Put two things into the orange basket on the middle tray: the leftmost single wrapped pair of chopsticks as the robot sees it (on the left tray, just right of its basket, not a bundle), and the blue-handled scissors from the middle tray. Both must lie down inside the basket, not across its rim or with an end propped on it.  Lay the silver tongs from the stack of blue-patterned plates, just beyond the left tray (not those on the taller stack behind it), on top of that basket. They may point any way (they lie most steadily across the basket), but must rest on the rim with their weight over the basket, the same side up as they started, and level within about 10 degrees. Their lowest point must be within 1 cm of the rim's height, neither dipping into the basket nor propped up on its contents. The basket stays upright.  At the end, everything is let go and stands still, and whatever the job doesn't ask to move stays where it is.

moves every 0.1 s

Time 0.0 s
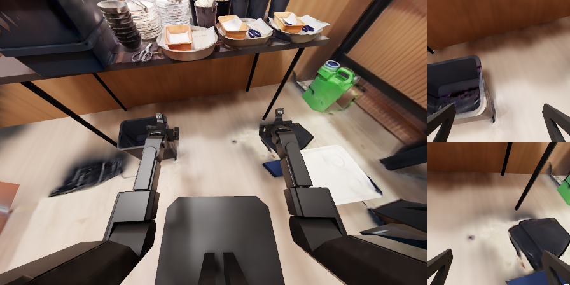C560 R578626353510551586599484498099e583605235 L438631350491554584599513502099e434606232

R489479502497497505500 L506478496497504495500 B500500502
R477458505494493509500 L509454494495506491500
R474431514500492509500 L507429498500507492500
R475424517501493510500 L502427497500506491500
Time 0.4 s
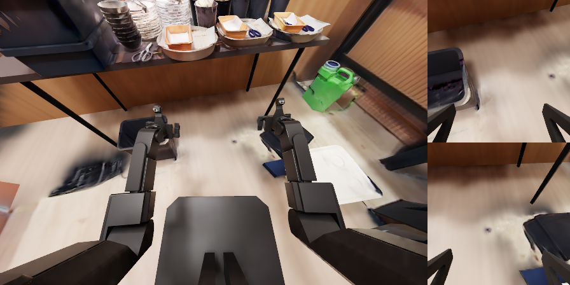C560 R570618353498561579600495507099e583605239 L446622345506564576600499492099e433606232

R474432512499493510500 L502426500501506492500
R474437509499492510500 L505426500501507491500
R471437509499492511500 L504429499499505493500
R472437509498493510500 L503430498498503495500
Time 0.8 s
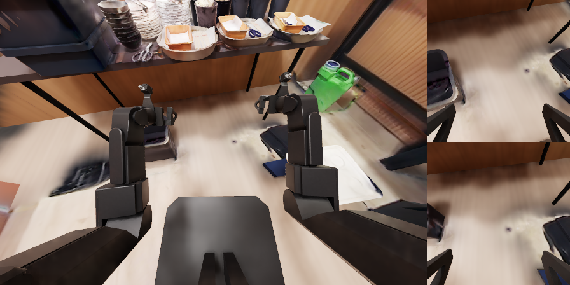C560 R559593356478566571597514518099e581601255 L451596342525570567597483482099e428602244

R472436509496495505500 L508430498495499499500
R472438509495498499500 L507431497491495505500e408429562
R469437509495498496500e558438563 L514430497491497507500e362363579
R466439507494498495500e601392573 L496438489486496518500e374315583
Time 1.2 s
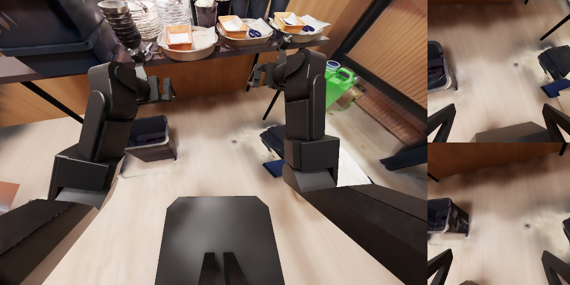C560 R545571360470573562595524518099e584585277 L456572341523579557597478491099e406576266

R487445504492499482500e596360573 L500436486483495516500e430303577
R481441505491498484500e550353567 L505436484482493514500e476314561
R472442504491497487500e512362554 L500432486482491515500e502329540
R479445508492499487500 L495428489484489514500e517346518
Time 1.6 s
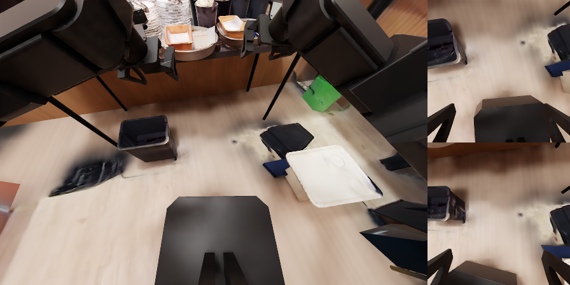C560 R535547361480584551598512518099e604533300 L462552334511594533599489498099e394518288

R484453510491502488500 L497427494486489512500e528367502
R479456510489502491500 L505429502489491510500e537390493
R481461508494501493500 L505459506496494505500
R492471509498502495500 L497485510502496502500
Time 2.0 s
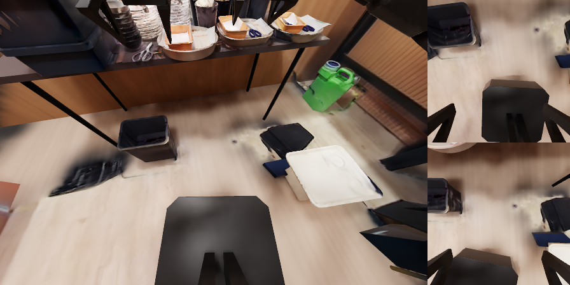C560 R527529363489590541598505517099e595501306 L465530333498598521600500507099e405480287

R498491504495502496500 L494503502
R499494504496502496500 L495502502e500492495
R494488502 L495501502e500489494
R495489502 L493493505503497501500
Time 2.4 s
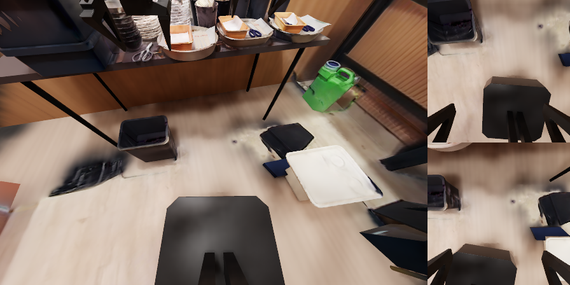C560 R526527364492592537599503515099e591494305 L463533332497598518600502508099e405479287

R497494501498500498500e492477496 L498494503
R497495501497500498500e491474495 L499498502
R500487504501501496500 L498499501e502487493
R498491502499501498500 Le503485492
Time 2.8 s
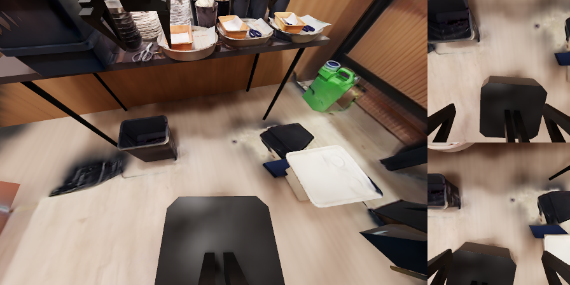C560 R525523364493593535599502515099e589486304 L463531333499598519600499509099e405477286

R498498501 L496496504503499502500
Re495487496 L501503499
Re497487495 L501503499
R503496501 L501502499
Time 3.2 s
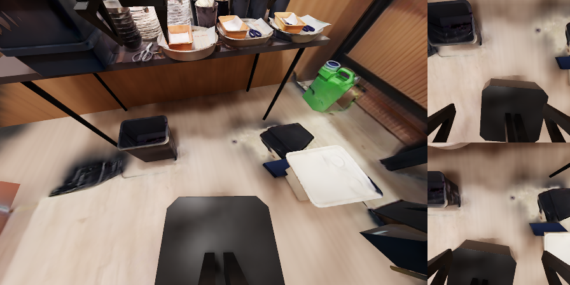C560 R524523364494594534599501514099e587483303 L463531333498598520600500510099e405475285

hold
hold
hold
hold
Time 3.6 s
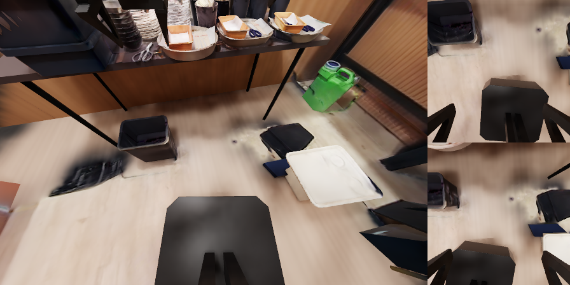C560 R525523364495594535599500514099e587483303 L463531333498598520600500510099e405475285

hold
B505499500
B510498500
B515498500
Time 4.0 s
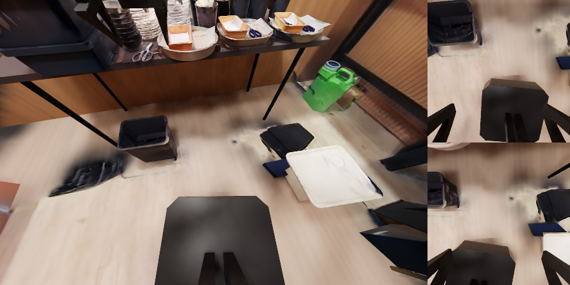C560 R525523364495594534599500514099e587483303 L463531333498598520600500510099e405475284

B518497500
B520497500
B520496500
B520496500
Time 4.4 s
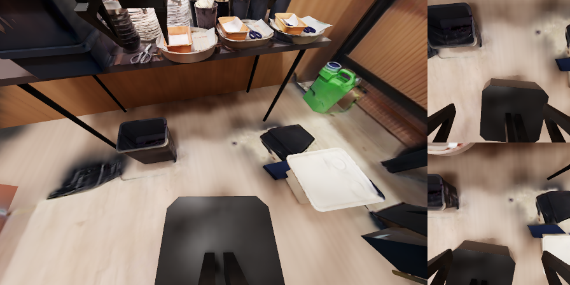C560 R523525363494594534599500516099e586485303 L461533331498598520599500511099e404477282

B520496500
B520496500
B521496500
B521496500
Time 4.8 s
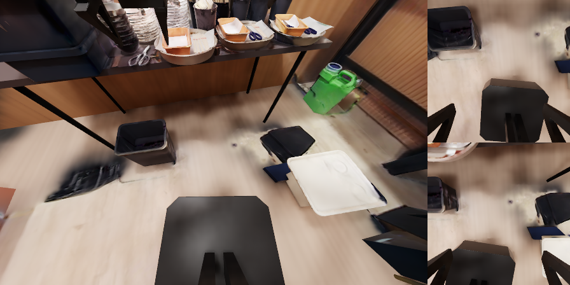C560 R522525364495594534599500515099e585484303 L460532333498598520599500510099e403476284

B521496500
B520496500
B520497500
B520497500
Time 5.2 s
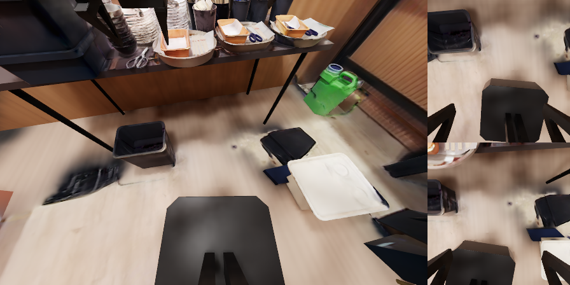C560 R521524364494594534599500515099e584483303 L459531332498598520599500511099e402475283

B520497500
B520496500
B520496500
B520496500
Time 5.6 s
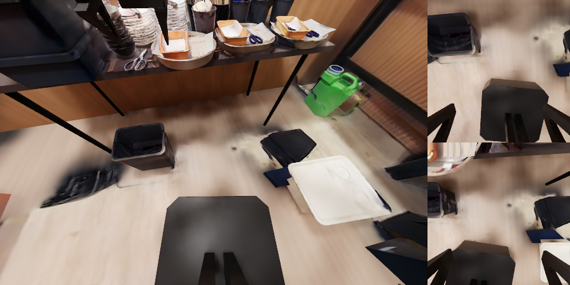C560 R523523362495594534599500515099e585483302 L461531331498598520599500510099e403475283

B520496500
B521496500
B521496500
B521496500
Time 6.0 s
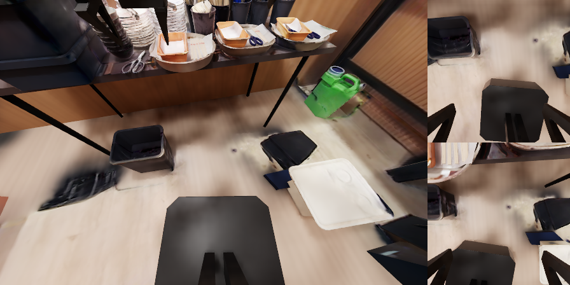C560 R521520359494594534599500515099e584480299 L460528328498598520599500511099e403472279

B521496500
B520496500
B520497500
B520497500
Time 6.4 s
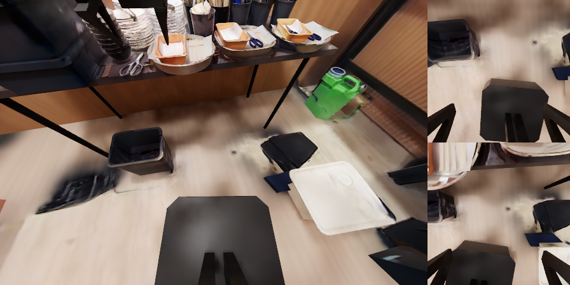C560 R523524364495594534599500515099e586484303 L462532333498598520599500510099e404476284

B520497500
B520496500
B520496500
B520496500
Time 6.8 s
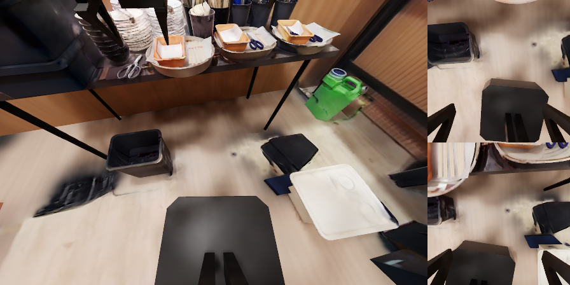C560 R523523364494594534599500516099e586482303 L461531332498598520599500511099e404475283

B520496500
B520496500
B520496500
B520496500
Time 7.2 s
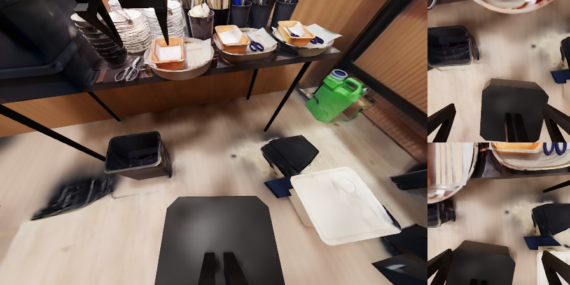C560 R523527363494594534599500516099e587486303 L462534331498598520599500512099e405478281

B521496500
B521497500
B521497500
B520497500
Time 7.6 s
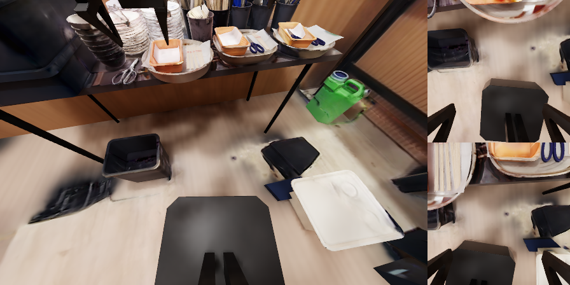C560 R522522364494594534599500515099e585482303 L461530332498598520599500511099e404474283

B520496500
B520496500
B520496500
B520496500
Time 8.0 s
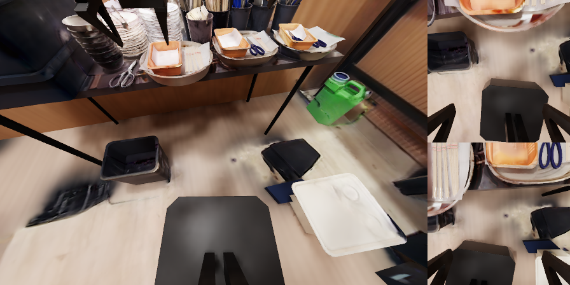C560 R523523362494594534599500516099e587483303 L462531331498598520599500512099e405475281

B520496500
B520496500
B520496500
B521496500
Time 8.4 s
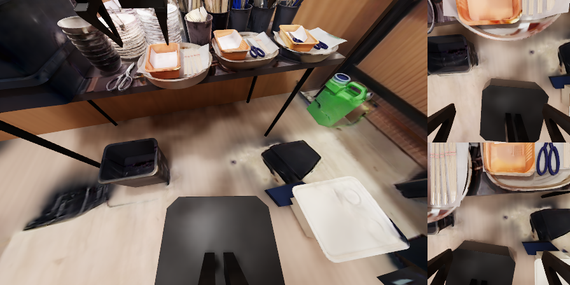C560 R526523364495594534599500514099e588483302 L464531333498598520600500510099e406475284

B521496500
B521497500
B520497500
B520497500
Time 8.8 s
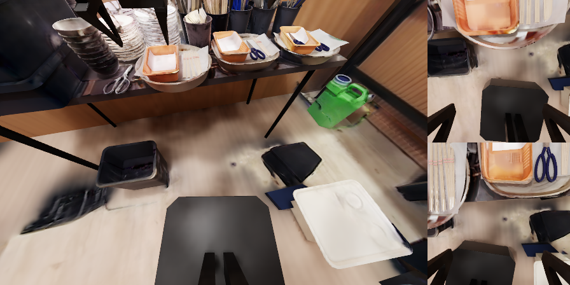C560 R523522361495594534599500515099e585481300 L461529330498598520599500510099e404473281

B520496500
B520496500
B520496500
B520496500
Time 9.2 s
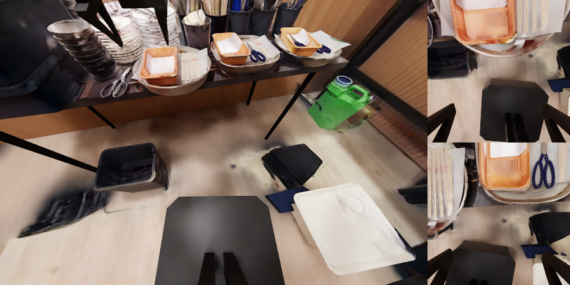C560 R521523364494594534599500517099e585483304 L460531331497598520599500512099e404475281

B520496500
B520496500
B521496500
B521496500
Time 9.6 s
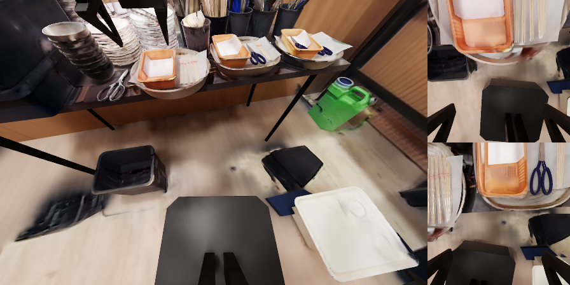C561 R523525365495594534599500513099e585485303 L461533334498598520600500509099e403477286

B521496500
B520497500
B520497500
B520497500
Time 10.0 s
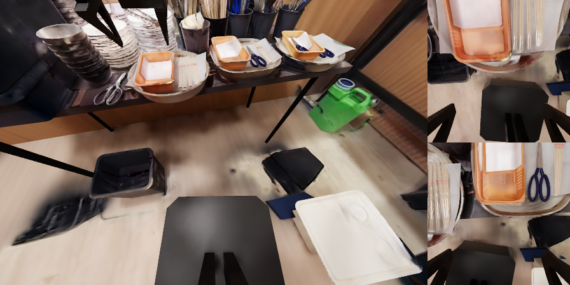C560 R522520362494594534599500516099e585479302 L460527330498598520599500511099e404471281

B520496500
B520496500
B520496500
B520496500
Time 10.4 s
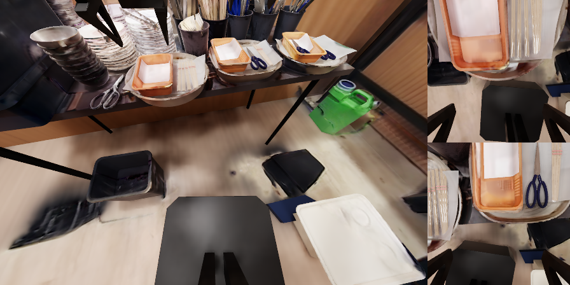C559 R525523363495594534599500513099e587483302 L463531333498598520600500509099e405475285

B520496500
B521496500
B521496500
B521496500
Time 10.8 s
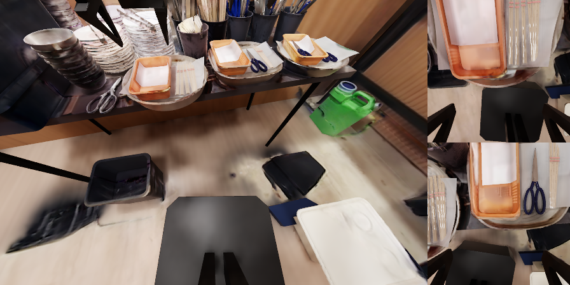C560 R521524364494594534599500517099e585484304 L460532331497598520599500513099e404476281

B520496500
B520496500
B520497500
B520497500
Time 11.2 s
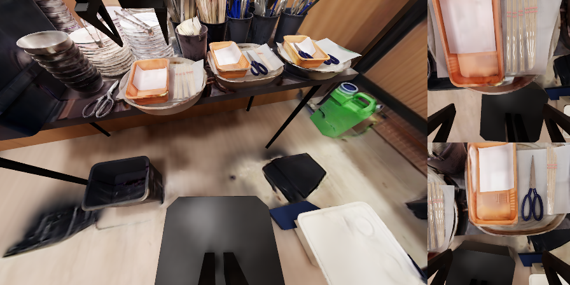C560 R523522365494594534599500516099e586482305 L462530334498598520599500511099e405474285

B520497500
B520496500
B520496500
B520496500
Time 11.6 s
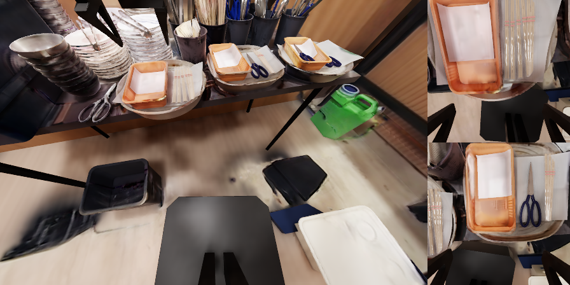C561 R521525365494594534599500517099e585484305 L460532332497598520599500512099e403476282

B521496500
B521496500
B521496500
B520496500
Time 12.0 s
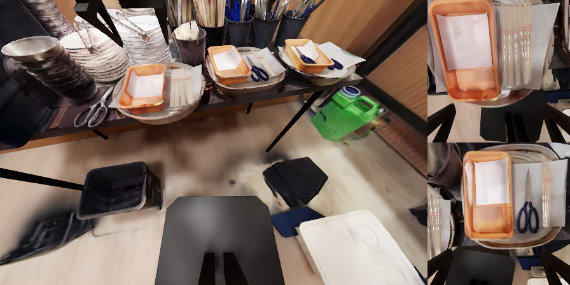C560 R519525365494594534599500515099e581485305 L457533334498598520599500511099e400477285

B520496500
B520497500
B520497500
B515497500
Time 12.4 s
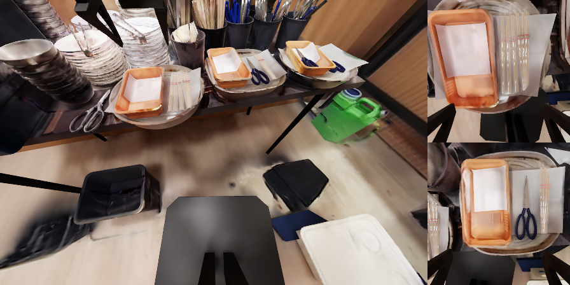C560 R526523365495594534599500514099e588483303 L464531334498598520600500509099e406475285

B511498500
B506498500
hold
hold
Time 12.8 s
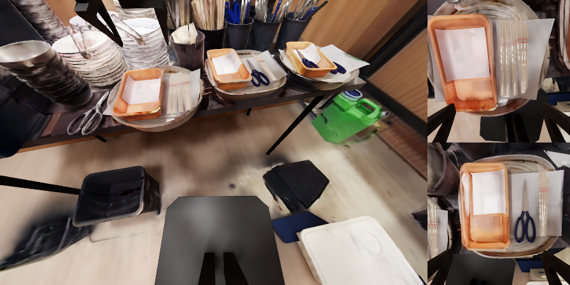C559 R521527367495594534599500514099e583486306 L459534336498598520600500510099e402478288

hold
R507512505496499500487
R513524510493499500487
R519532513491501501494
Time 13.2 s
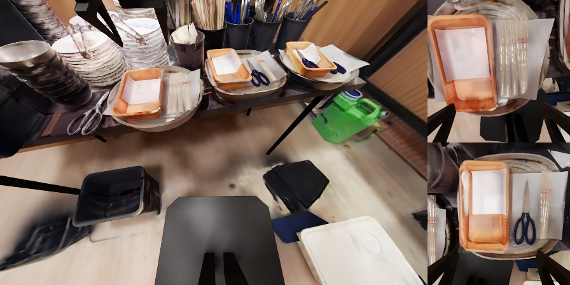C559 R522530369493595530598501518086e583488307 L459534336498598520600500510099e402478288

R523537513489501500488e502508502
R525534515490502500488e500503501
R526526517494503498494
R522525515493502500487
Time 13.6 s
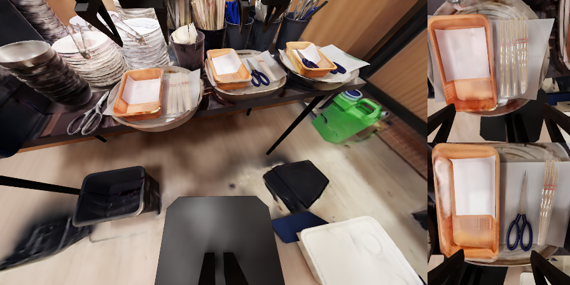C559 R528542374493598518598503520070e583491308 L459534336498598520600500510099e402478288

R522533514491502500487
R522535513491503500494e492508506
R515523508494502500500e491498502
R514512509497501497488
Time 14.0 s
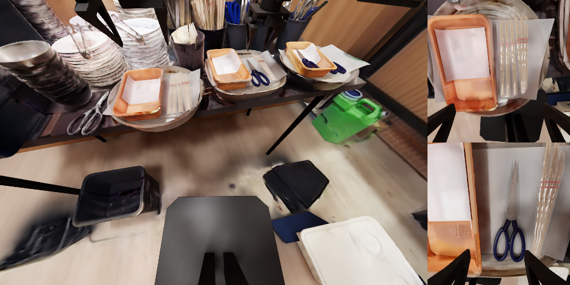C559 R535554377493600507598505519057e581494310 L459534336498598520600500510099e402478288

R507507508497500499488
R507511507497501499493
R507515505497501499500e491500503
R507516503496500500500e491499503
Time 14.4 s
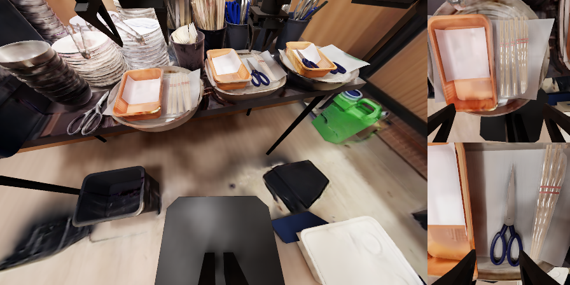C559 R537556379492600503598508519048e579494311 L459534336498598520600500510099e402478288

R508510504498500498500
R506504505499501499500
R505507503
R504509503498500499500
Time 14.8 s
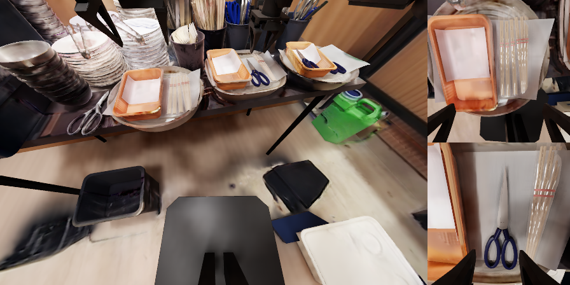C559 R539558381493600501598506519048e577495311 L459534336498598520600500510099e402478288

R504510501
R503510501
R502507499e496500501
R501505499e496499501
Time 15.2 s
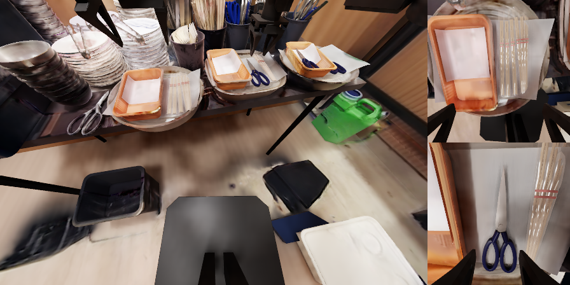C559 R539560381493600500598507519048e576495312 L459534336498598520600500510099e402478288

R502502500
hold
hold
hold
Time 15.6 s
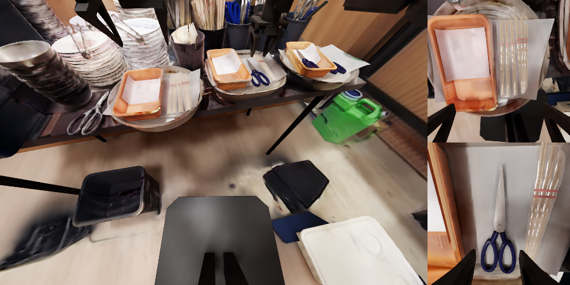C559 R540561381494600499598506519048e576495312 L459534336498598520600500510099e402478288

hold
hold
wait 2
R499513502
R498524504
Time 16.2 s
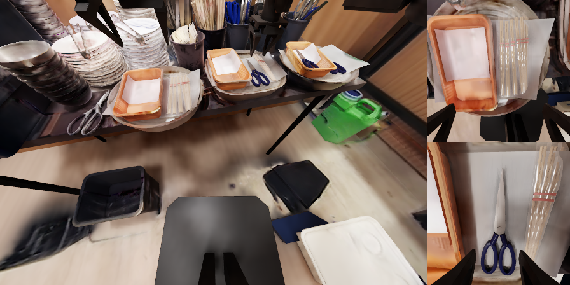C559 R539561383494600501598506519048e575496312 L459534336498598520600500510099e402478288

R498528503498501500500
R499530499497501500500
R500523500
R501518499
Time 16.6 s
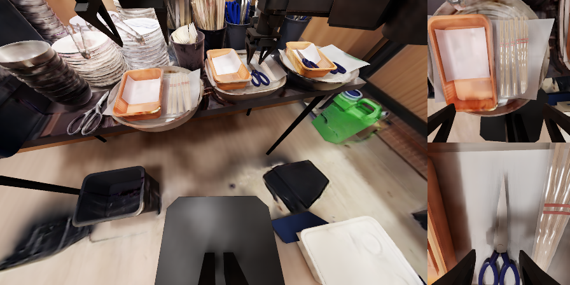C559 R539569383493600500598506518048e573501314 L459534336498598520600500510099e402478288

R500517499
R500515498
R500514498
R501514498
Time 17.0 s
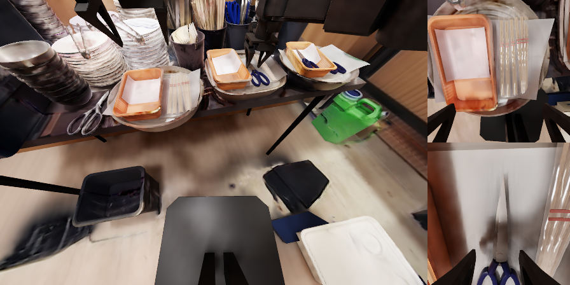C559 R539572384493600500598506518048e573502314 L459534336498598520600500510099e402478288

R501515498
R501515497
R501513497
R500510497
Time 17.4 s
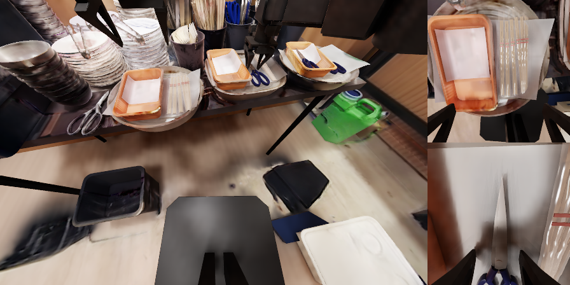C559 R539574384493600500598506518048e573504315 L459534336498598520600500510099e402478288

R500509497
R500509497
R500510497
R500510497
R500509497
R500509497
R500509497
R500509497
R500509497
R500509497
R500509497
R500509497
R500506497
R500504497
R500504497499500500460
R500504497499500500460
R499504497498499500467
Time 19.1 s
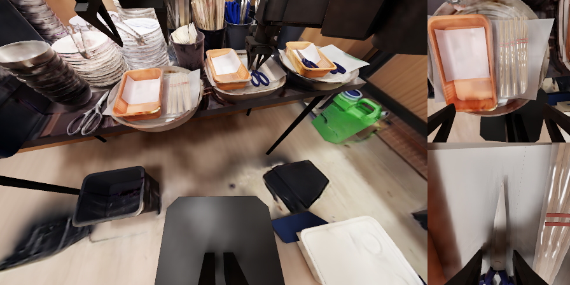C559 R539575384494600501598506518033e573504315 L459534336498598520600500510099e402478288

R499504497498499500467
R498504497499500500467
R498504497
R499503497
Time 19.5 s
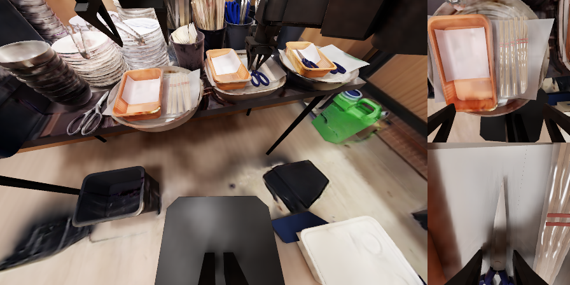C559 R539575384494600501598506517033e573504315 L459534336498598520600500510099e402478288

R499503497
R499503497
R499503497
R499503497
R499503497
R499503497
R499503497
R499503497
R499503497
R499503497
R499503497
R499492497499498501490
R499482497499496500490
R498463497500497500490
R498445500
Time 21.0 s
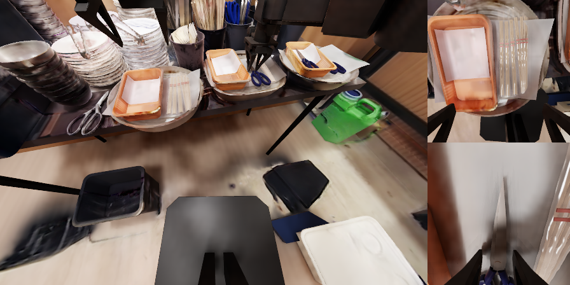C559 R538574381495600495598506521033e573503315 L459534336498598520600500510099e402478288

R486443505505500501490
R475453508505501501490
R472471505504499501490
R466479505504499502490
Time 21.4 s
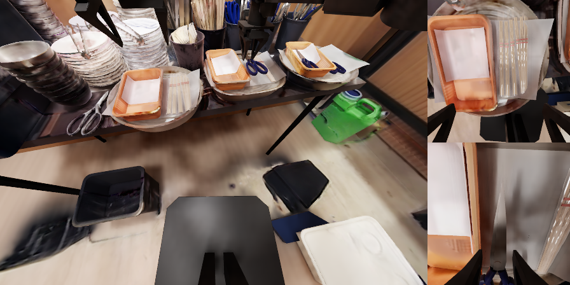C559 R529563379496600495597505523033e567496314 L459534336498598520600500510099e402478288

R470481507504501502490
R473482509504502501490
R482483508504501501490
R486484508503501502490
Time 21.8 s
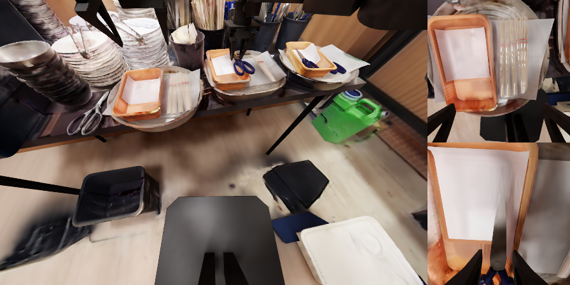C559 R519563379496600496597505524033e559497315 L459534336498598520600500510099e402478288

R489483508503503502490
R487483509504503502490
R485483507503501502490
R490484507503501502490
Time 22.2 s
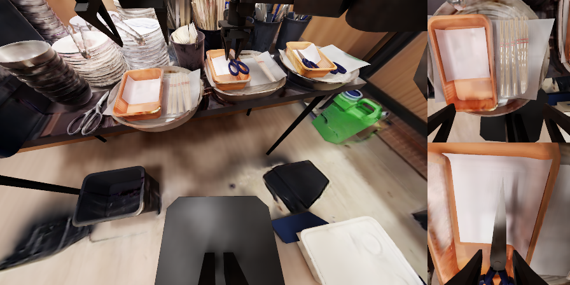C559 R514563379496600496597505523033e556497315 L459534336498598520600500510099e402478288

R494484508504502502490
R494483508503502502490
R492483508503501502490
R490483508504501502490
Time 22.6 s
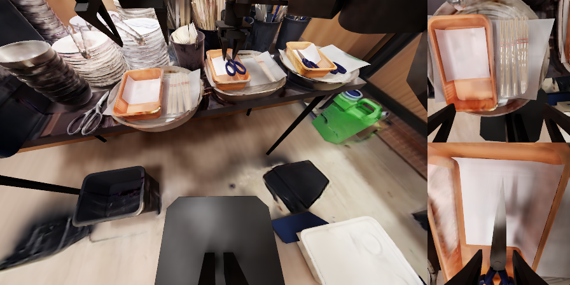C559 R512563379496600496597505523033e554498315 L459534336498598520600500510099e402478288

R494483507503502502490
R498483508503502502490
R500483508503502501490
R501483508503502501490
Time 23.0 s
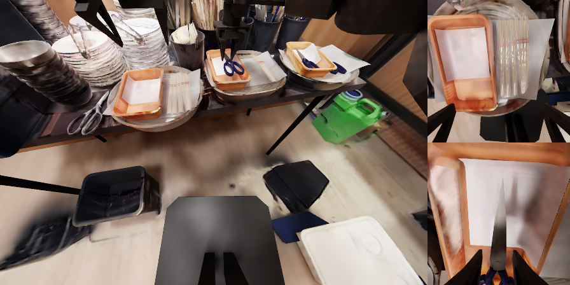C559 R511563379495600496597505523033e553498315 L459534336498598520600500510099e402478288

R500483508504502501490
R501483508504502501490
R501485506503501501490
R501487505
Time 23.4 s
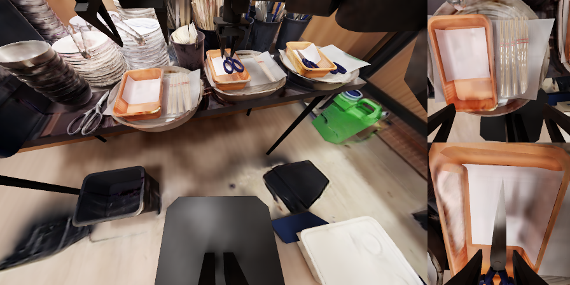C559 R510560380494600498597506522033e552497315 L459534336498598520600500510099e402478288

R501491503
R501497502
hold
hold
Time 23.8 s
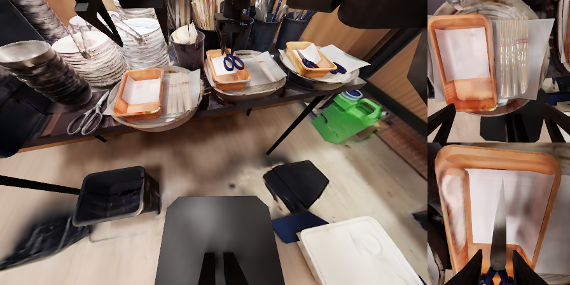C559 R511559381494600499598506521033e552496315 L459534336498598520600500510099e402478288

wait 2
R500511499
R500520499
R499523496
R499525495
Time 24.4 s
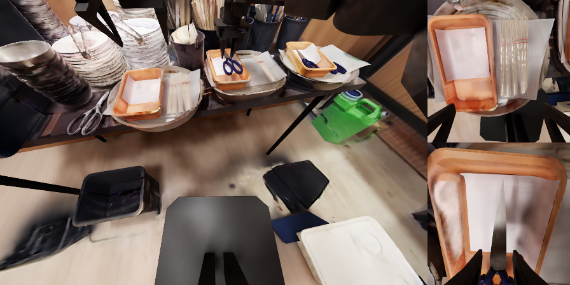C559 R511563382494600500598506521033e552499316 L459534336498598520600500510099e402478288

R499521495
R499518495
R499517495
R500515495
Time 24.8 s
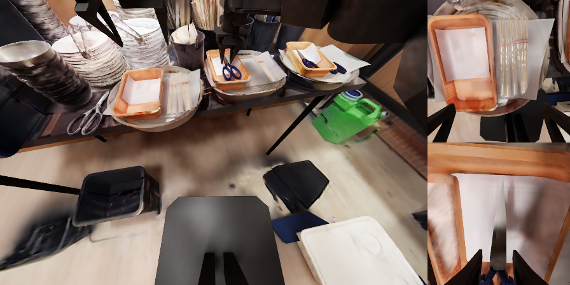C559 R510568382494600500598506521033e552501316 L459534336498598520600500510099e402478288

R500514495
R500514496
R500515495
R500514495
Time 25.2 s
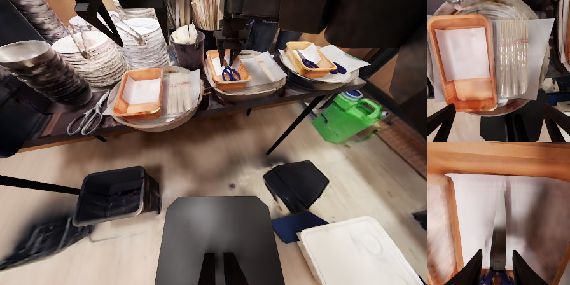C559 R510570382494600500598506520033e552503317 L459534336498598520600500510099e402478288

R500511495
R500508496
R500507496
R500507496
R500507496
R500507496
R500506496
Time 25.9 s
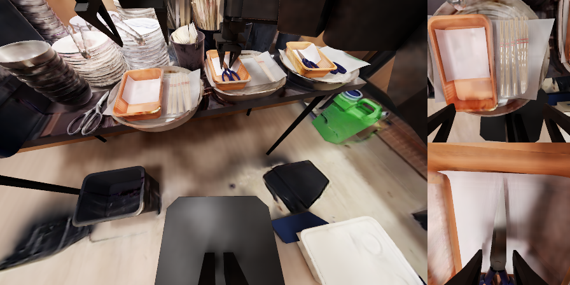C559 R510572382494600500598506521033e552503317 L459534336498598520600500510099e402478288

R500504497
R501502498
R501502499
R501502499
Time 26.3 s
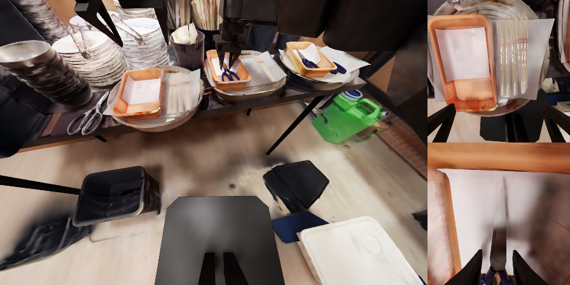C559 R510572381494600499598506521033e552504317 L459534336498598520600500510099e402478288

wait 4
R501501500500500500514
R501501500500500500511
R501501499499500500510
R502501500
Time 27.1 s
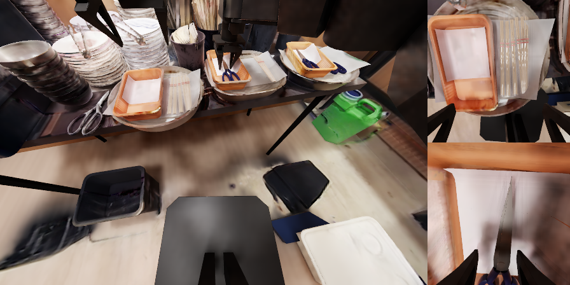C559 R510572381494600499597506522042e552503317 L459534336498598520600500510099e402478288

R502501501
R502501501
hold
R501487500 L502514506498500503470
R501472501 L504528511497499506470
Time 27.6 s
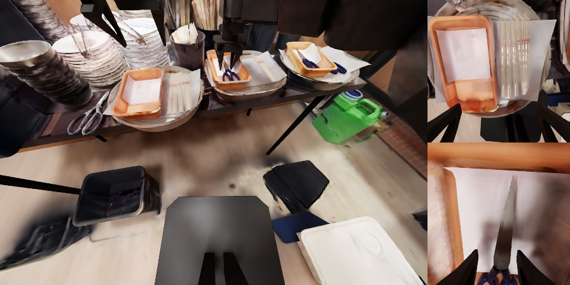C559 R510572380495600496597506522042e553503317 L459536338496598520599502510077e403479289

R499464503 L506533512496499507484
R502453505505500501500 L507536510494500507471
R506450502505500502500 L505535514496498508472
R506455499504500502500 L505533513496498507484
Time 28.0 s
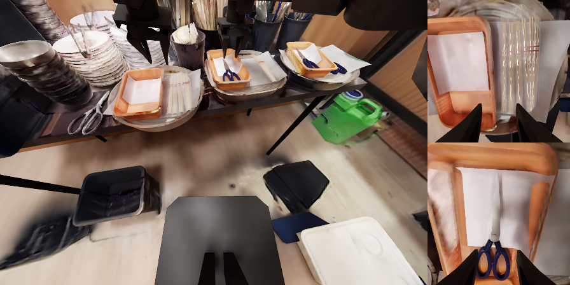C559 R515560380495600498598505520042e557496315 L461549342486598515599513511038e411482297

R512466493505500501500 L504530508496499505486
R517473487506499501500 L500525508498499504486
R524474484505498502500 L500526507497499504493e513510512
R512477489504498502500 L501520504498500503500
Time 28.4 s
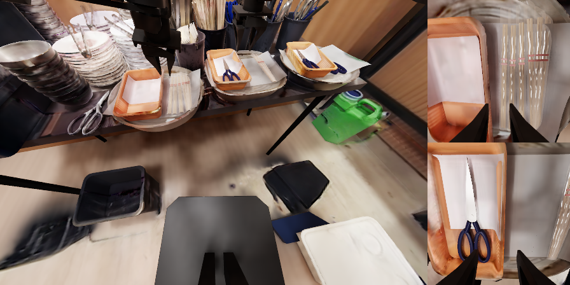C559 R524554377496600503598504518042e568490312 L461557345481597513598518512023e416486301

R509478488505498501500 L501516502
R512478486506498501500 L499516502
R524474484506498501500 L498520502
R517477491505499501500 L498515501
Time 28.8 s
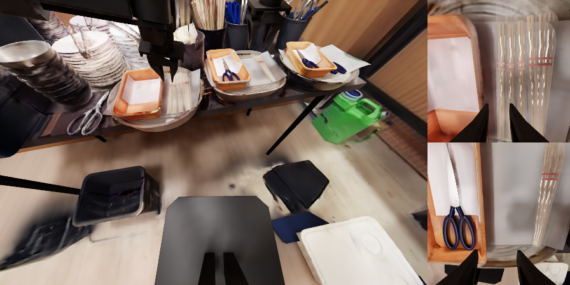C559 R535550372495600507599504516042e581486306 L461563346480597512598519511023e417490303

R513479490506498501500 L497514501
R515479487507498500500 L497516502
R526475484507499500500 L496521501
R517477492506499501500 L496515501
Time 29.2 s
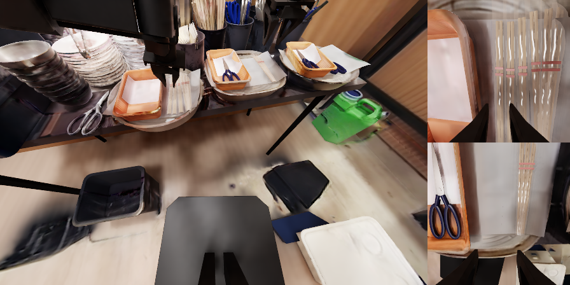C559 R544546368495599513599503515042e592483300 L461568346479597512598520510023e417493305

R515480490505499500500 L496507501
R518480488506499500500 L496503501
R525477486507499500500 L496502501
R519478492507500500500 L496503501
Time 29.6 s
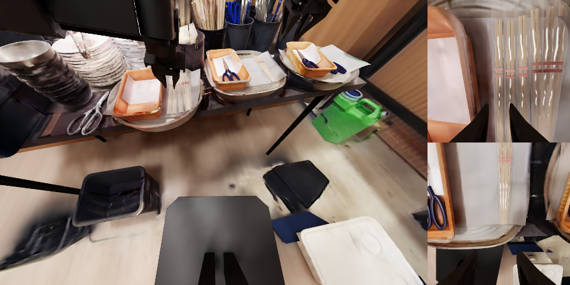C559 R554542364495598518599503514042e601481294 L461569346479597511598520510023e417494305

R511483492505499500500 L496502501
R508484492505498500500 L497503500
R510482493505498500500 L498502500
R510482495505499500500
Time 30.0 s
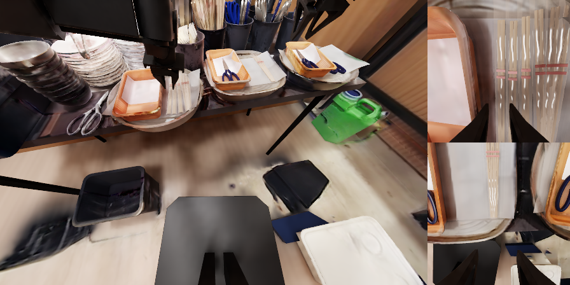C559 R560540361495598521599502514042e607481289 L460569346479597511597520511023e416494305

R505484496505499500500
R502486497504499500500
R503485498504499500500
R503485498504499499500
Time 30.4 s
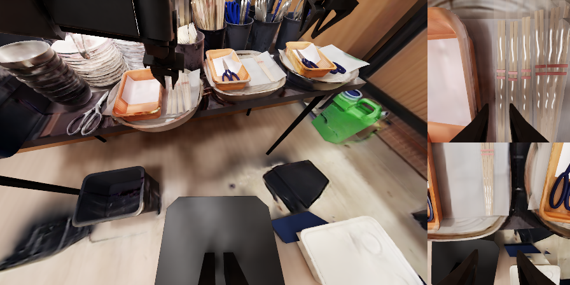C559 R562539360495597522599502514042e609481287 L460569346479597511597520511023e416494305

R503484498504499500500
R502485498504498500500
R500486499504498500500
R498487499504499500500
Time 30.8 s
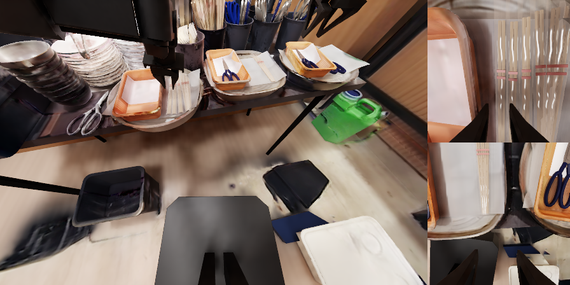C559 R565539359495597523599501513042e611481285 L460569346479597511597520511023e416494305

R496487500503499500500
R496487501503498500500
R496487502503499500500
R497487502503499500500
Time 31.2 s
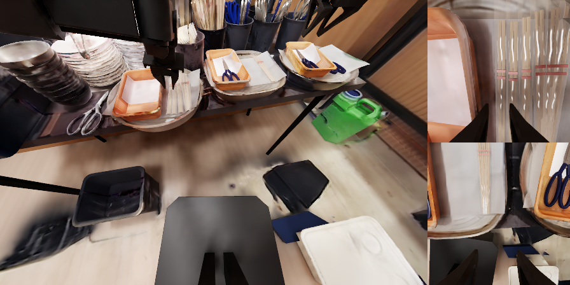C559 R565537358495597524599501514042e611480285 L460569346479597511597520511023e416494305

R496490501
R497494501
R498497500
R499497500
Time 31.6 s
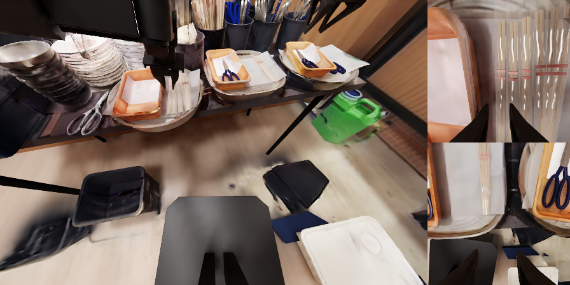C559 R565536359496597525599501514042e611479284 L460569346479597511597520511023e416494305

R499498500
hold
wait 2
L502504499
L503507499500499500500
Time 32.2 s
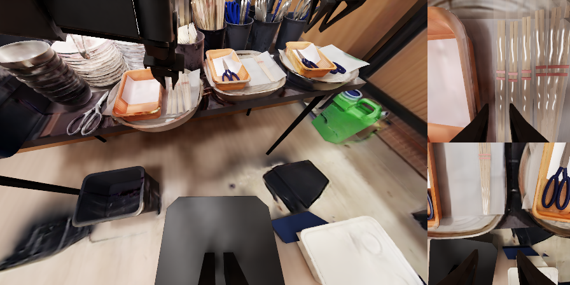C559 R565536359495597525599501514042e611479284 L460570346479597511597520511023e416495305

L504508498
L505504499
L505503500
L505506499
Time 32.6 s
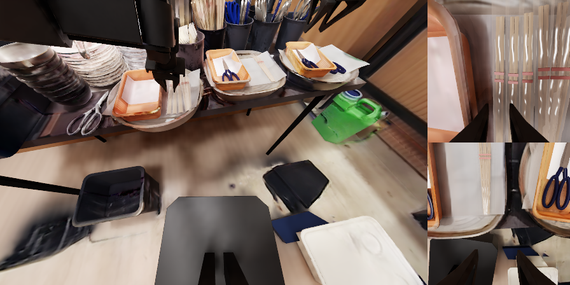C559 R565536359495597526599501514042e611479284 L460572346479597511597519512023e416497306

L504509499
L503508498
L503506497
L503506497
L503506497
L503507497
L503506497
L502506497
L502506497
L502506497
L502506497
L502506497
L502506497
L502506497
L502506497
L505504497
L507502498
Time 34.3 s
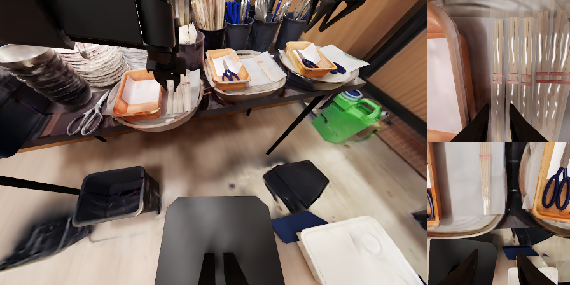C559 R565536359495597525599501514042e611479284 L460572347480597512597518513023e416498306

L509502498
L510502499
L511502498
L511502498
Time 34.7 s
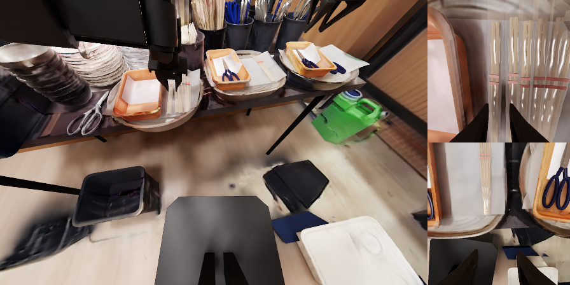C559 R564536359495597525599501514042e611479284 L462572347479597512597519514023e417498307

L511496498
L509492497
L508487498
L508483498
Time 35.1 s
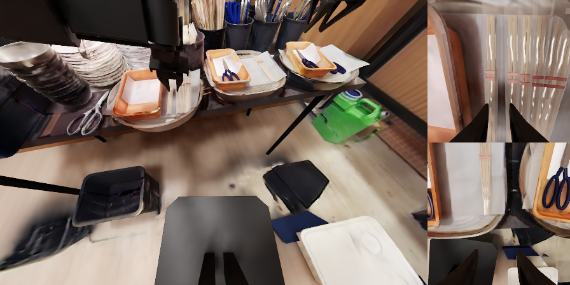C559 R564536359495597525599501514042e611479284 L463572346480597510597519513023e418497307

L503485500
L500490500
L496495499
L495495498
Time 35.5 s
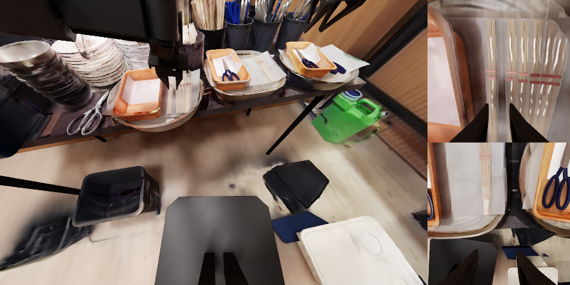C559 R564536359495597525599501514042e611479284 L462570347480597510597519513023e418495306

L492494498
L494494498
L498493498
L501492499
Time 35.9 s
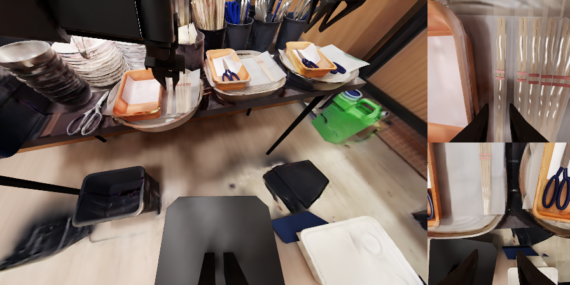C559 R564536359495597525599501514042e611479284 L460571346480597509597519513023e416495306

L501492499
L501492500
L501492500
L501495499
L500498499
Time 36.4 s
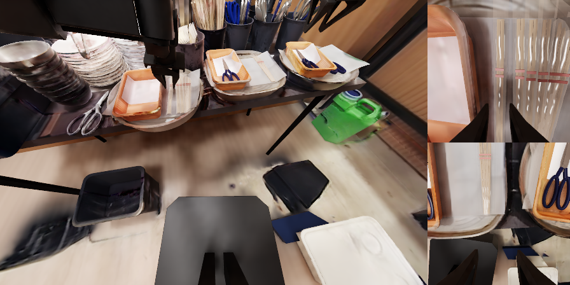C559 R564536359495597525599501514042e611479284 L461569346480597511597519512023e416494305

hold
hold
hold
hold
L500505500
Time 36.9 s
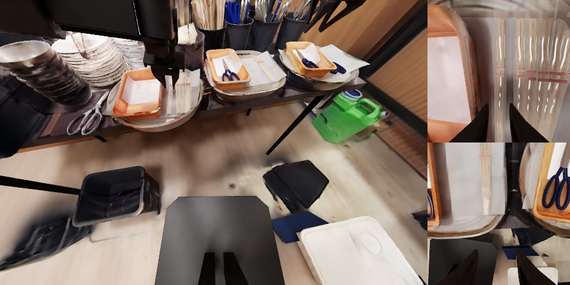C559 R564536359495597525599501514042e611479284 L460569346480597511597519512023e416494305

L500509499
L500510498
L501512497
L501513498
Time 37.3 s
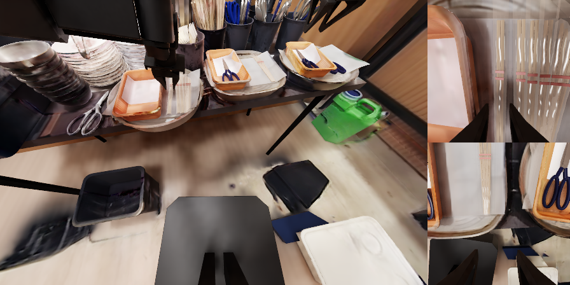C559 R564536359495597525599501514042e611479284 L460571346479597512597519512023e416495305

L501512498
L500512498
L500512499
L501511498
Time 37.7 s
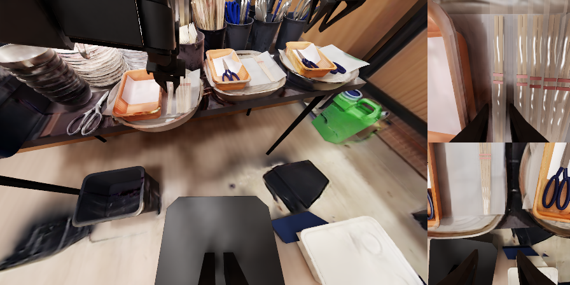C559 R564536359495597525599501514042e611479284 L460573346479597512597520511023e416498306

L501507499
L501506499
L501506499
L501506499
L501506499
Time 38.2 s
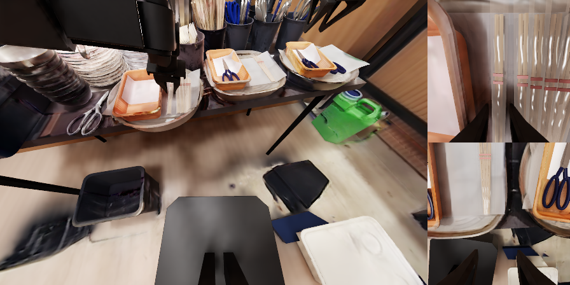C559 R564536359495597525599501514043e611479284 L460574346479597512597519512023e416498306

L500505499
L500504499
L501504499
L501503499
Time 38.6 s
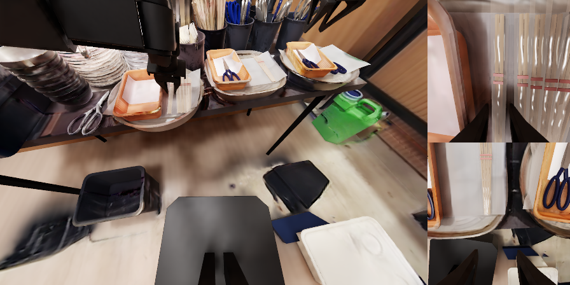C559 R564536359495597525599501514043e611479284 L460574346480597512597519512023e416499306

L501503499
L500503498
L501503498
L501503498
L500503499
L500503499
L500503498
L500503498
L499503498
L499503499499500500495
L499503499499500500495
L499503498499499500490
L498502498499499501491
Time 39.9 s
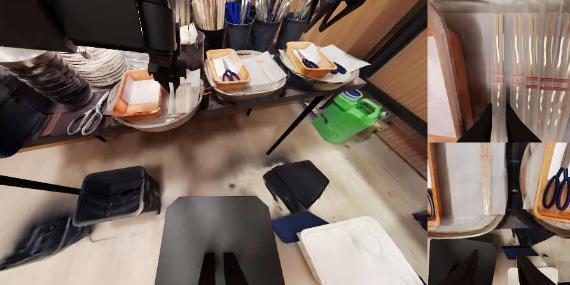C559 R564536359495597525599501514043e611479284 L461574346481597512598518511015e416499306

L498502499499500501492
L498502499499500501494
L498502499499500501495
L498502499499500501495
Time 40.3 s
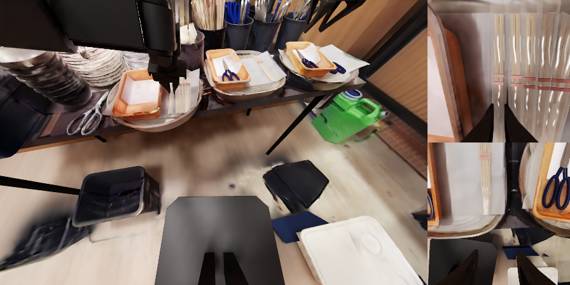C559 R564536359495597525599501514043e611479284 L461574346481597512598518511011e416499306

L497501499499499501505
L497501499
L498501499
L498501499
L498501499
L498501499
L498501499
L498502499
L498501499
L498501499
L498502499
L498502499
L498502499
L500489498
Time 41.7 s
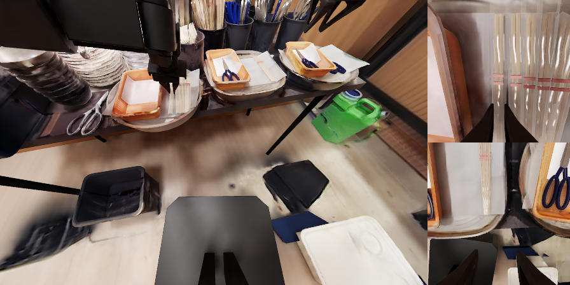C559 R564536359495597525599501514043e611479284 L461574346481597512598518511011e416499306

L503477496
L511458496
L520440499504501499500
L534452504506502497500
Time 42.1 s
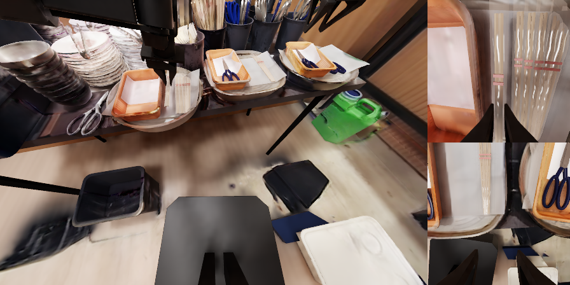C559 R564536359495597525599501514043e611479284 L463562344480598509597519515011e418491305

L542474506504502495500
L545488505501501494500
L543490508502499494500
L542489509503499493500
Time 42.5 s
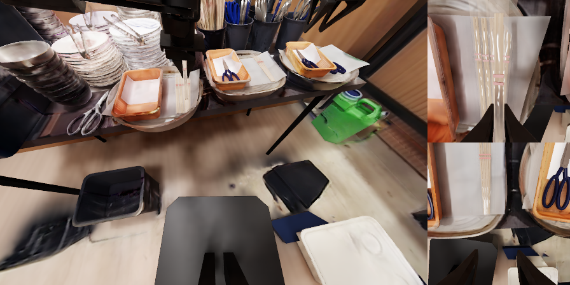C559 R564536359495597525599501514043e611479284 L478559346486598511598512515011e427490308

L543490509502499493500
L529491506501500496500
L528491511502499496500
L531491517502498494500
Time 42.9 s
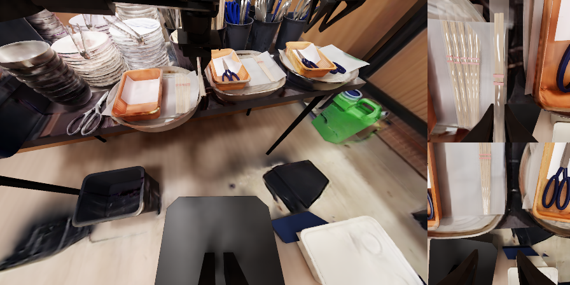C559 R564536359495597525599501514043e611479284 L488559349491599511598507516011e434493311

L539492519502498492500
L533493526502499495500
L525493533502500497500
L517492536502498499500
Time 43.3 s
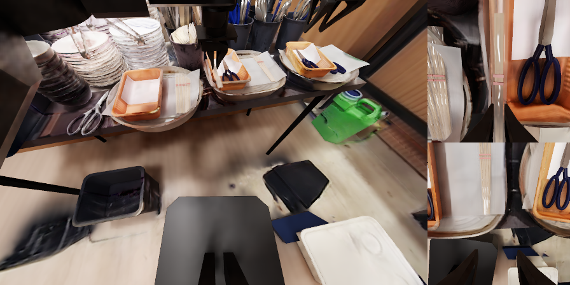C559 R564536359495597525599501514043e611479284 L500559358498599512599501515011e444496314

L510493524502497499500
L505493521503497500500
L504494520
L504494520
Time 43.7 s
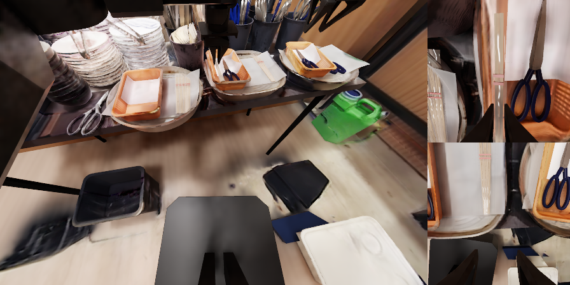C559 R564536359495597525599501514043e611479284 L501560366497599512598501517011e449496314

L505494516
L505493513
L505493511
L505493510
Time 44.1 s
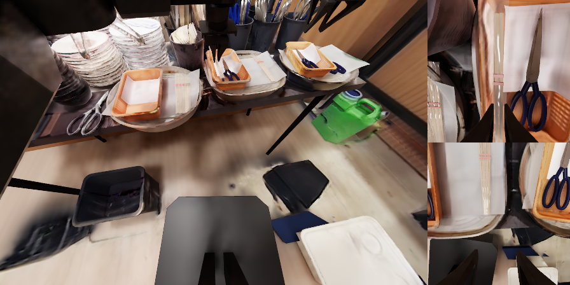C559 R564536359495597525599501514043e611479284 L501560371497599513598501518011e452497315

L505494509
L505494509
L506493509
L506492506
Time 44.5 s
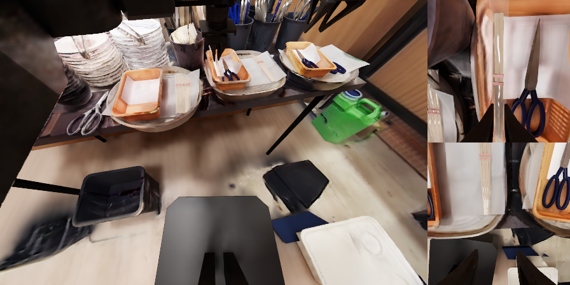C559 R564536359495597525599501514043e611479284 L501560374497599512598501518011e454497315

L505492503
L505492501
L505492501
L505492501
L506492501
L505492501
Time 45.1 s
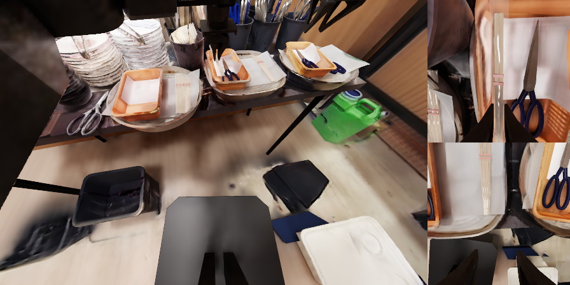C559 R564536359495597525599501514043e611479284 L501560374497599513598501518011e455497315

L504494501
L501495501
L500495502
L500496501
L500496501
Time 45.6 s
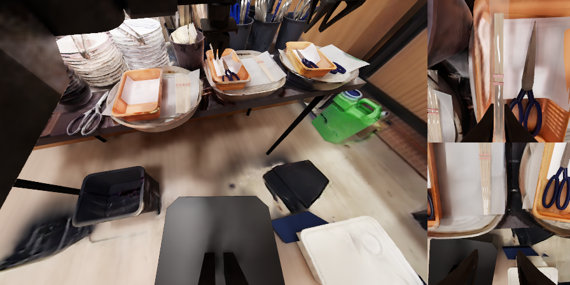C559 R564536359495597525599501514043e611479284 L501560374497599513598501518011e455497315

hold
hold
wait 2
L501511500
L501519500
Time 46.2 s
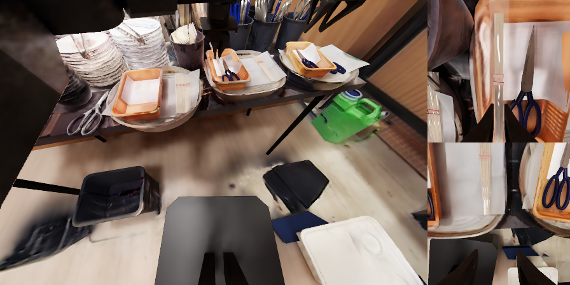C559 R564536359495597525599501514043e611479284 L501560375497599515598501518011e455497315

L502522498
L502525496497501499500
L502521497
L501518497
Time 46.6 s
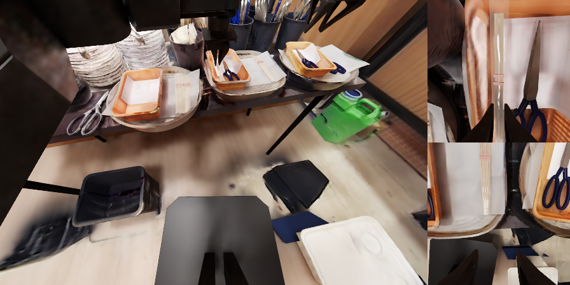C559 R564536359495597525599501514043e611479284 L502566375497599515598500518011e455501316

L501516497
L501514497
L500514497
L500514498
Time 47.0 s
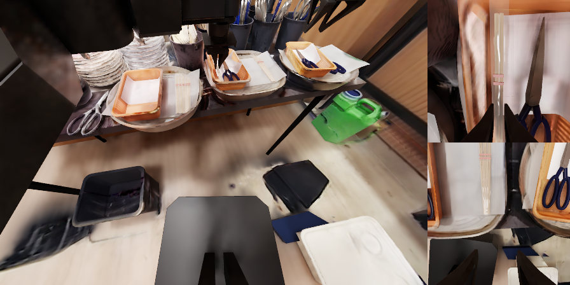C559 R564536359495597525599501514043e611479284 L502568375497599515598500518011e455503316

L500515497
L500514497
L500511497
L500508498
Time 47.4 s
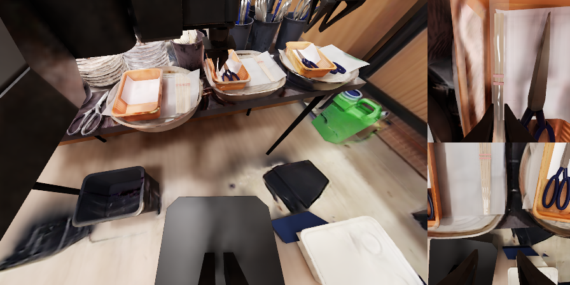C559 R564536359495597525599501514043e611479284 L502571375497599514598500518011e455505316

L500507498
L500507498
L500507498
L500507498
L500505498
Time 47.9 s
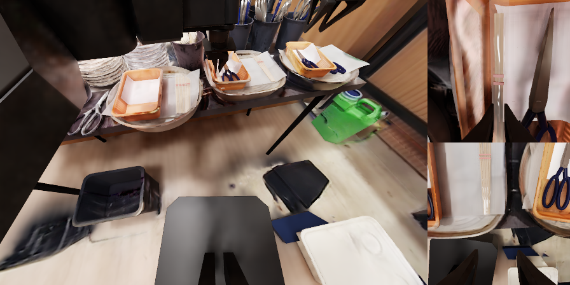C559 R564536359495597525599501514043e611479284 L502572374497599514598500517011e455505317

L499502499
L499502500
L499502500
L499502500
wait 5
L499501499500500500514
L500501499500500500511
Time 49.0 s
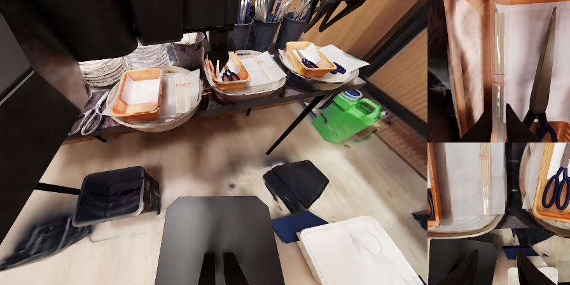C559 R564536359495597525599501514043e611479284 L502572374497599513598500518018e455506317

L501500499500500500507
hold
hold
hold
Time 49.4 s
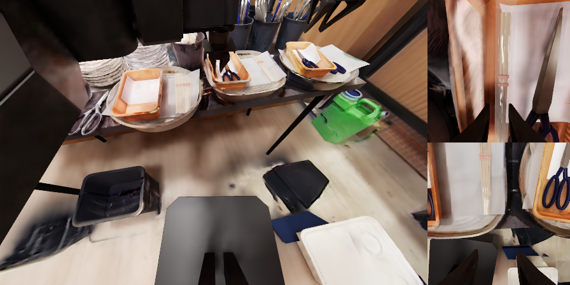C559 R564536359495597525599501514043e611479284 L502572374497599513598500518021e455505316

L500480497
L500460494
L498443494502500500500
L491434498506498501500
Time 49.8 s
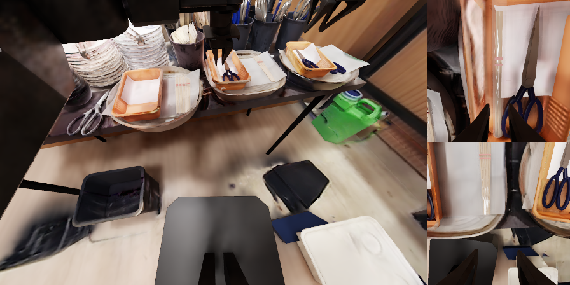C559 R564536359495597525599501514043e611479284 L503560371498599512598500518021e454498315

L477438496510492503510
L470443492512488504510
L466445492513488504514
L464447494513488503510
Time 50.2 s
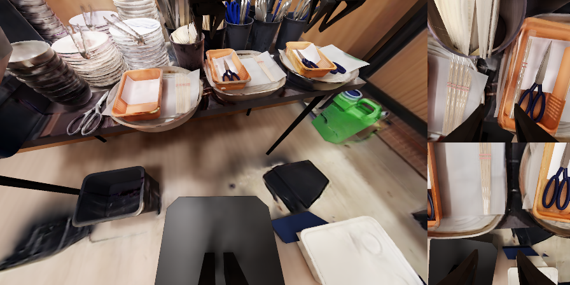C559 R564536359495597525599501514043e611479284 L490541369488596525593502537036e446485310

L464460498509491502510
L465470503505494501506
L465476504503494501500
L475481503503495501500
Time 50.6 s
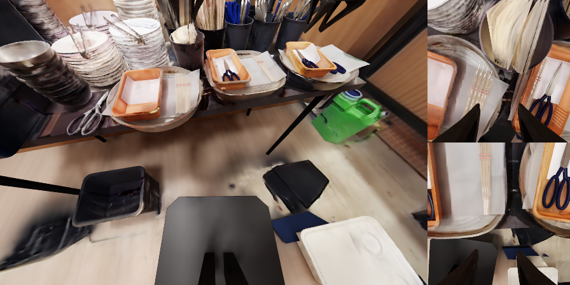C559 R564536359495597525599501514043e611479284 L478533370485595528589501546043e438480306

L474483505502495500506
L469485507502495500506
L458483510503493500500
L467483508502494500500
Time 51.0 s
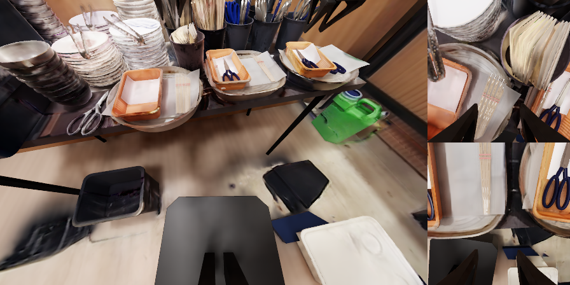C559 R564536359495597525599501514043e611479284 L467532371483595527586501551048e433478304

L469483508502493500505
L467483509503493500505
L460482511503492500500
L466483508503493500500
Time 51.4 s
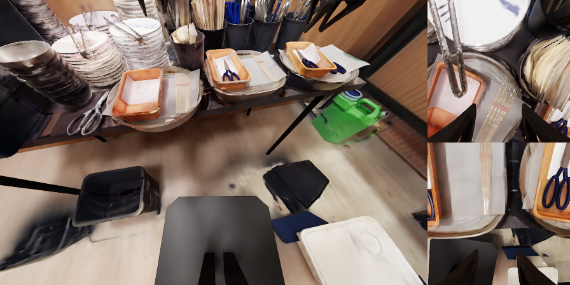C559 R564536359495597525599501514043e611479284 L456530374481595525582502557052e430477303

L467482508504493500506
L466482509503494500506
L459481510503492500500e492489490
L465482508503493500500
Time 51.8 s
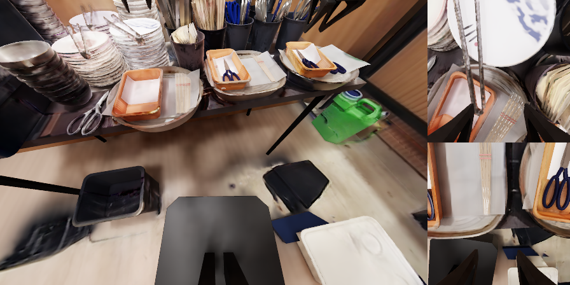C559 R564536359495597525599501514043e611479284 L446529377479595524579502561056e427476301

L472482506503494500506
L476484506503495500506
L476484505503495500500
L477484504503495500500
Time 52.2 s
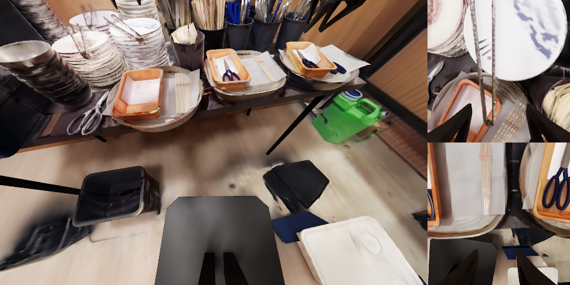C559 R564536359495597525599501514043e611479284 L438528379478595523576502565061e426476300

L481484504503496500500
L484485503503497500500
L485485502503497500500
L485485502502497500500
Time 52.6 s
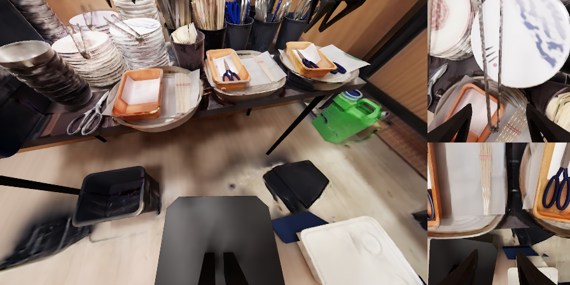C559 R564536359495597525599501514043e611479284 L434527380477595523574502567061e425476300

L485485503503497500500
L485484503503496500500
L489485502503497500500
L491486501503498500500
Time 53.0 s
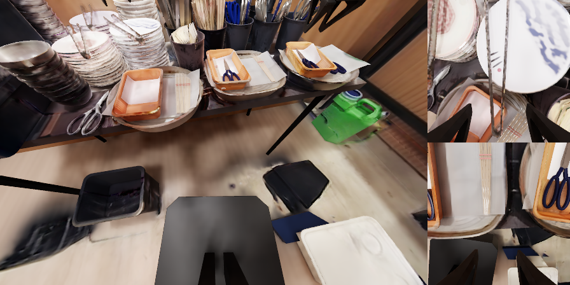C559 R564536359495597525599501514043e611479284 L431527380477595522573502568061e425476300

L494486500
L494487500
L494486500503498500500
L495486500503498500500
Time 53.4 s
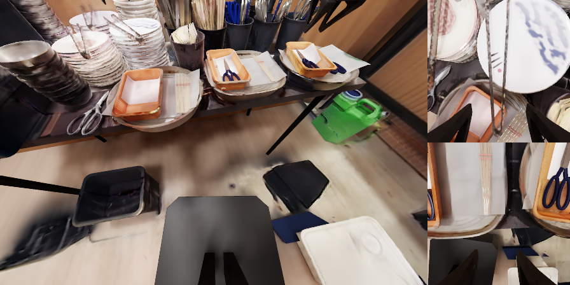C559 R564536359495597525599501514043e611479284 L431526380477595523573502568061e425476300

L496490501
L497496500
L498498500
hold
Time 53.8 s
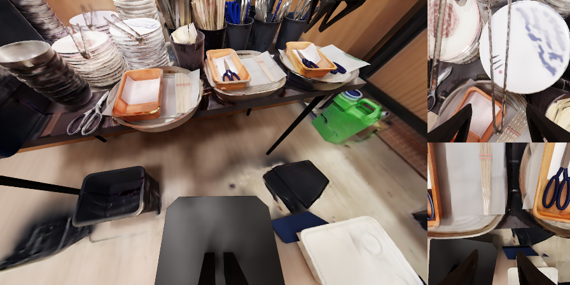C559 R564536359495597525599501514043e611479284 L430524381477594524573500569061e425475299

L500498500
hold
hold
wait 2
L494512507
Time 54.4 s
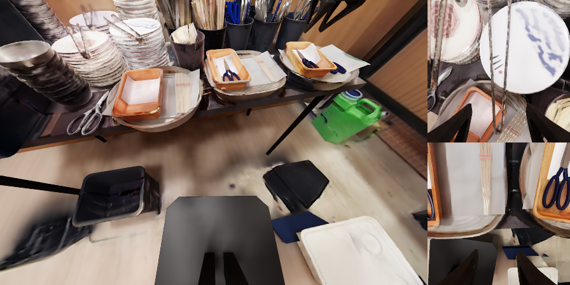C559 R564536359495597525599501514043e611479284 L430523381476594525572500569061e424475300

L488523514
L487530513
L487535512497500499500
L489529512
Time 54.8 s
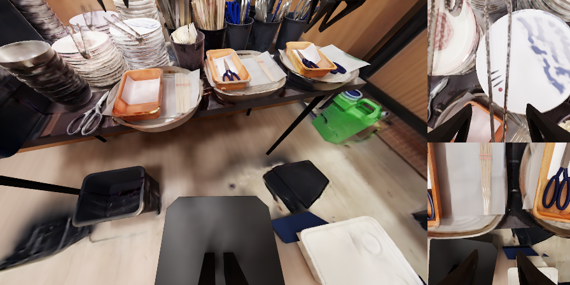C559 R564536359495597525599501514043e611479284 L425532386476594525573501568061e424481303

L489525509
L493524506
L496522504
L497520503
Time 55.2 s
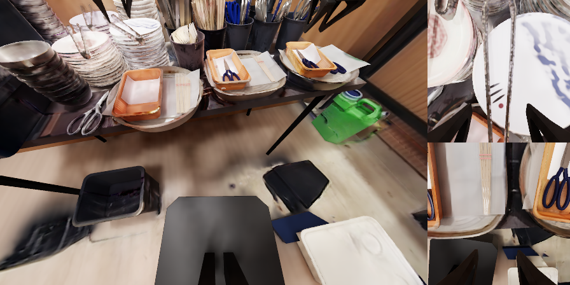C559 R564536359495597525599501514043e611479284 L422537389475594525573501569061e424485305

L498515501
L498513501
L498513501
L498516501
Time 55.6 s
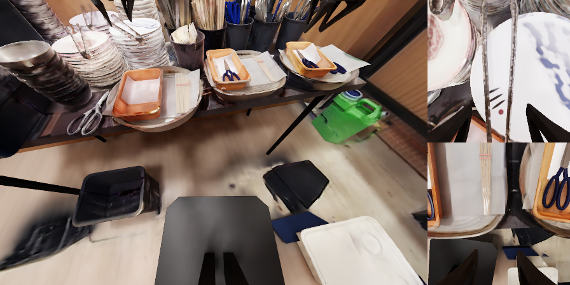C559 R564536359495597525599501514043e611479284 L421540390475594525573501569061e424487306

L499517501
L498516501
L499515500
L500512499
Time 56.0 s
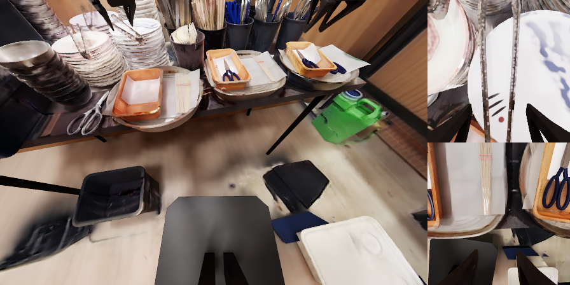C559 R564536359495597525599501514043e611479284 L420543391475594525573501569061e424489306

L500509499
L500508499
L501508499
L500507499
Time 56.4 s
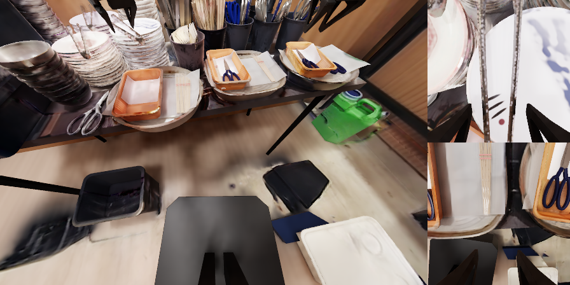C559 R564536359495597525599501514043e611479284 L420544390476594525573501569061e424490307

L500504499
hold
hold
hold
hold
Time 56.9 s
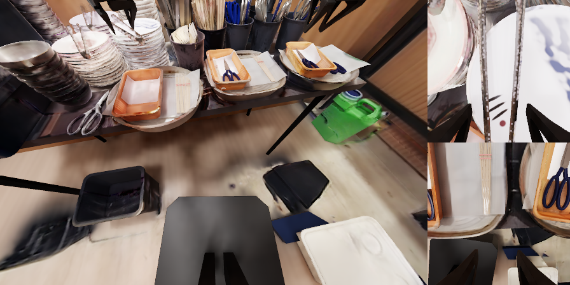C559 R564536359495597525599501514043e611479284 L420545390476594524573501569061e423490307

L501501500500500500460
L501500500500500500460
L501500500500500500460
L501500500500500500467
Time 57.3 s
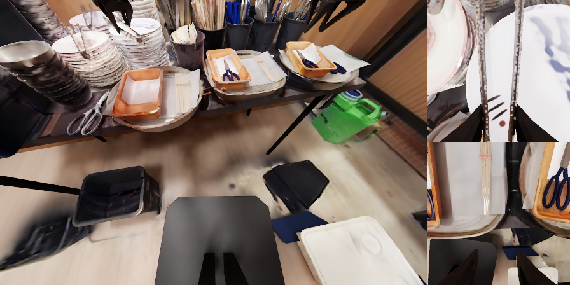C559 R564536359495597525599501514043e611479284 L420545390476594524573501569034e423490307

L501500500500501500467
L501500500500501500467
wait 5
L504487497
L507475494
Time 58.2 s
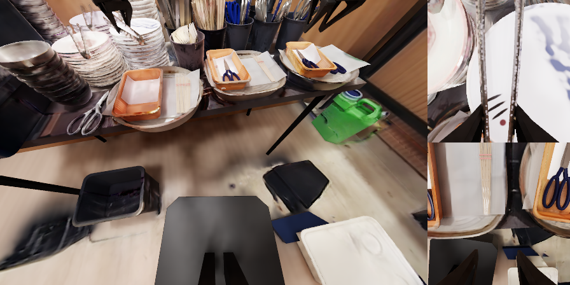C559 R564536359495597525599501514043e611479284 L421544390477595523573500569034e423489306

L516470487501503501490
L522469483502505501490
L520479485501506501490
L515488486501512501490
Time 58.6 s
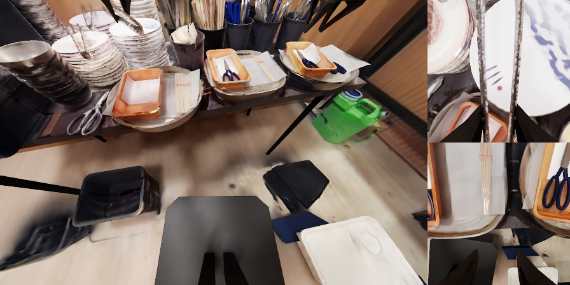C559 R564536359495597525599501514043e611479284 L428537384478594525577501564034e420483302

L514492485501518501490
L512491483501520500490
L514490484501520500490
L517492485501520500490
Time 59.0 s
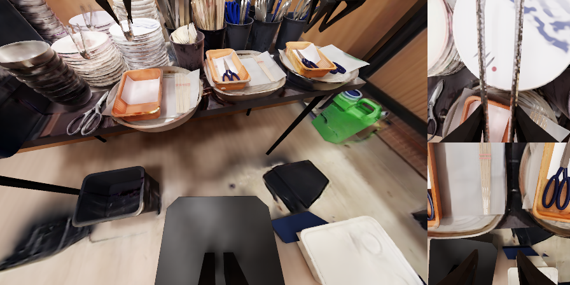C559 R564536359495597525599501514043e611479284 L432537378487595529591500541034e411481296

L517492486502520501490
L520492488502519501490
L524492489502519501490
L528492492502520501490
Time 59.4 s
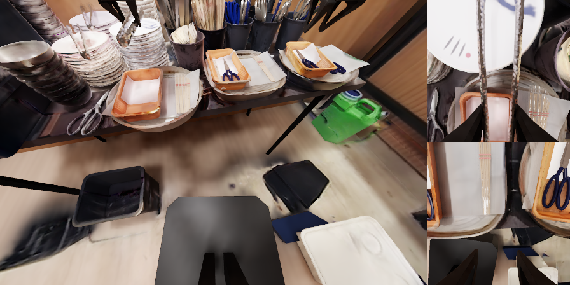C559 R564536359495597525599501514043e611479284 L440537373495595531599500514034e406481293

L530493494502520501490
L529493497502518501490
L530495497501518500490
L532496497501519501490
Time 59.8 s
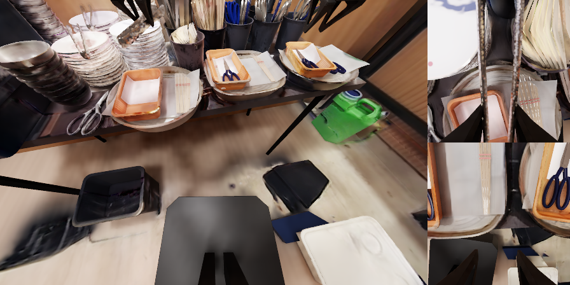C559 R564536359495597525599501514043e611479284 L451536372505594533599499487034e406481293

L533498497501520501490
L537501497501520501490
L537502497500519501490
L536503497500520501490
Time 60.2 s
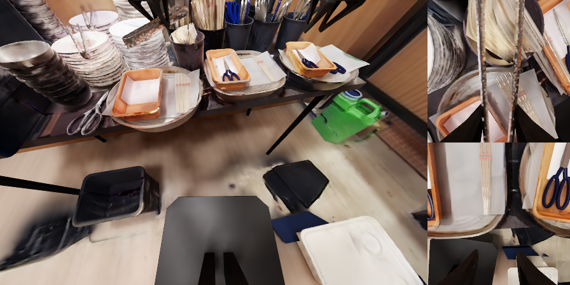C559 R564536359495597525599501514043e611479284 L464537370515594530591499459034e408482295

L534502500501519501490
L533504503501517501490
L535505505501517501490
L538508505501516501490
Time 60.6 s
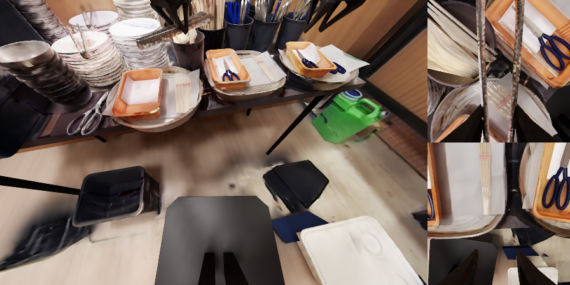C559 R564536359495597525599501514043e611479284 L477539369522594525576499436034e413484299

L537510507501514501490
L530509506501511501490
L530510508501511500490e522512515
L532511508501513500490e525514516
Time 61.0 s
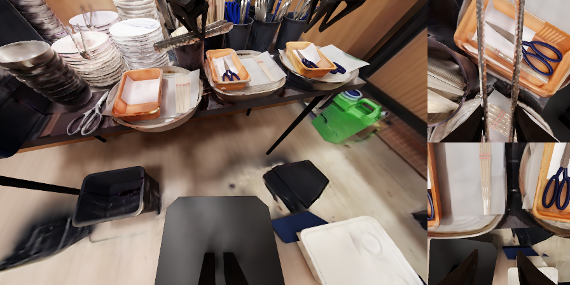C559 R564536359495597525599501514043e611479284 L487543370526594521564500423034e420487304

L531512508500511500490
L532511508501511501490
L531509509501511500490
L530510508501510500490
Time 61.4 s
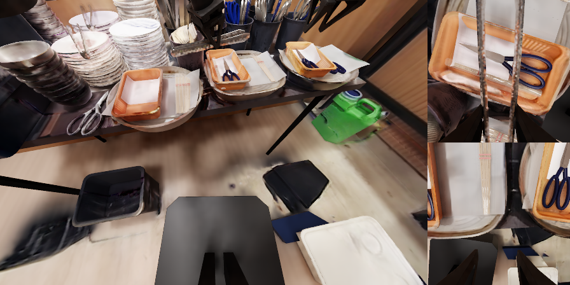C559 R564536359495597525599501514043e611479284 L500549371530594515547499411034e431493310

L519506507501505501490
L515504506501504501490
L514503506501505500490
L516506505501504501490
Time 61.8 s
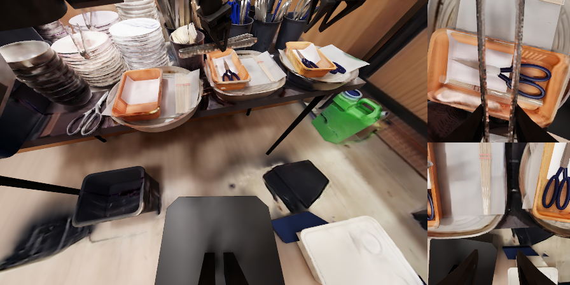C559 R564536359495597525599501514043e611479284 L505552373531594512540499408034e437495312

L516505503501504501490
L514502503501504500490
L511502504501503500490
L510502504501502501490
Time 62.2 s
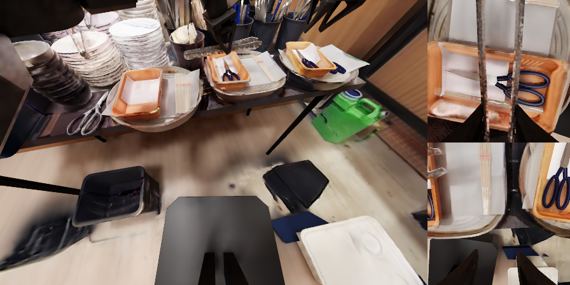C559 R564536359495597525599501514043e611479284 L509553373532594511535499406034e441497313

L511502503500502501490
L512502503501503501490
L510502503
L506501502
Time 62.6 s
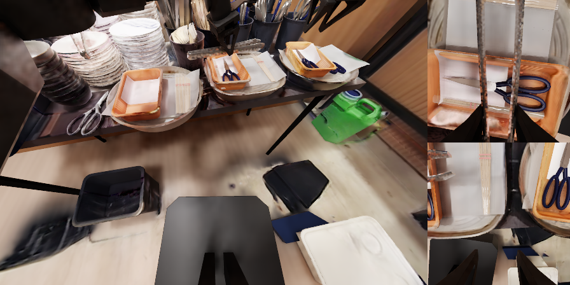C559 R564536359495597525599501514043e611479284 L511554374531594510532499405034e444498314

L504499501
L504499501
L504499501
L504499501
L504499501
L503499500
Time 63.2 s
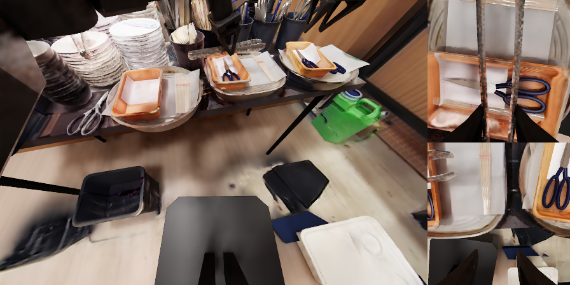C559 R564536359495597525599501514043e611479284 L512554374531594510532500405034e444498314

hold
hold
hold
L500507501
L500513501
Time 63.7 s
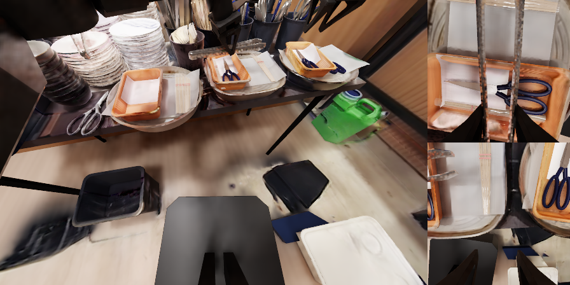C559 R564536359495597525599501514043e611479284 L513555374532594512532501405034e445498314

L500518499
L500517498
L500513498
L500512497
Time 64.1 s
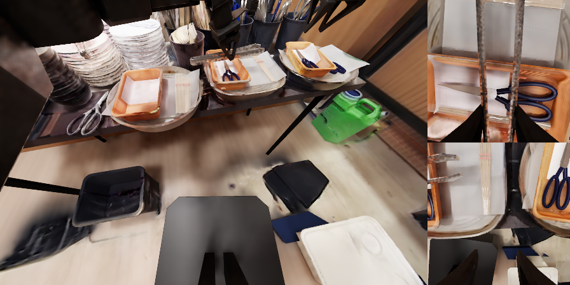C559 R564536359495597525599501514043e611479284 L513558374532594511532501405034e445500315

L500512497
L500513497
L500512497
L500511496
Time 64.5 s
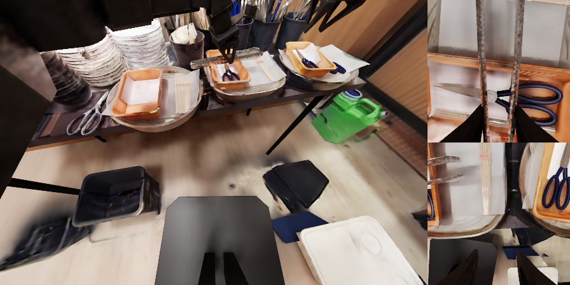C559 R564536359495597525599501514043e611479284 L513562375532594512532501405034e445502315

L500508496
L500506497
L500505497
L500505497
L500505497
L500505497
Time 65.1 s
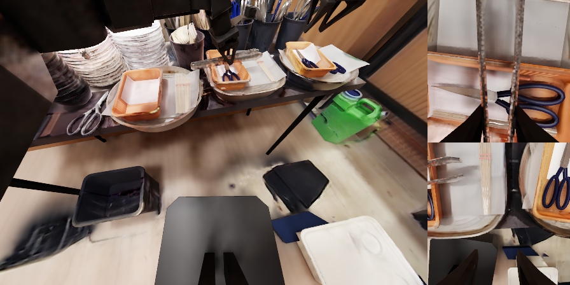C559 R564536359495597525599501514043e611479284 L513563375532594511532500405034e445502315

L500504497
L501502498
L501500498
hold
L501500499499501500525
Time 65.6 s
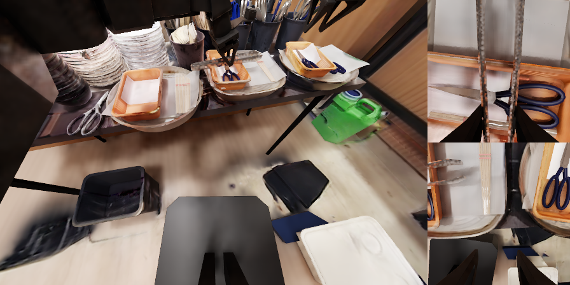C559 R564536359495597525599501514043e611479284 L513563374532594511532500405035e445502315

L500500499499501500525
L500500501500500499522
L500500501500500499505
hold
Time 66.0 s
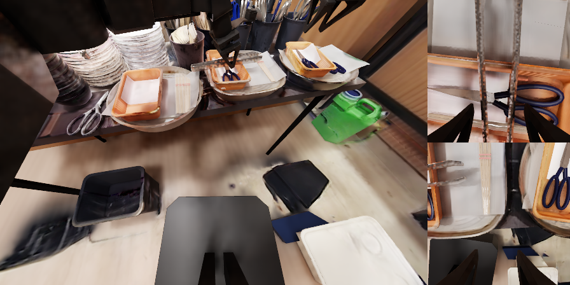C559 R564536359495597525599501514043e611479284 L513564374532594510531500405057e445502315

hold
hold
L493484500
L488468498
L484453496
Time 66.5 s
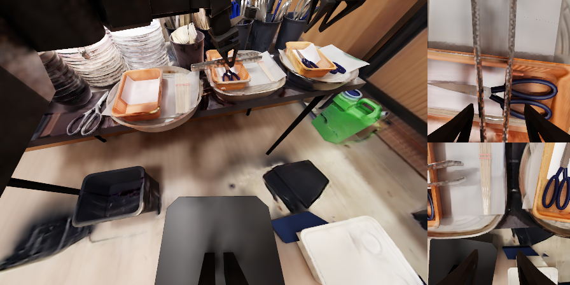C559 R564536359495597525599501514043e611479284 L512562372531595508531498405057e444502315

L483442494503499499500
L485440489
L488443483
L493462489
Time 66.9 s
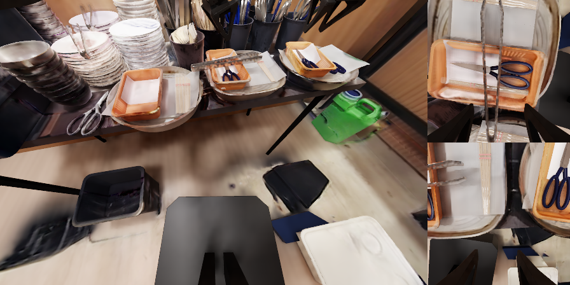C559 R564536359495597525599501514043e611479284 L506541369531595509532498405057e437490311

L497482497
L498496498
L498499498
L498499498
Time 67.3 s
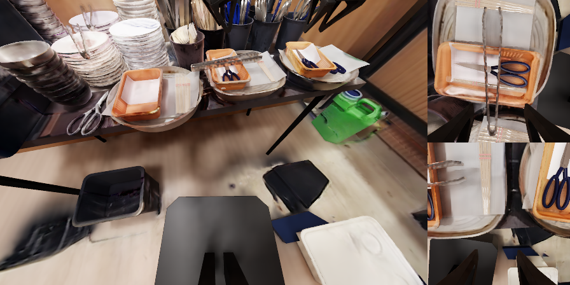C559 R564536359495597525599501514043e611479284 L506537368532594510531500405057e435488309

L498498499
L498498500
L497498500
L498498500
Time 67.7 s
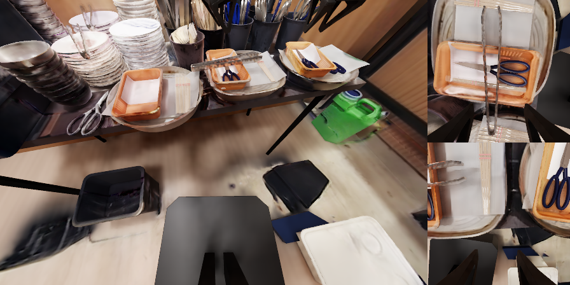C559 R564536359495597525599501514043e611479284 L505537368532594510531500405057e435488309

hold
hold
hold
hold
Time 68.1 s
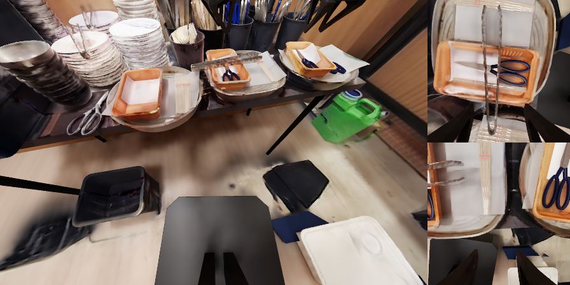C559 R564536359495597525599501514043e611479284 L505537368532594510531500405057e435488309

hold
hold
hold
hold
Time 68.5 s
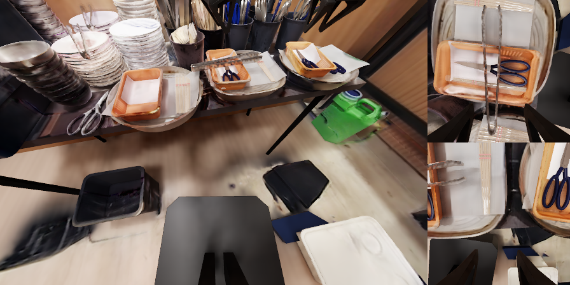C559 R564536359495597525599501514043e611479284 L505537368532594510531500405057e435488309

hold
hold
hold
hold
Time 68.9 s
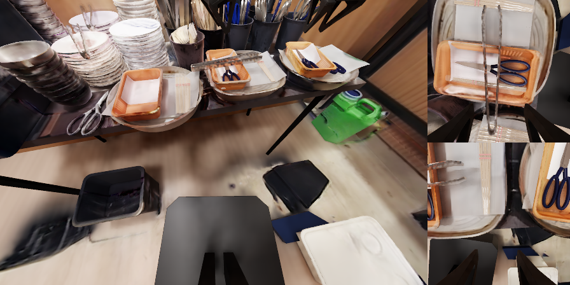C559 R564536359495597525599501514043e611479284 L505537368532594510531500405057e435488309

done
